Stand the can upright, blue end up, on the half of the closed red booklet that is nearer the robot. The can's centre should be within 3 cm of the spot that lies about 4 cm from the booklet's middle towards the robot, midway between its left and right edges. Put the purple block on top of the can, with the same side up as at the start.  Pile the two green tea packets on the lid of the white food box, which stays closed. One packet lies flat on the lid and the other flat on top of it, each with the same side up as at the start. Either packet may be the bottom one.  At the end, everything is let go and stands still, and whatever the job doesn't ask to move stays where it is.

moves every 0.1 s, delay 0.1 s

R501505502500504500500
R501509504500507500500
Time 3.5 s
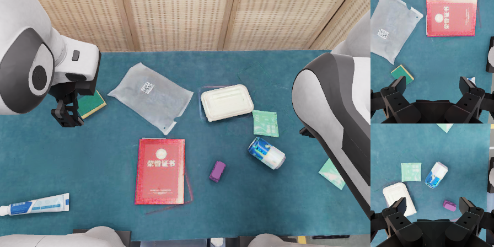C568 R575637312500600502493502400085e569554193 L447639317502600499497499400085e444553199

R503521509500515500500
R504532513500522501500
R506548517499530501500
R506560520498536501500
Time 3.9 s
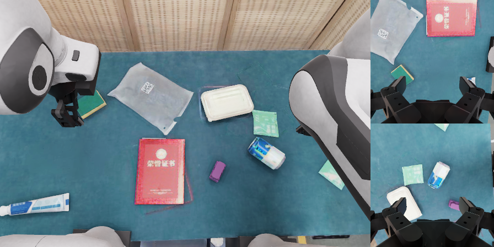C568 R576641315501600503479503402085e568552196 L447639317502600499497499400085e444553199

R507568522498540502500
R507571523498542502500
R507572524498543502500
R507572524498544502500
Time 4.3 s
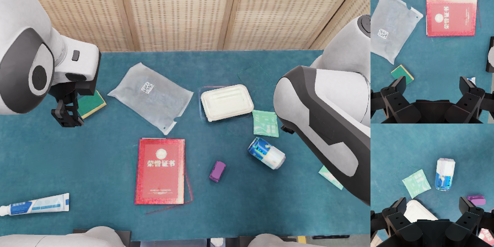C568 R578658321501600503444503418085e566548210 L447639317502600499497499400085e444553199

R506573524498544502500
R506574525499544502500
R505575526499544502500
R506575527499544502500
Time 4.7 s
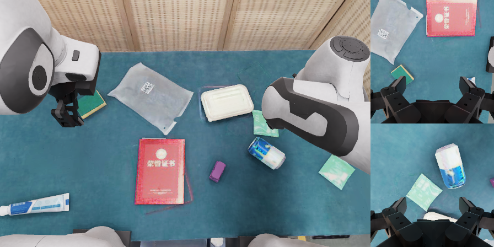C568 R580675326502600502417502445085e567545229 L447639317502600499497499400085e444553199

R506571526498539502500
R507567525498535501500
R506559523498529501500
R506553520499524501500
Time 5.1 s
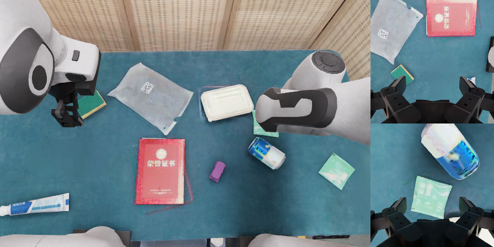C568 R582696332500600501401500486085e574550253 L447639317502600499497499400085e444553199

R505543516499517500500
R504536512500512500500
R502527508500507499500
R500520506500504499500
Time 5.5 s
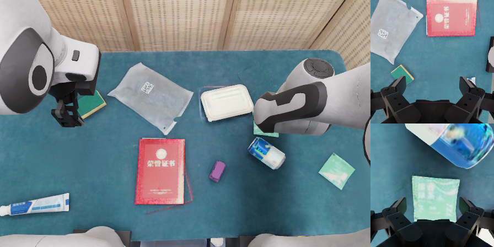C568 R583708336499600500400499504085e578555267 L447639317502600499497499400085e444553199

R500513504
R500508504
R501505503
R501504503
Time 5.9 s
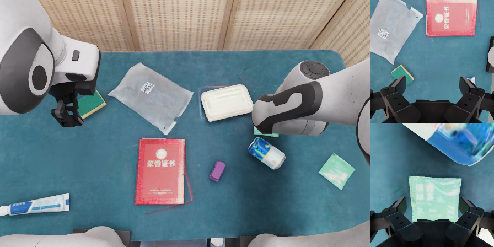C568 R583711336499600499400499506085e578557270 L447639317502600499497499400085e444553199

R501505502
R501505501
R500505501
R500504501
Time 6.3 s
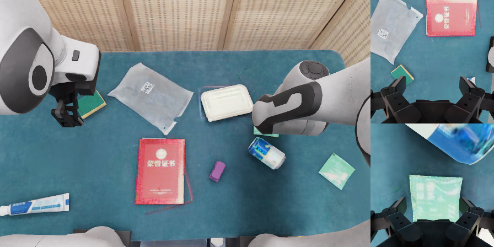C568 R583711337500600500400500507085e578557270 L447639317502600499497499400085e444553199

R500502501
hold
hold
hold
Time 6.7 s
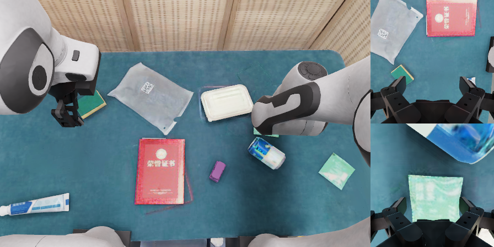C568 R583712337500600500400500507085e578558272 L447639317502600499497499400085e444553199

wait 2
R501502498
R502504497
R503507495500502500500
R502506495
R501507495
R499507496
R499506497
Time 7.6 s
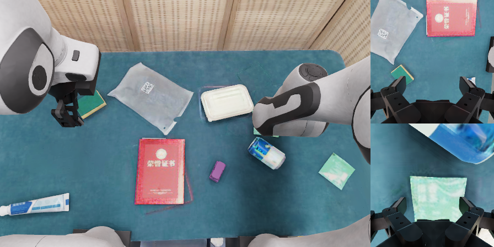C568 R584714337500600500400500508085e579559273 L447639317502600499497499400085e444553199

R499506497
R499504498
R499502498
R499501498
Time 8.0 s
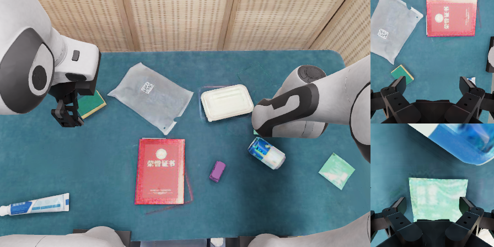C568 R584715336500600500400500508085e579560274 L447639317502600499497499400085e444553199

hold
hold
hold
hold
R500501498
R500501498
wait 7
R500503499
R500505499
R500507499
R500509500
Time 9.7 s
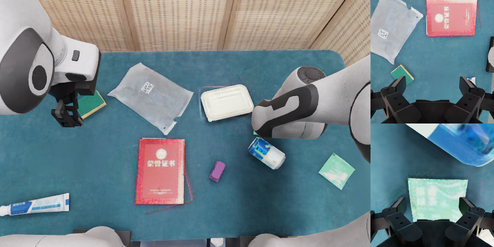C568 R584716336500600500400500509085e579560274 L447639317502600499497499400085e444553199

R500511500
R500512501
R498514501
R497516501
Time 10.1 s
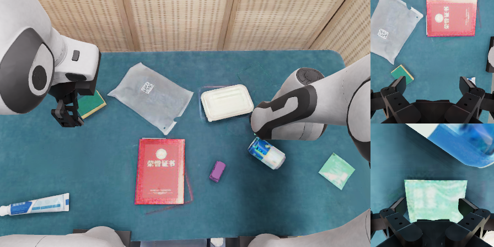C568 R584717336500600500400500508085e579560275 L447639317502600499497499400085e444553199

R496517501
R495518501
R495519502
R495519502
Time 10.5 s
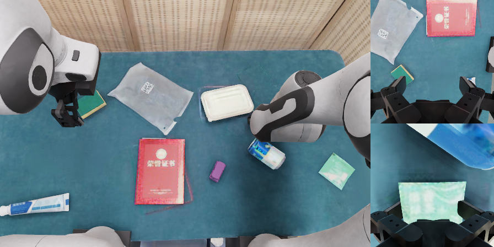C568 R584719335501600501400501508085e579562277 L447639317502600499497499400085e444553199

R496516503
R497513504
R497513504
R497513504
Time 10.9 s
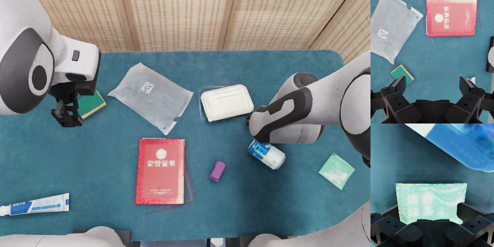C568 R583720335501600501400501508085e579563278 L447639317502600499497499400085e444553199

R497513504
R497513504
R497513504
R497513504
R497513504
R496510504499500504500
R496507504499500506500
R496505504500500509500
R496504504500500511500
R496504504500499512488
R496503504500499513488
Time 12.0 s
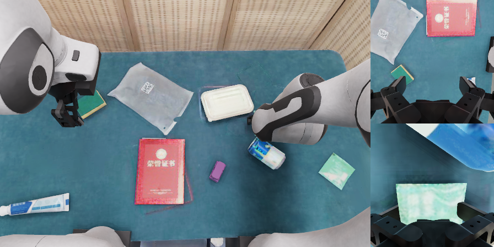C568 R583720335495600502401495509084e584563277 L447639317502600499497499400085e444553199

R495504504500499512481
R495503504500499512490
R495503504500499511481
R493503504499499511490
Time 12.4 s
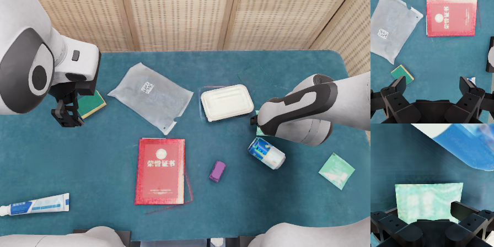C568 R583720335486599503401486509063e591563275 L447639317502600499497499400085e444553199

R493503504499499510479
R493502505499499509488
R493502505499499508477
R493500505499499506486
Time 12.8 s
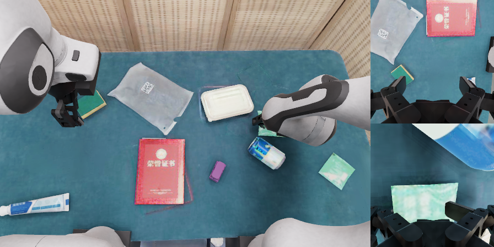C568 R583719335481598503402481509043e595563273 L447639317502600499497499400085e444553199

R493499505499499506477
R494497505500499505483
R494498503499499505480e505501498
R495499502498500506488
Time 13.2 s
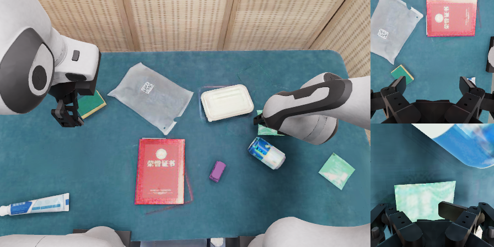C568 R583717336480598503402480508018e595562271 L447639317502600499497499400085e444553199

R495495502498499505482
R495492502499499505486
R495484502499499503488
R495475501499499501491
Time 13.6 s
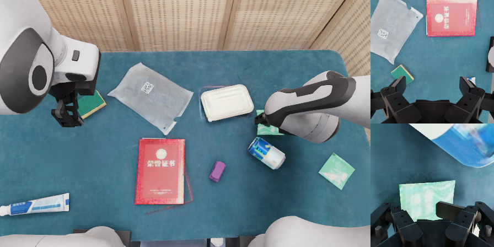C568 R583715336479598503403479508008e595561270 L447639317502600499497499400085e444553199

R495465501498499498494
R496456500498499495500
R498452499498500493500
R499451498499501491500
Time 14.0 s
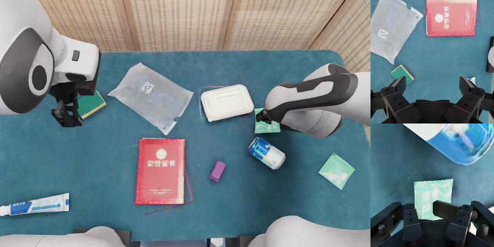C568 R582709337481598502402481507000e591558266 L447639317502600499497499400085e444553199

R499461497499501493500
R499474495499501495500
R500486495
R500493496
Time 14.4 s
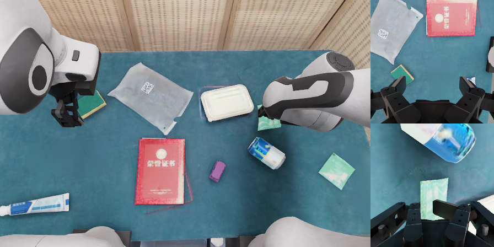C568 R582700337487599502401487508000e583553260 L447639317502600499497499400085e444553199

R500500500500500500500
R500500500
hold
R501498502
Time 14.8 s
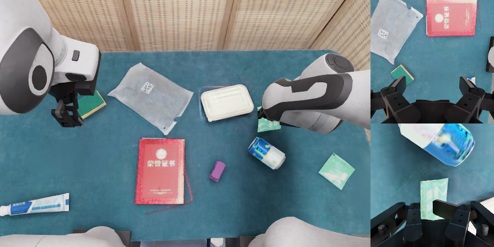C568 R582701335487599501401487508000e583553260 L447639317502600499497499400085e444553199

R501498504
R501497504
R502497505
R502497505
R501497504
R501497503
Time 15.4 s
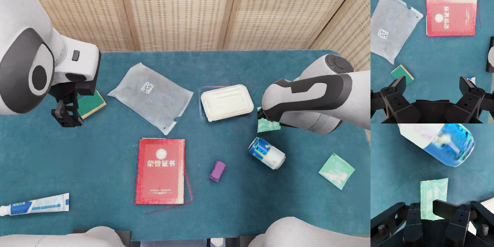C568 R582701335487599501401487508000e583553260 L447639317502600499497499400085e444553199

R501497503
R501498502
R501498502
hold
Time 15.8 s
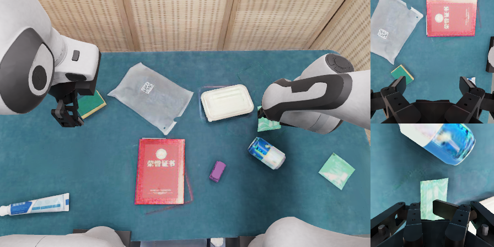C568 R582701336487599502401487508000e583553260 L447639317502600499497499400085e444553199

hold
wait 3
R500492499
R500485499
R499469500
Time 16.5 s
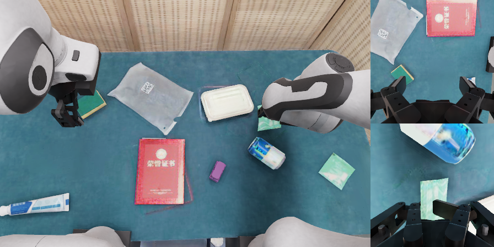C568 R582700337488599502401487508000e582552259 L447639317502600499497499400085e444553199

R497455500499499501500
R486440507499496505500
R476430513498492508500
R459435524498487513500
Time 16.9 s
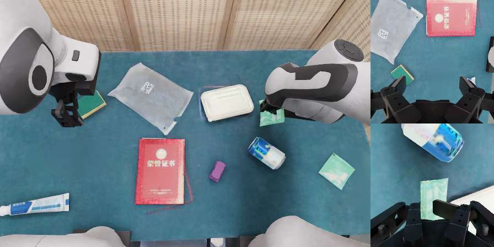C568 R581692338486599500401486507000e578550254 L447639317502600499497499400085e444553199

R447445533498484517500
R436470541499481522500
R430491546499480526500
R439519540499483524500
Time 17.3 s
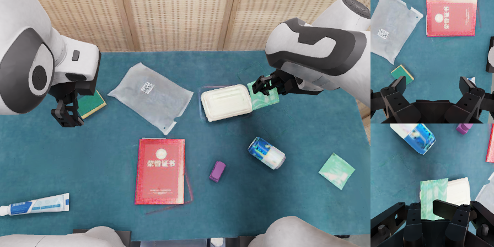C568 R567673346475597494404474490000e573549250 L447639317502600499497499400085e444553199

R451540534499487522500
R467550523498492517500
R479552517499496512500
R488545513500498507500e522525538
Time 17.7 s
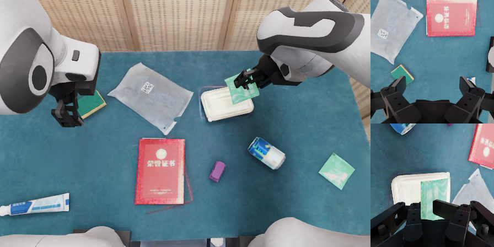C568 R555681353460591488412458479000e582554263 L447639317502600499497499400085e444553199

R492538510501499504500e513520529
R494528508
R494521507
R495515506
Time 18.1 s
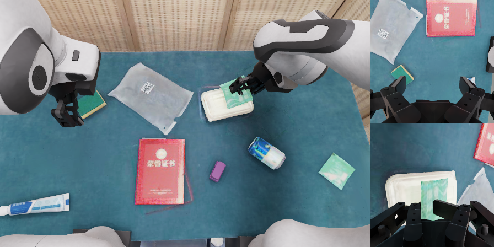C568 R553691354456589487414454479000e587559271 L447639317502600499497499400085e444553199

R497512505
R497509505
R498507505
R498506505
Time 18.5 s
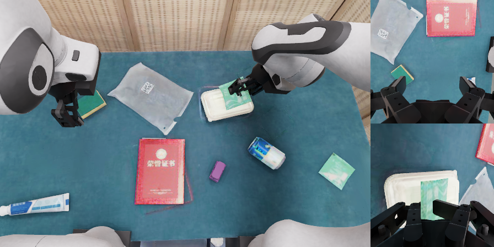C568 R553693355456589488414454479000e588561272 L447639317502600499497499400085e444553199

R498506504
R497506504
R497506503
R497504503
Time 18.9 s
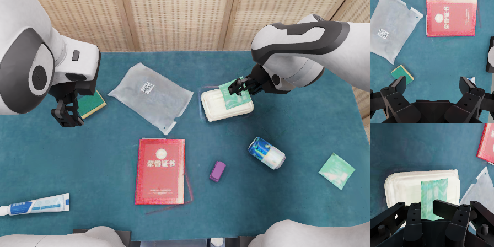C568 R553694355456589488414454478000e588561273 L447639317502600499497499400085e444553199

R499502502
hold
hold
hold
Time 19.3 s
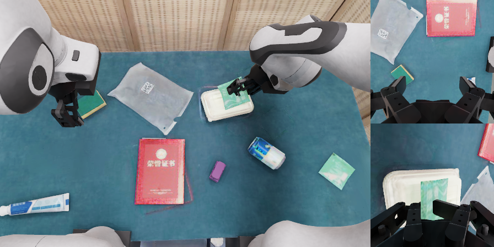C568 R552695356456589488414454478000e588562274 L447639317502600499497499400085e444553199

hold
hold
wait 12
R499499499500500500540
R499499499500500500540
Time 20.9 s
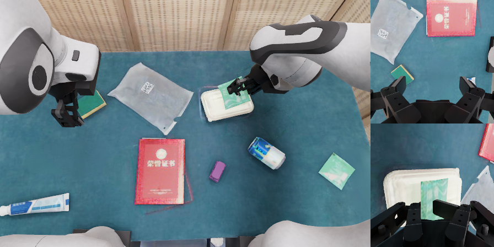C568 R552695356456589488414454478002e588562274 L447639317502600499497499400085e444553199

R499499499500500500540
R499499499500500500540
R499500498499500500534
R500500500500500500526
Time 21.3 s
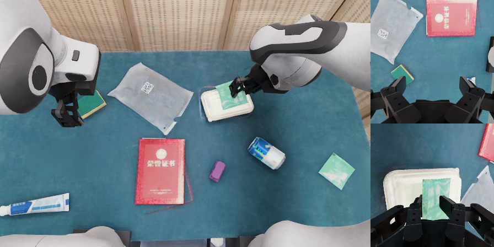C568 R552695356456589488414454478032e588562274 L447639317502600499497499400085e444553199

R500500500500500500518
R500500500500500500509
hold
hold
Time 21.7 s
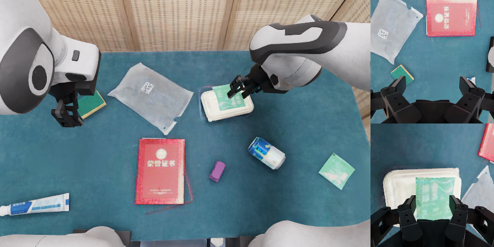C568 R552695356456589488414454478054e588562274 L447639317502600499497499400085e444553199

hold
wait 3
R505498501
R510495502
R519490504
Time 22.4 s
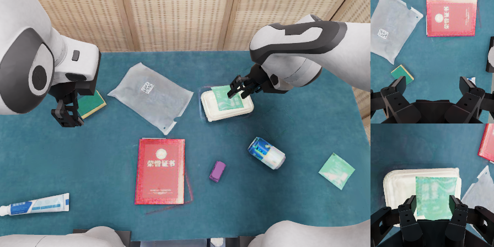C568 R552695356456589488414454478054e588562274 L447639317502600499497499400085e444553199

R527486506
R536486500499502498531
R543487493498505496531
R549495477496510493528
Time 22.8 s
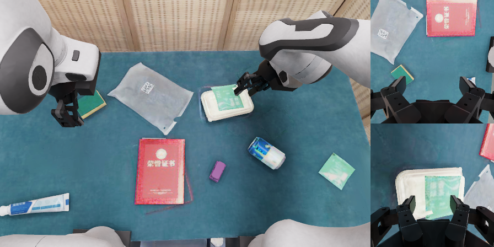C568 R557692357456589489414454479057e589561272 L447639317502600499497499400085e444553199

R552501462494514491520
R558508447492519488512
R562511438492523486500
R566513435493525484500
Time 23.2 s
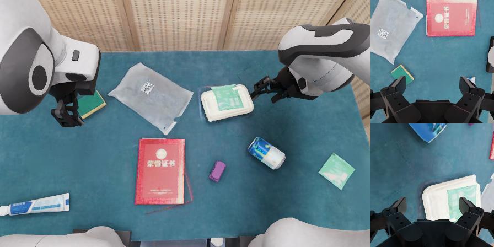C568 R572692350459591490409459491085e588557267 L447639317502600499497499400085e444553199

R567513434494526483500
R568513434495526482500
R568513435495526482500
R567514435496526483500
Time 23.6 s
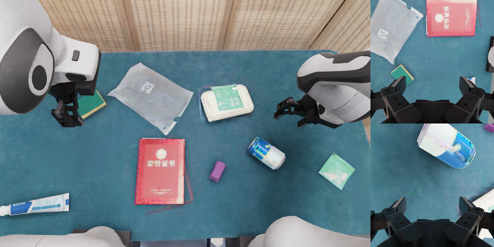C568 R595697330471596494406473521085e586552257 L447639317502600499497499400085e444553199

R566515436496526484500
R566516437497526484500
R565517438498526485500
R559517445499524486500
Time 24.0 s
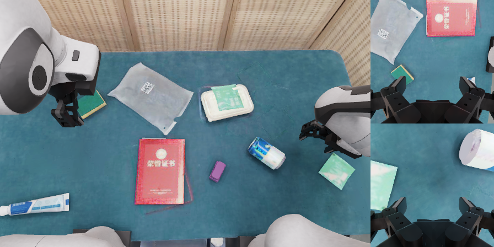C568 R616702312484599497412488546085e586550252 L447639317502600499497499400085e444553199

R552516452500522488500
R541516463500518490500
R534517471500515492500
R524520482500510494500
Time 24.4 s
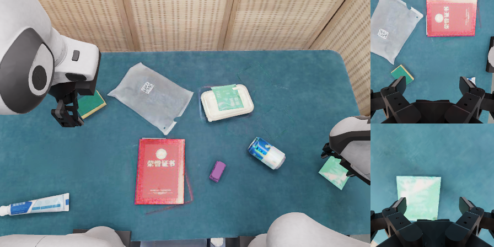C568 R632705297495600499424497565085e590551249 L447639317502600499497499400085e444553199

R518523488500507496500
R511522495500504498500
R507520499
R505516502
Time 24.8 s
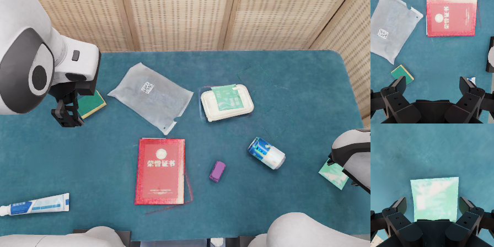C568 R637709292499600500429499570085e594552250 L447639317502600499497499400085e444553199

R506511504e510507513
R506508504e507506511
R506507505
R505506506
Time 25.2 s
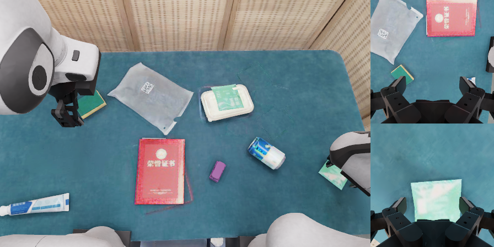C568 R636711291499600499429500571085e596553252 L447639317502600499497499400085e444553199

R505506506
R505506505
R504505504
R502504502
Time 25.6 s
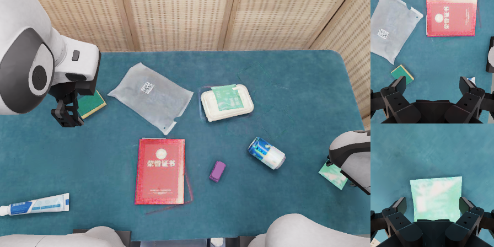C568 R637712292499600500429500571085e596554253 L447639317502600499497499400085e444553199

R501502501
hold
hold
R499498500
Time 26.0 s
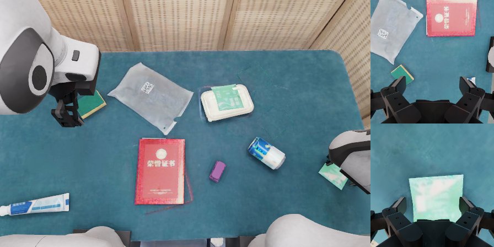C568 R638713293499600499429500571085e598555254 L447639317502600499497499400085e444553199

R499498500
R499498499
R499498499
R499498499
R499498499
R499498499
R499498499
R499498499
R499498499
R499498499
R499498499
R499499499
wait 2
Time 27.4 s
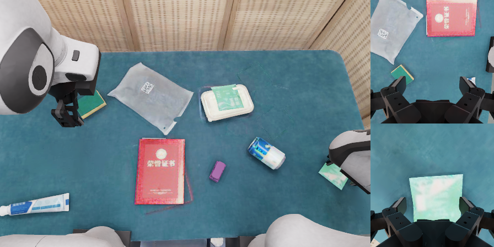C568 R638713293500600500429500571085e597554254 L447639317502600499497499400085e444553199

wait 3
R500503498
R500505496
R500507494
R500508494
R502509495
R503510497
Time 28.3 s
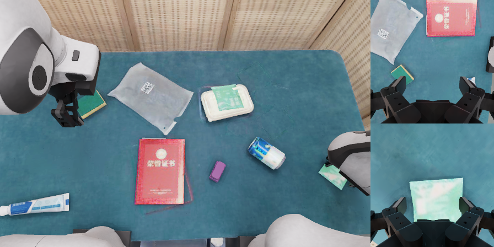C568 R637713292499600499429500571085e597554254 L447639317502600499497499400085e444553199

R503511498
R504511499
R504511499
R504509499
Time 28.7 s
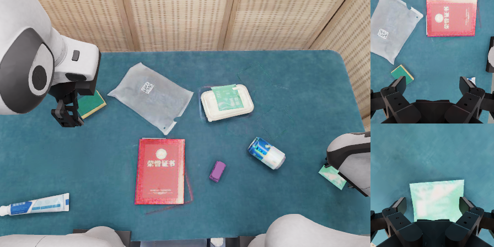C568 R637714291499600499430500571085e598555254 L447639317502600499497499400085e444553199

R504508499
R504508500
R504507500
R504507500
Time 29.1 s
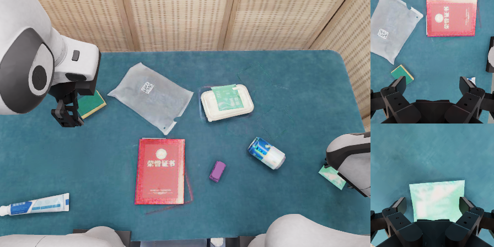C568 R637715291499600499430500571085e598555255 L447639317502600499497499400085e444553199

R504505500
R504503501
R503502501
R501502501
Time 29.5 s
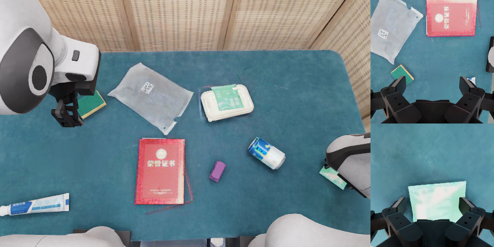C568 R637716291500600500429500571085e600556256 L447639317502600499497499400085e444553199

hold
hold
hold
hold
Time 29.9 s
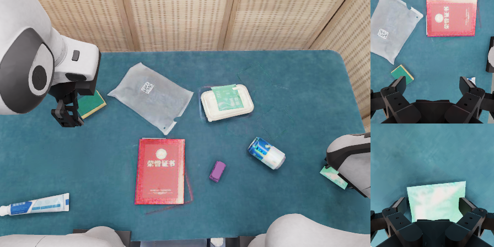C568 R638716291499600500429500571085e600556256 L447639317502600499497499400085e444553199

hold
R503497500500498499500
R506494500500497499500
R506495500500497499500
R505497500
R503499499
R502501499
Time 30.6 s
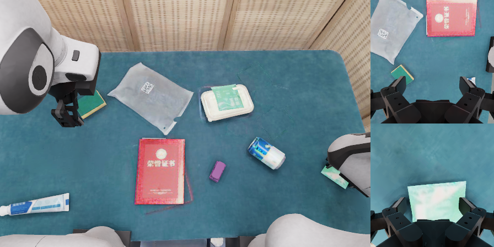C568 R639716291500600500428500569085e600556256 L447639317502600499497499400085e444553199

R502501499
R502501499
R502501499
R502500498
R502500498
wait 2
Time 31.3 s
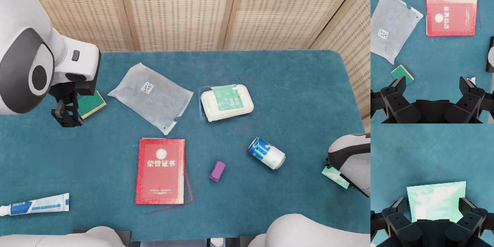C568 R639716291500600500427500569085e601557256 L447639317502600499497499400085e444553199

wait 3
R499501500
hold
R499504500
R499506500
R498508501
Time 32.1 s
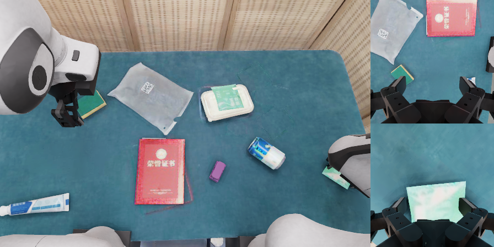C568 R640717291501600500427501568085e601557256 L447639317502600499497499400085e444553199

R498510501
R497513502
R496515503
R495516504
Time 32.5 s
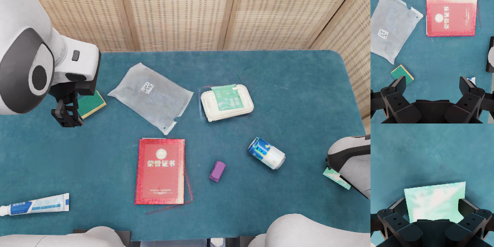C568 R640717291501600500427501569085e602557257 L447639317502600499497499400085e444553199

R494516505
R494516505
R493516506
R494512506
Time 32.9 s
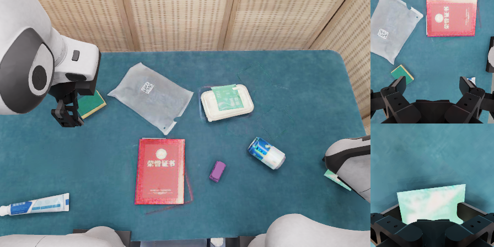C568 R640721291501600500427501568085e604559259 L447639317502600499497499400085e444553199

R494511505
R494511505
R494511505
R494511505
R494511505
R494511505
R494511505
R494511505
R493508506502500503500
R493504506504500505500
R493502506506500507500
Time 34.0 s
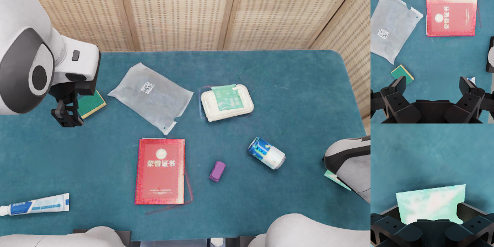C568 R640721291501600501427500569085e605560258 L447639317502600499497499400085e444553199

R493500505506499509500
R493500505506499509488
R493500505506499509488
R493501505506499509481
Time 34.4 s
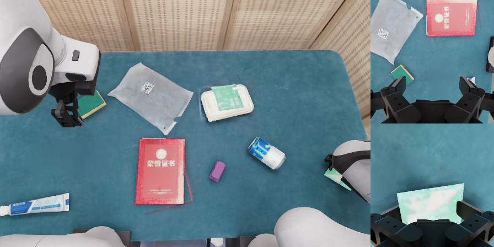C568 R640720291495600507428491568078e610560251 L447639317502600499497499400085e444553199

R493500505506499509490
R493499505506500509481
R492499506505500509490
R493499505504499508479
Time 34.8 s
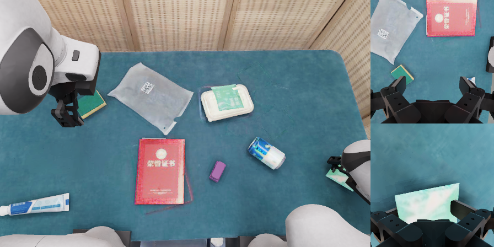C568 R640719291489599513428483568058e614560244 L447639317502600499497499400085e444553199

R493499505504499507488
R493498505503499505477
R493497504502499504486
R493496503501499503477
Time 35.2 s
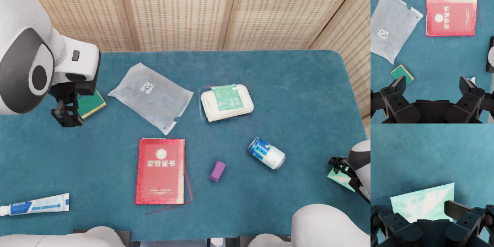C568 R640719292485598516429478567038e616561239 L447639317502600499497499400085e444553199

R493495503500499503483
R493494502500499503480
R490492499499500504488
R489489498499500504482e485490499
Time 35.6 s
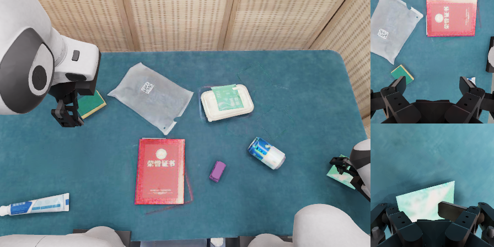C568 R640717293486597517429478567015e615560238 L447639317502600499497499400085e444553199

R489486498499500504487
R489478499498499502491
R489471498497499501500
R489462496495499498500
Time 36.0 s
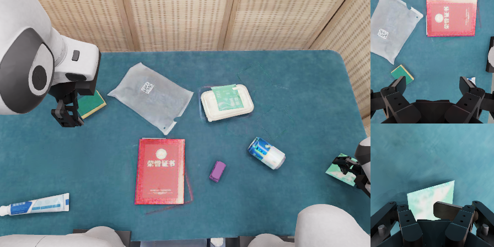C568 R640714294484597518430476567000e612558237 L447639317502600499497499400085e444553199

R491455493492499496500
R492456489490499494500
R492458486489498492500
R492470485491499493500
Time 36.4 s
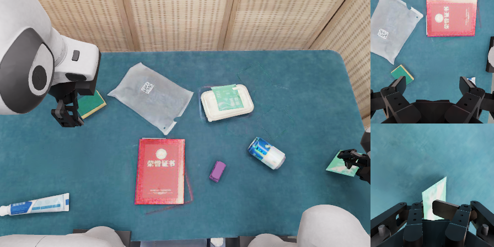C568 R640705296485598516430478568000e602552238 L447639317502600499497499400085e444553199

R492482485493499495500
R491493486495499498500
R491500489496500500500
R500500500500500500500
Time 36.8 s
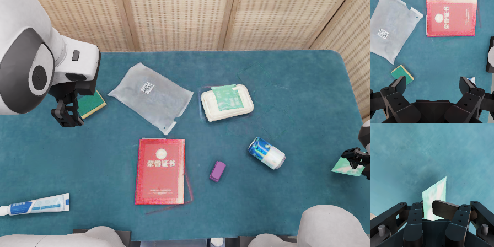C568 R640698294492599511428487568000e588549242 L447639317502600499497499400085e444553199

R500500500
hold
hold
hold
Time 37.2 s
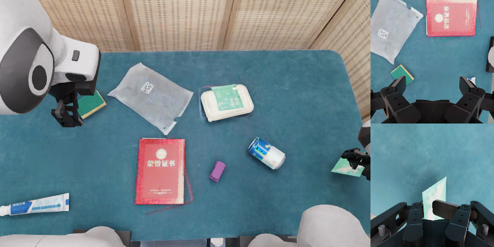C568 R640699294492599511428487568000e588549242 L447639317502600499497499400085e444553199

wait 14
R499492500
R498484501
R488475508499496501500
R480468515498492501500
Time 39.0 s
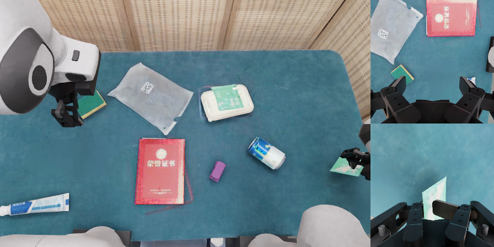C568 R639698294490599512428484568000e586548242 L447639317502600499497499400085e444553199

R464467529497486502500
R450468540497482502500
R440472547497479503500
R436476549498478503500
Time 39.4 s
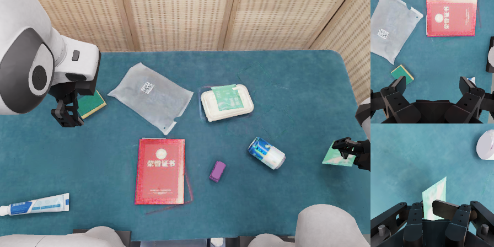C568 R627690302484598509420482558000e572547246 L447639317502600499497499400085e444553199

R436480549499477504500
R437483550500478506500
R437485550501478507500
R436487552501478509500
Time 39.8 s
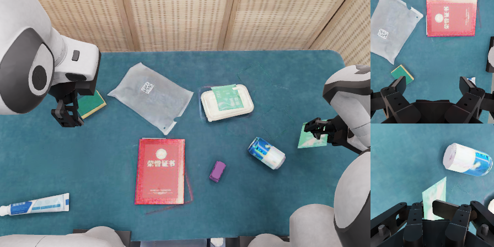C568 R607686316479598502410480538000e562548246 L447639317502600499497499400085e444553199

R435489553502478510500e535499504
R434491555502478511500
R434494555502479512500
R433497556501480513500
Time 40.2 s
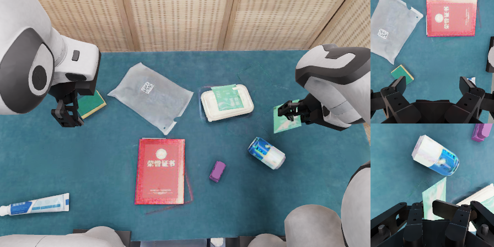C568 R587682329473596498405474515000e566548247 L447639317502600499497499400085e444553199

R431499557502480514500
R430501559503481515500
R436505555503484514500
R444509551502486513500
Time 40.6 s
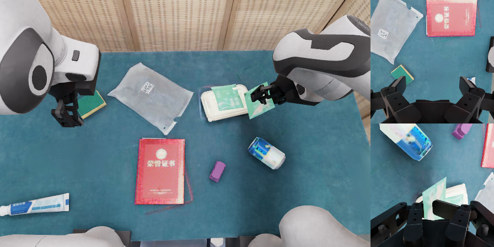C568 R566680343465593492407465492000e583550253 L447639317502600499497499400085e444553199

R457518542502489511500
R466525536501492509500
R480530525500496506500
R490533518499499503500e523528532
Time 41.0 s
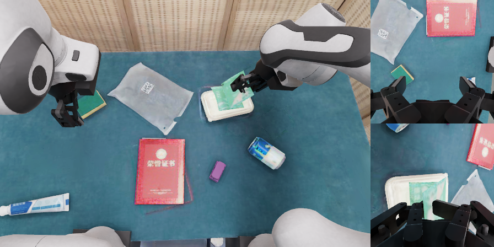C568 R552683352457590489413456478000e596558263 L447639317502600499497499400085e444553199

R497530512e515522525
R500526510
R501520509
R502516508
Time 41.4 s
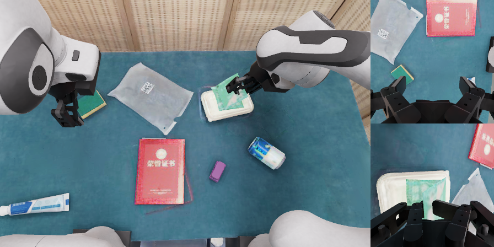C568 R550690354454588487415453478000e600563269 L447639317502600499497499400085e444553199

R502513508
R502511508
R502509507
R502509507
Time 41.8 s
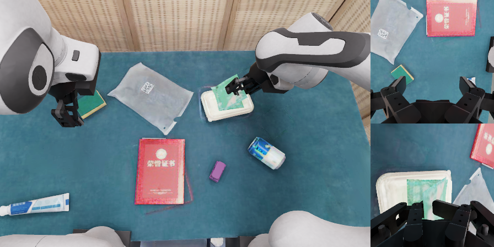C568 R550691354454588487415452478000e601564270 L447639317502600499497499400085e444553199

R502509507
R502509507
R501508506
R500505504
R500503503
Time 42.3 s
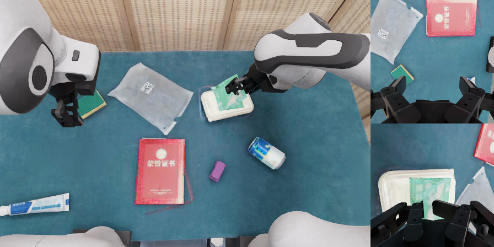C568 R550692355456589488414454478000e601565272 L447639317502600499497499400085e444553199

hold
hold
hold
R501499499
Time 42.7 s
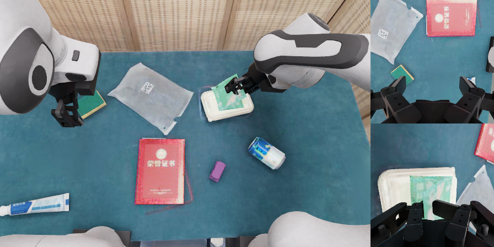C568 R550694356455589488414454479000e602566273 L447639317502600499497499400085e444553199

R501499498
R500499498
R500499498
R501499498
R501499498
R500499498
R501499498
R501499498
R501499498
R501499498
R500499498
R500499498
R500499498500500500540
R500499499500500500540
R500499499500500500540
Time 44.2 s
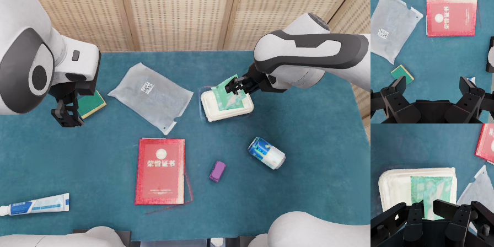C568 R550693356456589488414454478007e601566272 L447639317502600499497499400085e444553199

R500500499500500500540
R499500499500500501535
R499500500500500501526
R499499501500500501518
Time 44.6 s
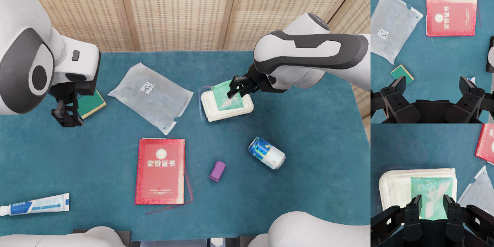C568 R550693356456589488414455478040e601566272 L447639317502600499497499400085e444553199

R500499501500500501509
hold
hold
hold
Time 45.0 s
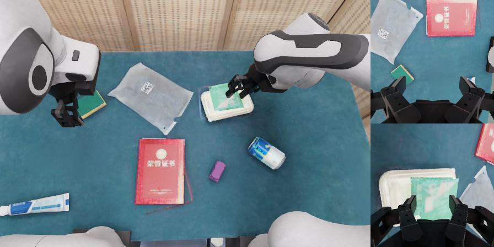C568 R550693356456589488414455478054e601565272 L447639317502600499497499400085e444553199

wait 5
R503498501
R508496502
R517491505
R525487507
R528484501500497497531
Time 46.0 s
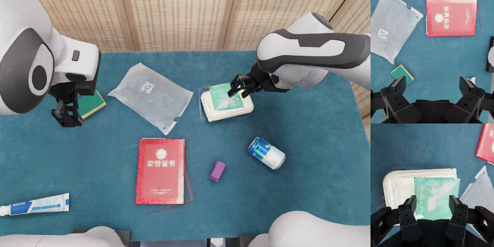C568 R552693356456589488414454478054e602565272 L447639317502600499497499400085e444553199

R527484494500493494531
R522489477499485488528
R519494463499479483520
R519500448497472478512
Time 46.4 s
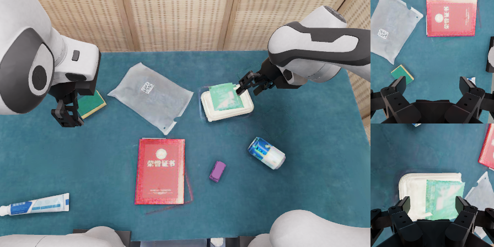C568 R560689354459590484414456472078e601563268 L447639317502600499497499400085e444553199

R520505437496468475500
R523507431494465473500
R525508430492464473500e446474480
R525508436492467475500
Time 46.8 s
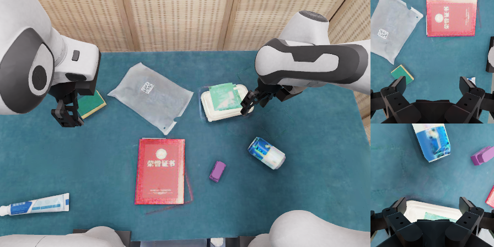C568 R564691338484594471420470448085e593557264 L447639317502600499497499400085e444553199

R525507444492470478500
R524507454493475481500
R523509462494479484500
R520511473496485489500
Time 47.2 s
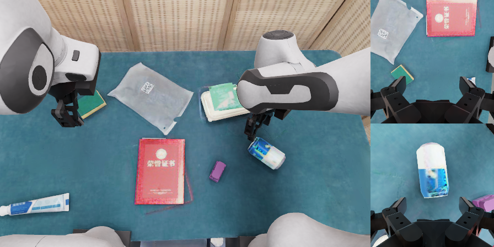C568 R568695320511592462434478429085e584554262 L447639317502600499497499400085e444553199

R517513481498489492500
R515511490499493494500
R511510496501496495500
R507508501502498497500
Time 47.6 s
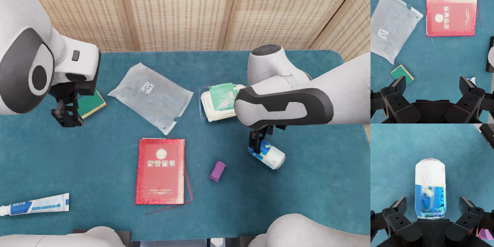C568 R572698313521589459440479423085e583553261 L447639317502600499497499400085e444553199

R504506503502499497500
R502505504502499498500
R502505505503499498500
R502505505503499498500
R502505505503499498500
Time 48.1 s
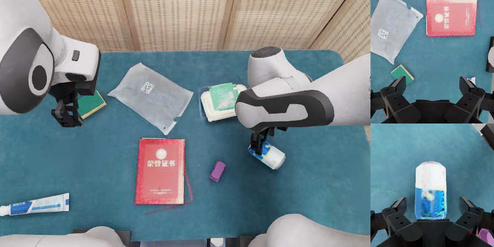C568 R573698313522589459441479422085e583554262 L447639317502600499497499400085e444553199

R501504504
R500503502
R499502501
hold
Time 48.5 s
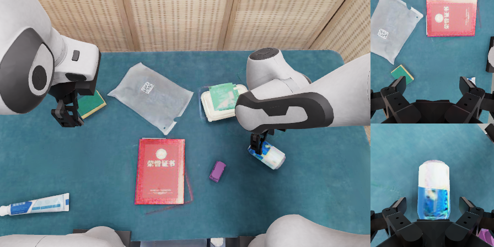C568 R574699314524589461441482421085e583554262 L447639317502600499497499400085e444553199

hold
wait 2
R502504498
R503508496
R505517491
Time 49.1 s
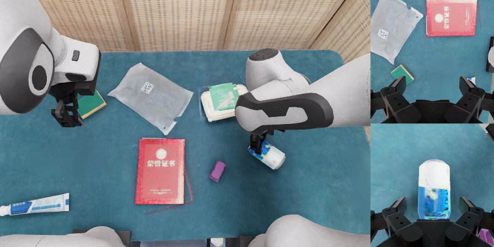C568 R574700314524589462441482421085e583554263 L447639317502600499497499400085e444553199

R505523487
R504525486
R503523488
R502518491
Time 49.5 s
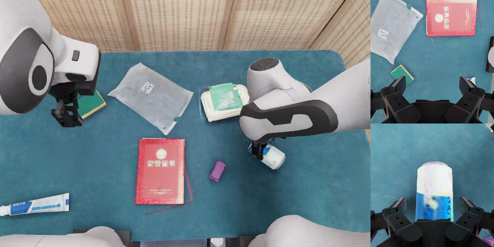C568 R576706310525589462441483421085e586556265 L447639317502600499497499400085e444553199

R501513495
R500507498
R500503500
R500500501500500499460
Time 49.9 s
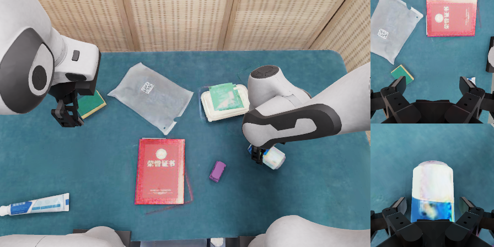C568 R576710308524589462441482421085e589558268 L447639317502600499497499400085e444553199

R500499501500500499460
R500499501500500499460
R501499501500500500460
R502499501500500500460
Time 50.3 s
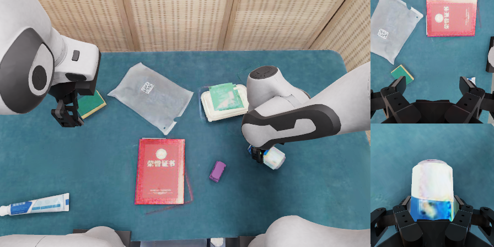C568 R576710308524589462441482421063e589558268 L447639317502600499497499400085e444553199

R502499501500500500460
R502499501500500500460
R502499501500500500460
hold
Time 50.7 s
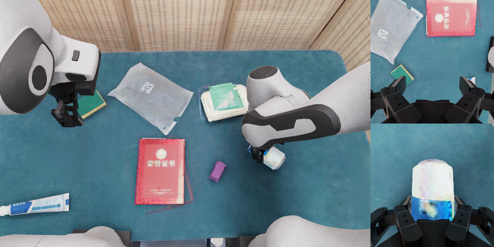C568 R576710308524589462441482421061e589558268 L447639317502600499497499400085e444553199

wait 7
R500495500
R500491500
R500482500
R500473499
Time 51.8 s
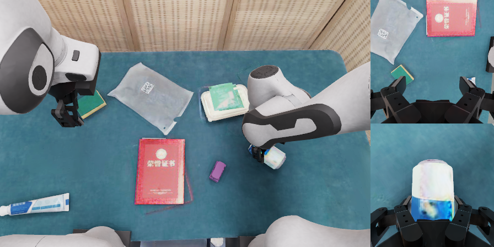C568 R577710309524589462441482421061e589558268 L447639317502600499497499400085e444553199

R499457498
R499444495498500499490
R485432489496495506490
R472425483494491513490
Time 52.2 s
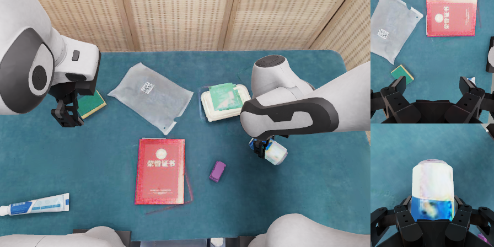C568 R574700311520590461441479422061e582553260 L447639317502600499497499400085e444553199

R456434478493486521490
R447446475493483526490
R439462474494481531490
R433473474495481535490
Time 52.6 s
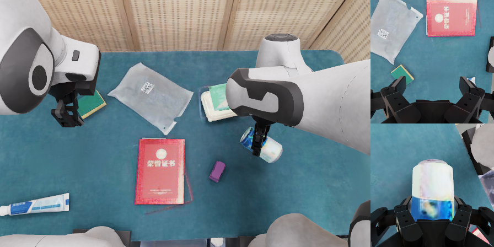C568 R561683306504589455459460418061e563547245 L447639317502600499497499400085e444553199

R430481475496482538490
R429485476498483540490
R428488477500484541490
R427490477501485541490
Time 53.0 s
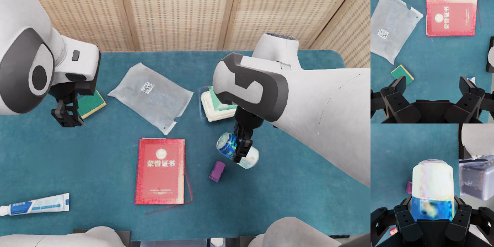C568 R541677300481584449492447415061e558547239 L447639317502600499497499400085e444553199

R426492477504486542490
R425494477505487542490
R425497477507488543490
R425500477508489543490
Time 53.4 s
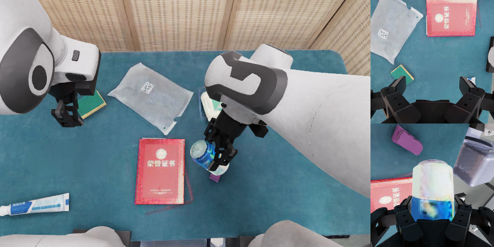C568 R520675293458574448526455415061e558547239 L447639317502600499497499400085e444553199

R425506478510491543490
R424512480511493543490
R432523482511496538490
R439531484509497534490
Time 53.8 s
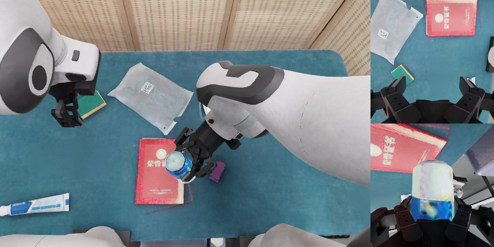C568 R500677287437558448550480416061e562548247 L447639317502600499497499400085e444553199

R455538489505499525490
R467541493501501518490e531538582
R477537498499503512490e522537569
R483533502498503508490
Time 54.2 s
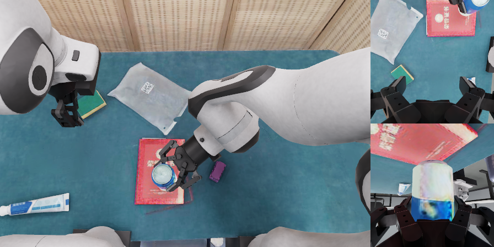C568 R490688282428547450556498417061e570554265 L447639317502600499497499400085e444553199

R486525504498503506490
R487518504498502504490
R489513503498502503490
R490509501498501503490
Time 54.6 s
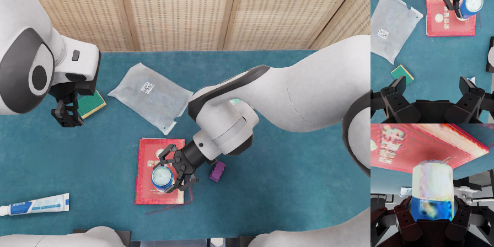C568 R489696283425544451555500416061e573562277 L447639317502600499497499400085e444553199

R491505499
R492503499
R493502499
R494501498
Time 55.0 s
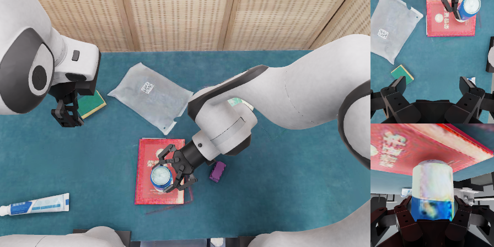C568 R488697283424543451554499416061e574564280 L447639317502600499497499400085e444553199

R494501498
R494500498
R494500498
R496500499
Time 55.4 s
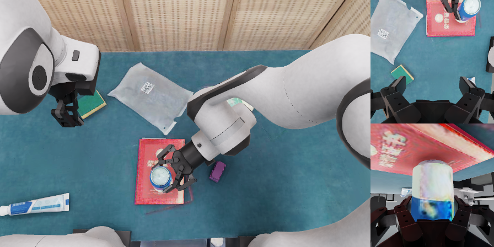C568 R487698283424542450555499416061e574564281 L447639317502600499497499400085e444553199

R497500500
hold
hold
hold
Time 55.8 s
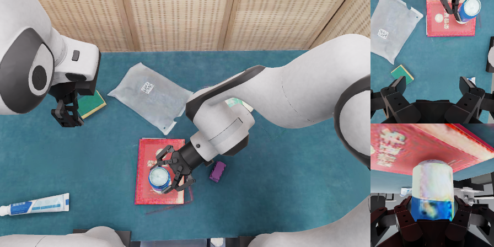C568 R486698283424542450555499417061e574565282 L447639317502600499497499400085e444553199

hold
hold
hold
hold
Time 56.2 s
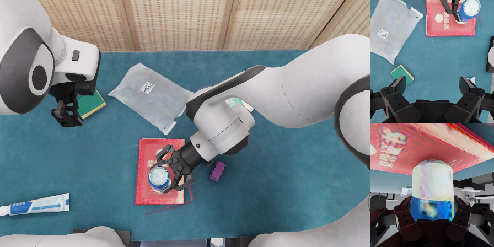C568 R486698283424541450554499416061e574565282 L447639317502600499497499400085e444553199

R500500499
R500502499
R501504499
R501505499
R501505499500500499524
R500504500500500499524
R500504500501500499524
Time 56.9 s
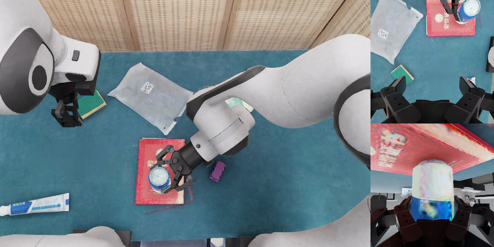C568 R486698283424541450554499416064e574565282 L447639317502600499497499400085e444553199

R500504500501500499518
R501504500500500499509
R501504500
R501504500
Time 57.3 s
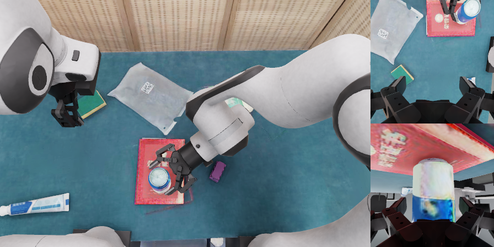C568 R486698283424541450554500416085e574566282 L447639317502600499497499400085e444553199

R501504500
R501503500
hold
hold
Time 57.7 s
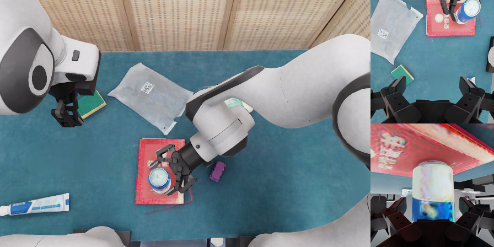C568 R486699283424542451554499416085e574566283 L447639317502600499497499400085e444553199

hold
R505497503
R509495505
R517490509
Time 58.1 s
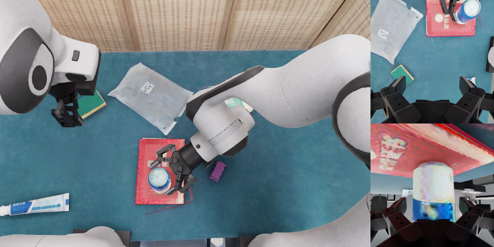C568 R486699283424542451554499416085e574566283 L447639317502600499497499400085e444553199

R525485512
R535477517500499500481
R542470521499499500481
R546458519501497497484
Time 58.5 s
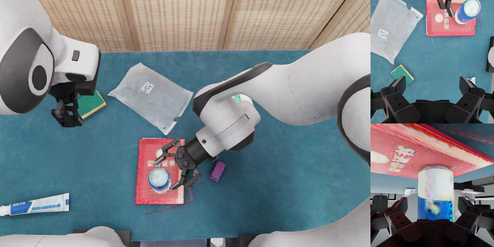C568 R491698288423541452554501416077e576564281 L447639317502600499497499400085e444553199

R547448515504494494493
R562457512509487488500
R577470511513481482500
R589491510515478478500
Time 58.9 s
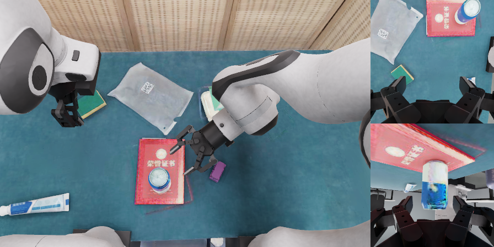C568 R505688296428547449559504420066e576557271 L447639317502600499497499400085e444553199

R593506509515477478500
R580521503512479481500
R565532499509482484500
R540539494506487489500
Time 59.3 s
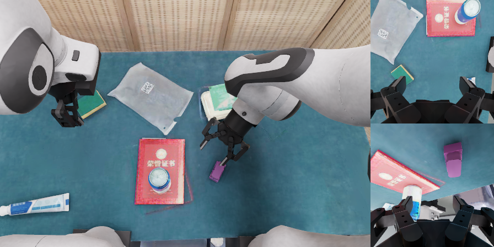C568 R530690301451568446576503436066e575553263 L447639317502600499497499400085e444553199

R522542489503491494500
R508538486500495497500
R502533485499497498500
R501524488
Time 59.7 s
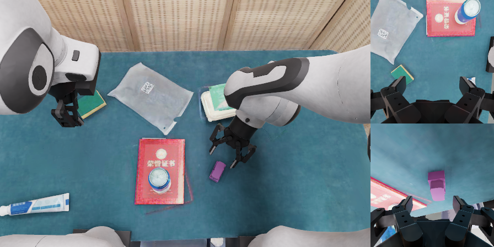C568 R537700301460574446581501442066e577555267 L447639317502600499497499400085e444553199

R502517490
R504509493
R506505494
R506502495
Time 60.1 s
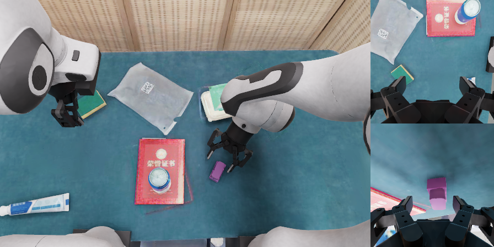C568 R535706298460573445581501442066e579559272 L447639317502600499497499400085e444553199

R506501495
R506501495
R506501495
R505501495
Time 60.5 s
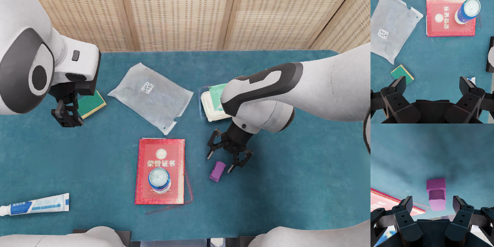C568 R536706298460573445582501443066e580559273 L447639317502600499497499400085e444553199

R504500496
R503499497
R502498499
R501498500
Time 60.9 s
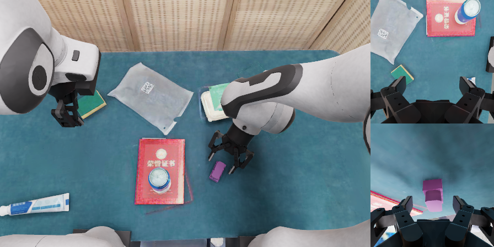C568 R537707297462573444582500443066e580559273 L447639317502600499497499400085e444553199

R501498500
R501498500
R501498500
hold
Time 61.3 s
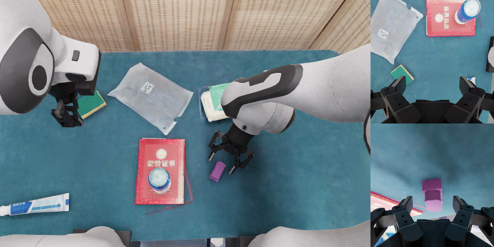C568 R537707297462574444582499443066e579559272 L447639317502600499497499400085e444553199

hold
hold
hold
hold
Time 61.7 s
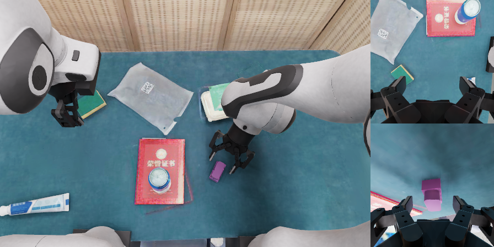C568 R537706297462574445582499443066e579558272 L447639317502600499497499400085e444553199

R497502498500498501500
R496504496
R493508492500495501500
R491512489500493501500
R489514489500493501500
R489515490500494502500
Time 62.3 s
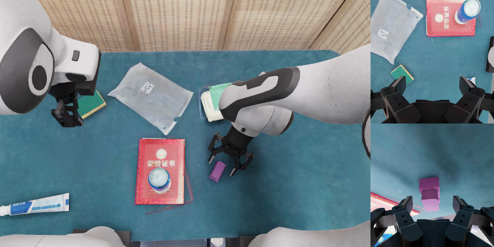C568 R537707295465574443584499446066e579558272 L447639317502600499497499400085e444553199

R490513493500495502500
R492512495500496502500
R493509498500497502500
R494507500
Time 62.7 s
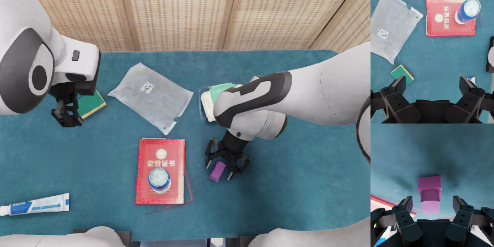C568 R535709292468574441587498450066e578559274 L447639317502600499497499400085e444553199

R495506501500499502460
R496506501500499502460
R496506501500500502460
R496505501500500502460
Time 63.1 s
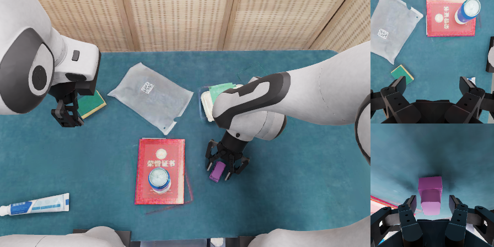C568 R535710292468575441587499451049e578560274 L447639317502600499497499400085e444553199

R496504502500500502460
R497502502500499502464
R498501503500500501470
R499501502500500501470
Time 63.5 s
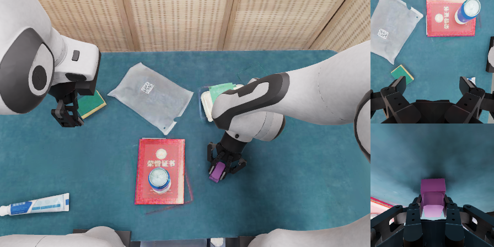C568 R534711291468574441587499451030e578561275 L447639317502600499497499400085e444553199

R499501502500500501470
R499501502
R499501502
R499501502
R499501502
R499501502
R499501502
R499501502
R499501502
R499501502
R499501502
R499501502
R499501502
R499497502
R499492502
R499483502
R500473501
R500456500
R501441499
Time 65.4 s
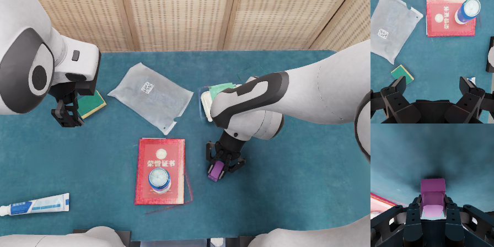C568 R533710292468574441588500452030e578560275 L447639317502600499497499400085e444553199

R487427497
R474418493501503499490
R454421488502504499490
R441427483502504498490
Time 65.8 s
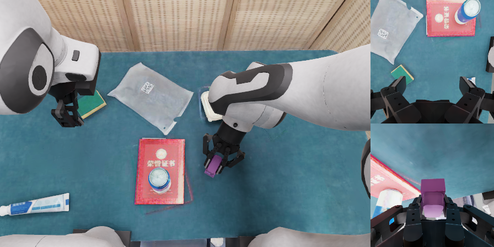C568 R527692293465572440587501451030e571552261 L447639317502600499497499400085e444553199

R432439480502505497490
R427448478501506496490
R430459480501506497490
R436468482500506498490
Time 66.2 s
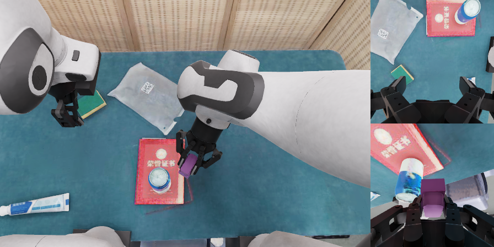C568 R509677289465573442586501449030e560547244 L447639317502600499497499400085e444553199

R447483486500506499490
R456496488499506499490
R472510493499506500490
R484518496498505500490
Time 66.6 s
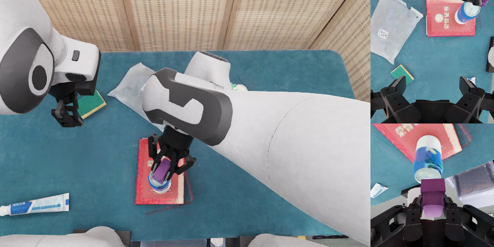C568 R490672284465575444585501447030e556547238 L447639317502600499497499400085e444553199

R491519498497505501490
R495518498497504501490
R497515497497504501490
R499511497498503500490
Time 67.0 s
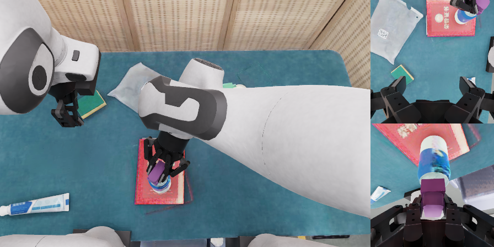C568 R487676284463575445584501445030e557548244 L447639317502600499497499400085e444553199

R500507497
R501504497
R502502497
R502501497
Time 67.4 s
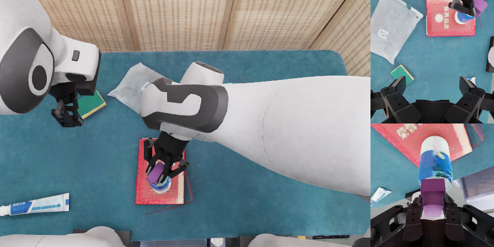C568 R487679283461573444583501444030e558548248 L447639317502600499497499400085e444553199

R502500497
R502500497
R502500498
R502500498
R501499499
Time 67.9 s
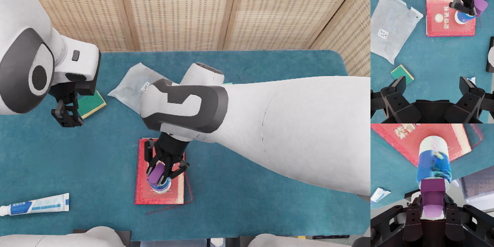C568 R487679283462573444583500444030e558548248 L447639317502600499497499400085e444553199

hold
hold
hold
hold
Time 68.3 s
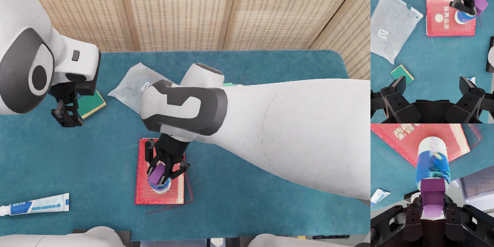C568 R487679283462574444583500444030e558548247 L447639317502600499497499400085e444553199

hold
hold
hold
hold
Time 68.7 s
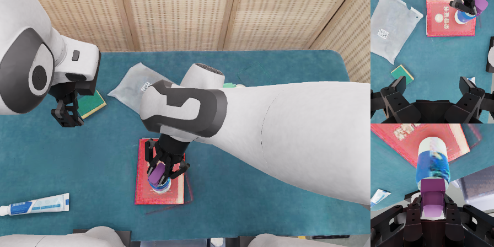C568 R487679283462574445582500443030e558548246 L447639317502600499497499400085e444553199

R499501500
R500503500
R500505500
R500506500
R499505501500499501534
R498505501500499501534
R498504501500499501534
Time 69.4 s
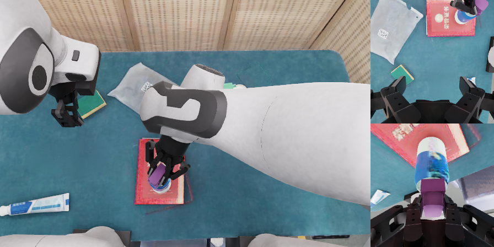C568 R488679282462574445582500443030e558548246 L447639317502600499497499400085e444553199

R498504501500499501526
R499504502500499501518
R499504502499499501510
R499503501
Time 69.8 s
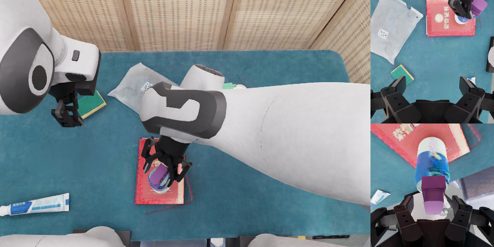C568 R487680282462575445582500443063e558548246 L447639317502600499497499400085e444553199

R499503501
R500501502
R500500503
R501499503
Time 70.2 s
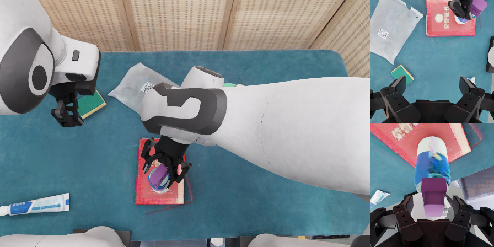C568 R487681282462574444582500443064e558549248 L447639317502600499497499400085e444553199

R501498503
R501499502
R502499501
R502494500
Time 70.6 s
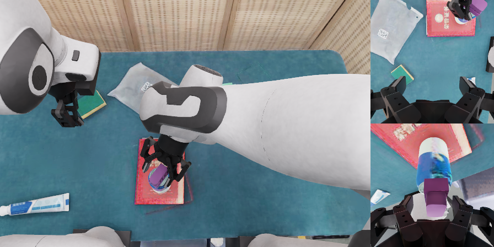C568 R487680283462574444583500444064e559549249 L447639317502600499497499400085e444553199

R501489499
R501479499
R502470498
R503458499501501499521
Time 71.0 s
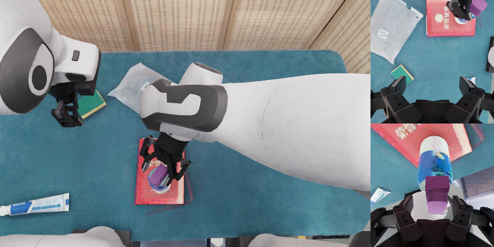C568 R487679283462573444583500444064e559549249 L447639317502600499497499400085e444553199

R503450499501502499521
R505444509502503499518
R508443518502503498510
R515452538501503498500
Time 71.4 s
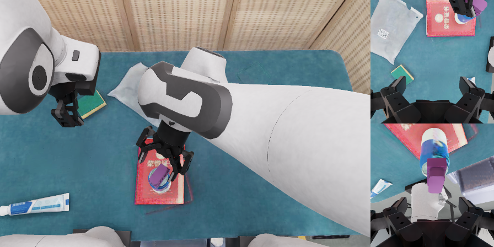C568 R487668284463573442584500446084e556547239 L447639317502600499497499400085e444553199

R521462555500503499500
R526474567499502499500
R526481573496502500500
R520488568494502501500
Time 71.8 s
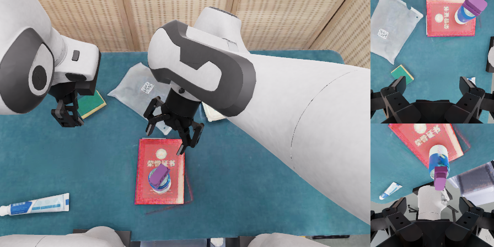C568 R494655302464577448583502445085e558547239 L447639317502600499497499400085e444553199

R514493562494501502500
R508496550494501502500
R505497541494500501500
R502496530495500500500
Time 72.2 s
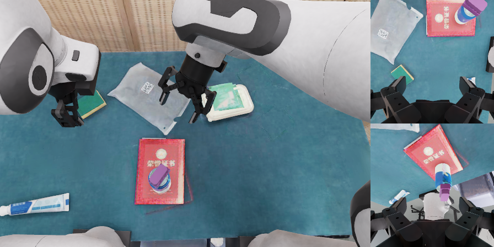C568 R501655321462576447583502444085e566550256 L447639317502600499497499400085e444553199

R500496523496500500500
R498496515496500500500
R497496509497500499500
R496495503497500499500
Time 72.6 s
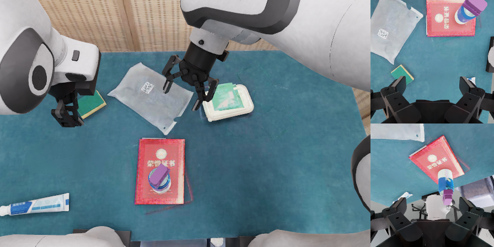C568 R503655329461575446583502444085e570554265 L447639317502600499497499400085e444553199

R496495499
R495494496
R496493496
R496493495
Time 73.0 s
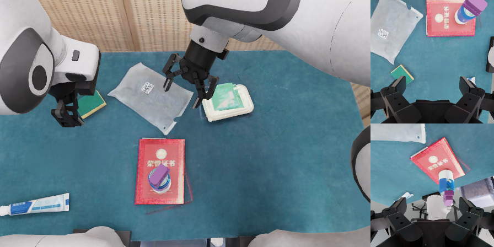C568 R503656331461574446583502444085e571555267 L447639317502600499497499400085e444553199

R496493496
R496495496
R497496497
R498498498
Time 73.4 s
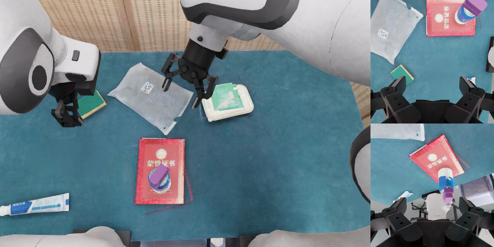C568 R502655330462574444583500444085e571555267 L447639317502600499497499400085e444553199

hold
hold
hold
hold
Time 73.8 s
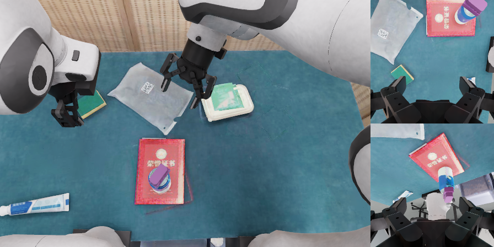C568 R502654330462574444583500444085e570555267 L447639317502600499497499400085e444553199

hold
hold
hold
hold
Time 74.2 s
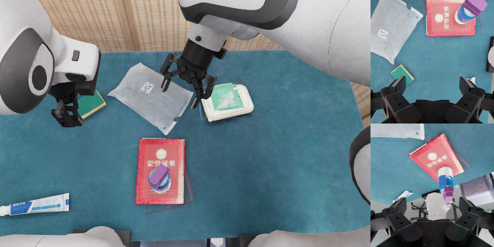C568 R502654330462574444583500444085e570555267 L447639317502600499497499400085e444553199

hold
hold
hold
hold
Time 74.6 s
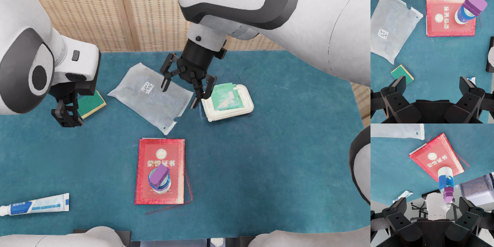C568 R502654330462574444583500444085e570555267 L447639317502600499497499400085e444553199

hold
hold
hold
hold
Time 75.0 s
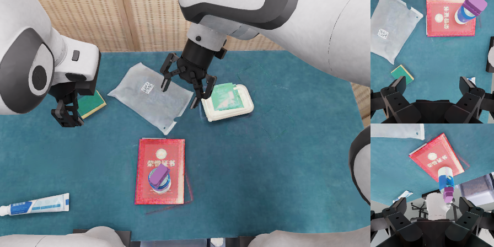C568 R502654330462574444583500444085e570555267 L447639317502600499497499400085e444553199

done
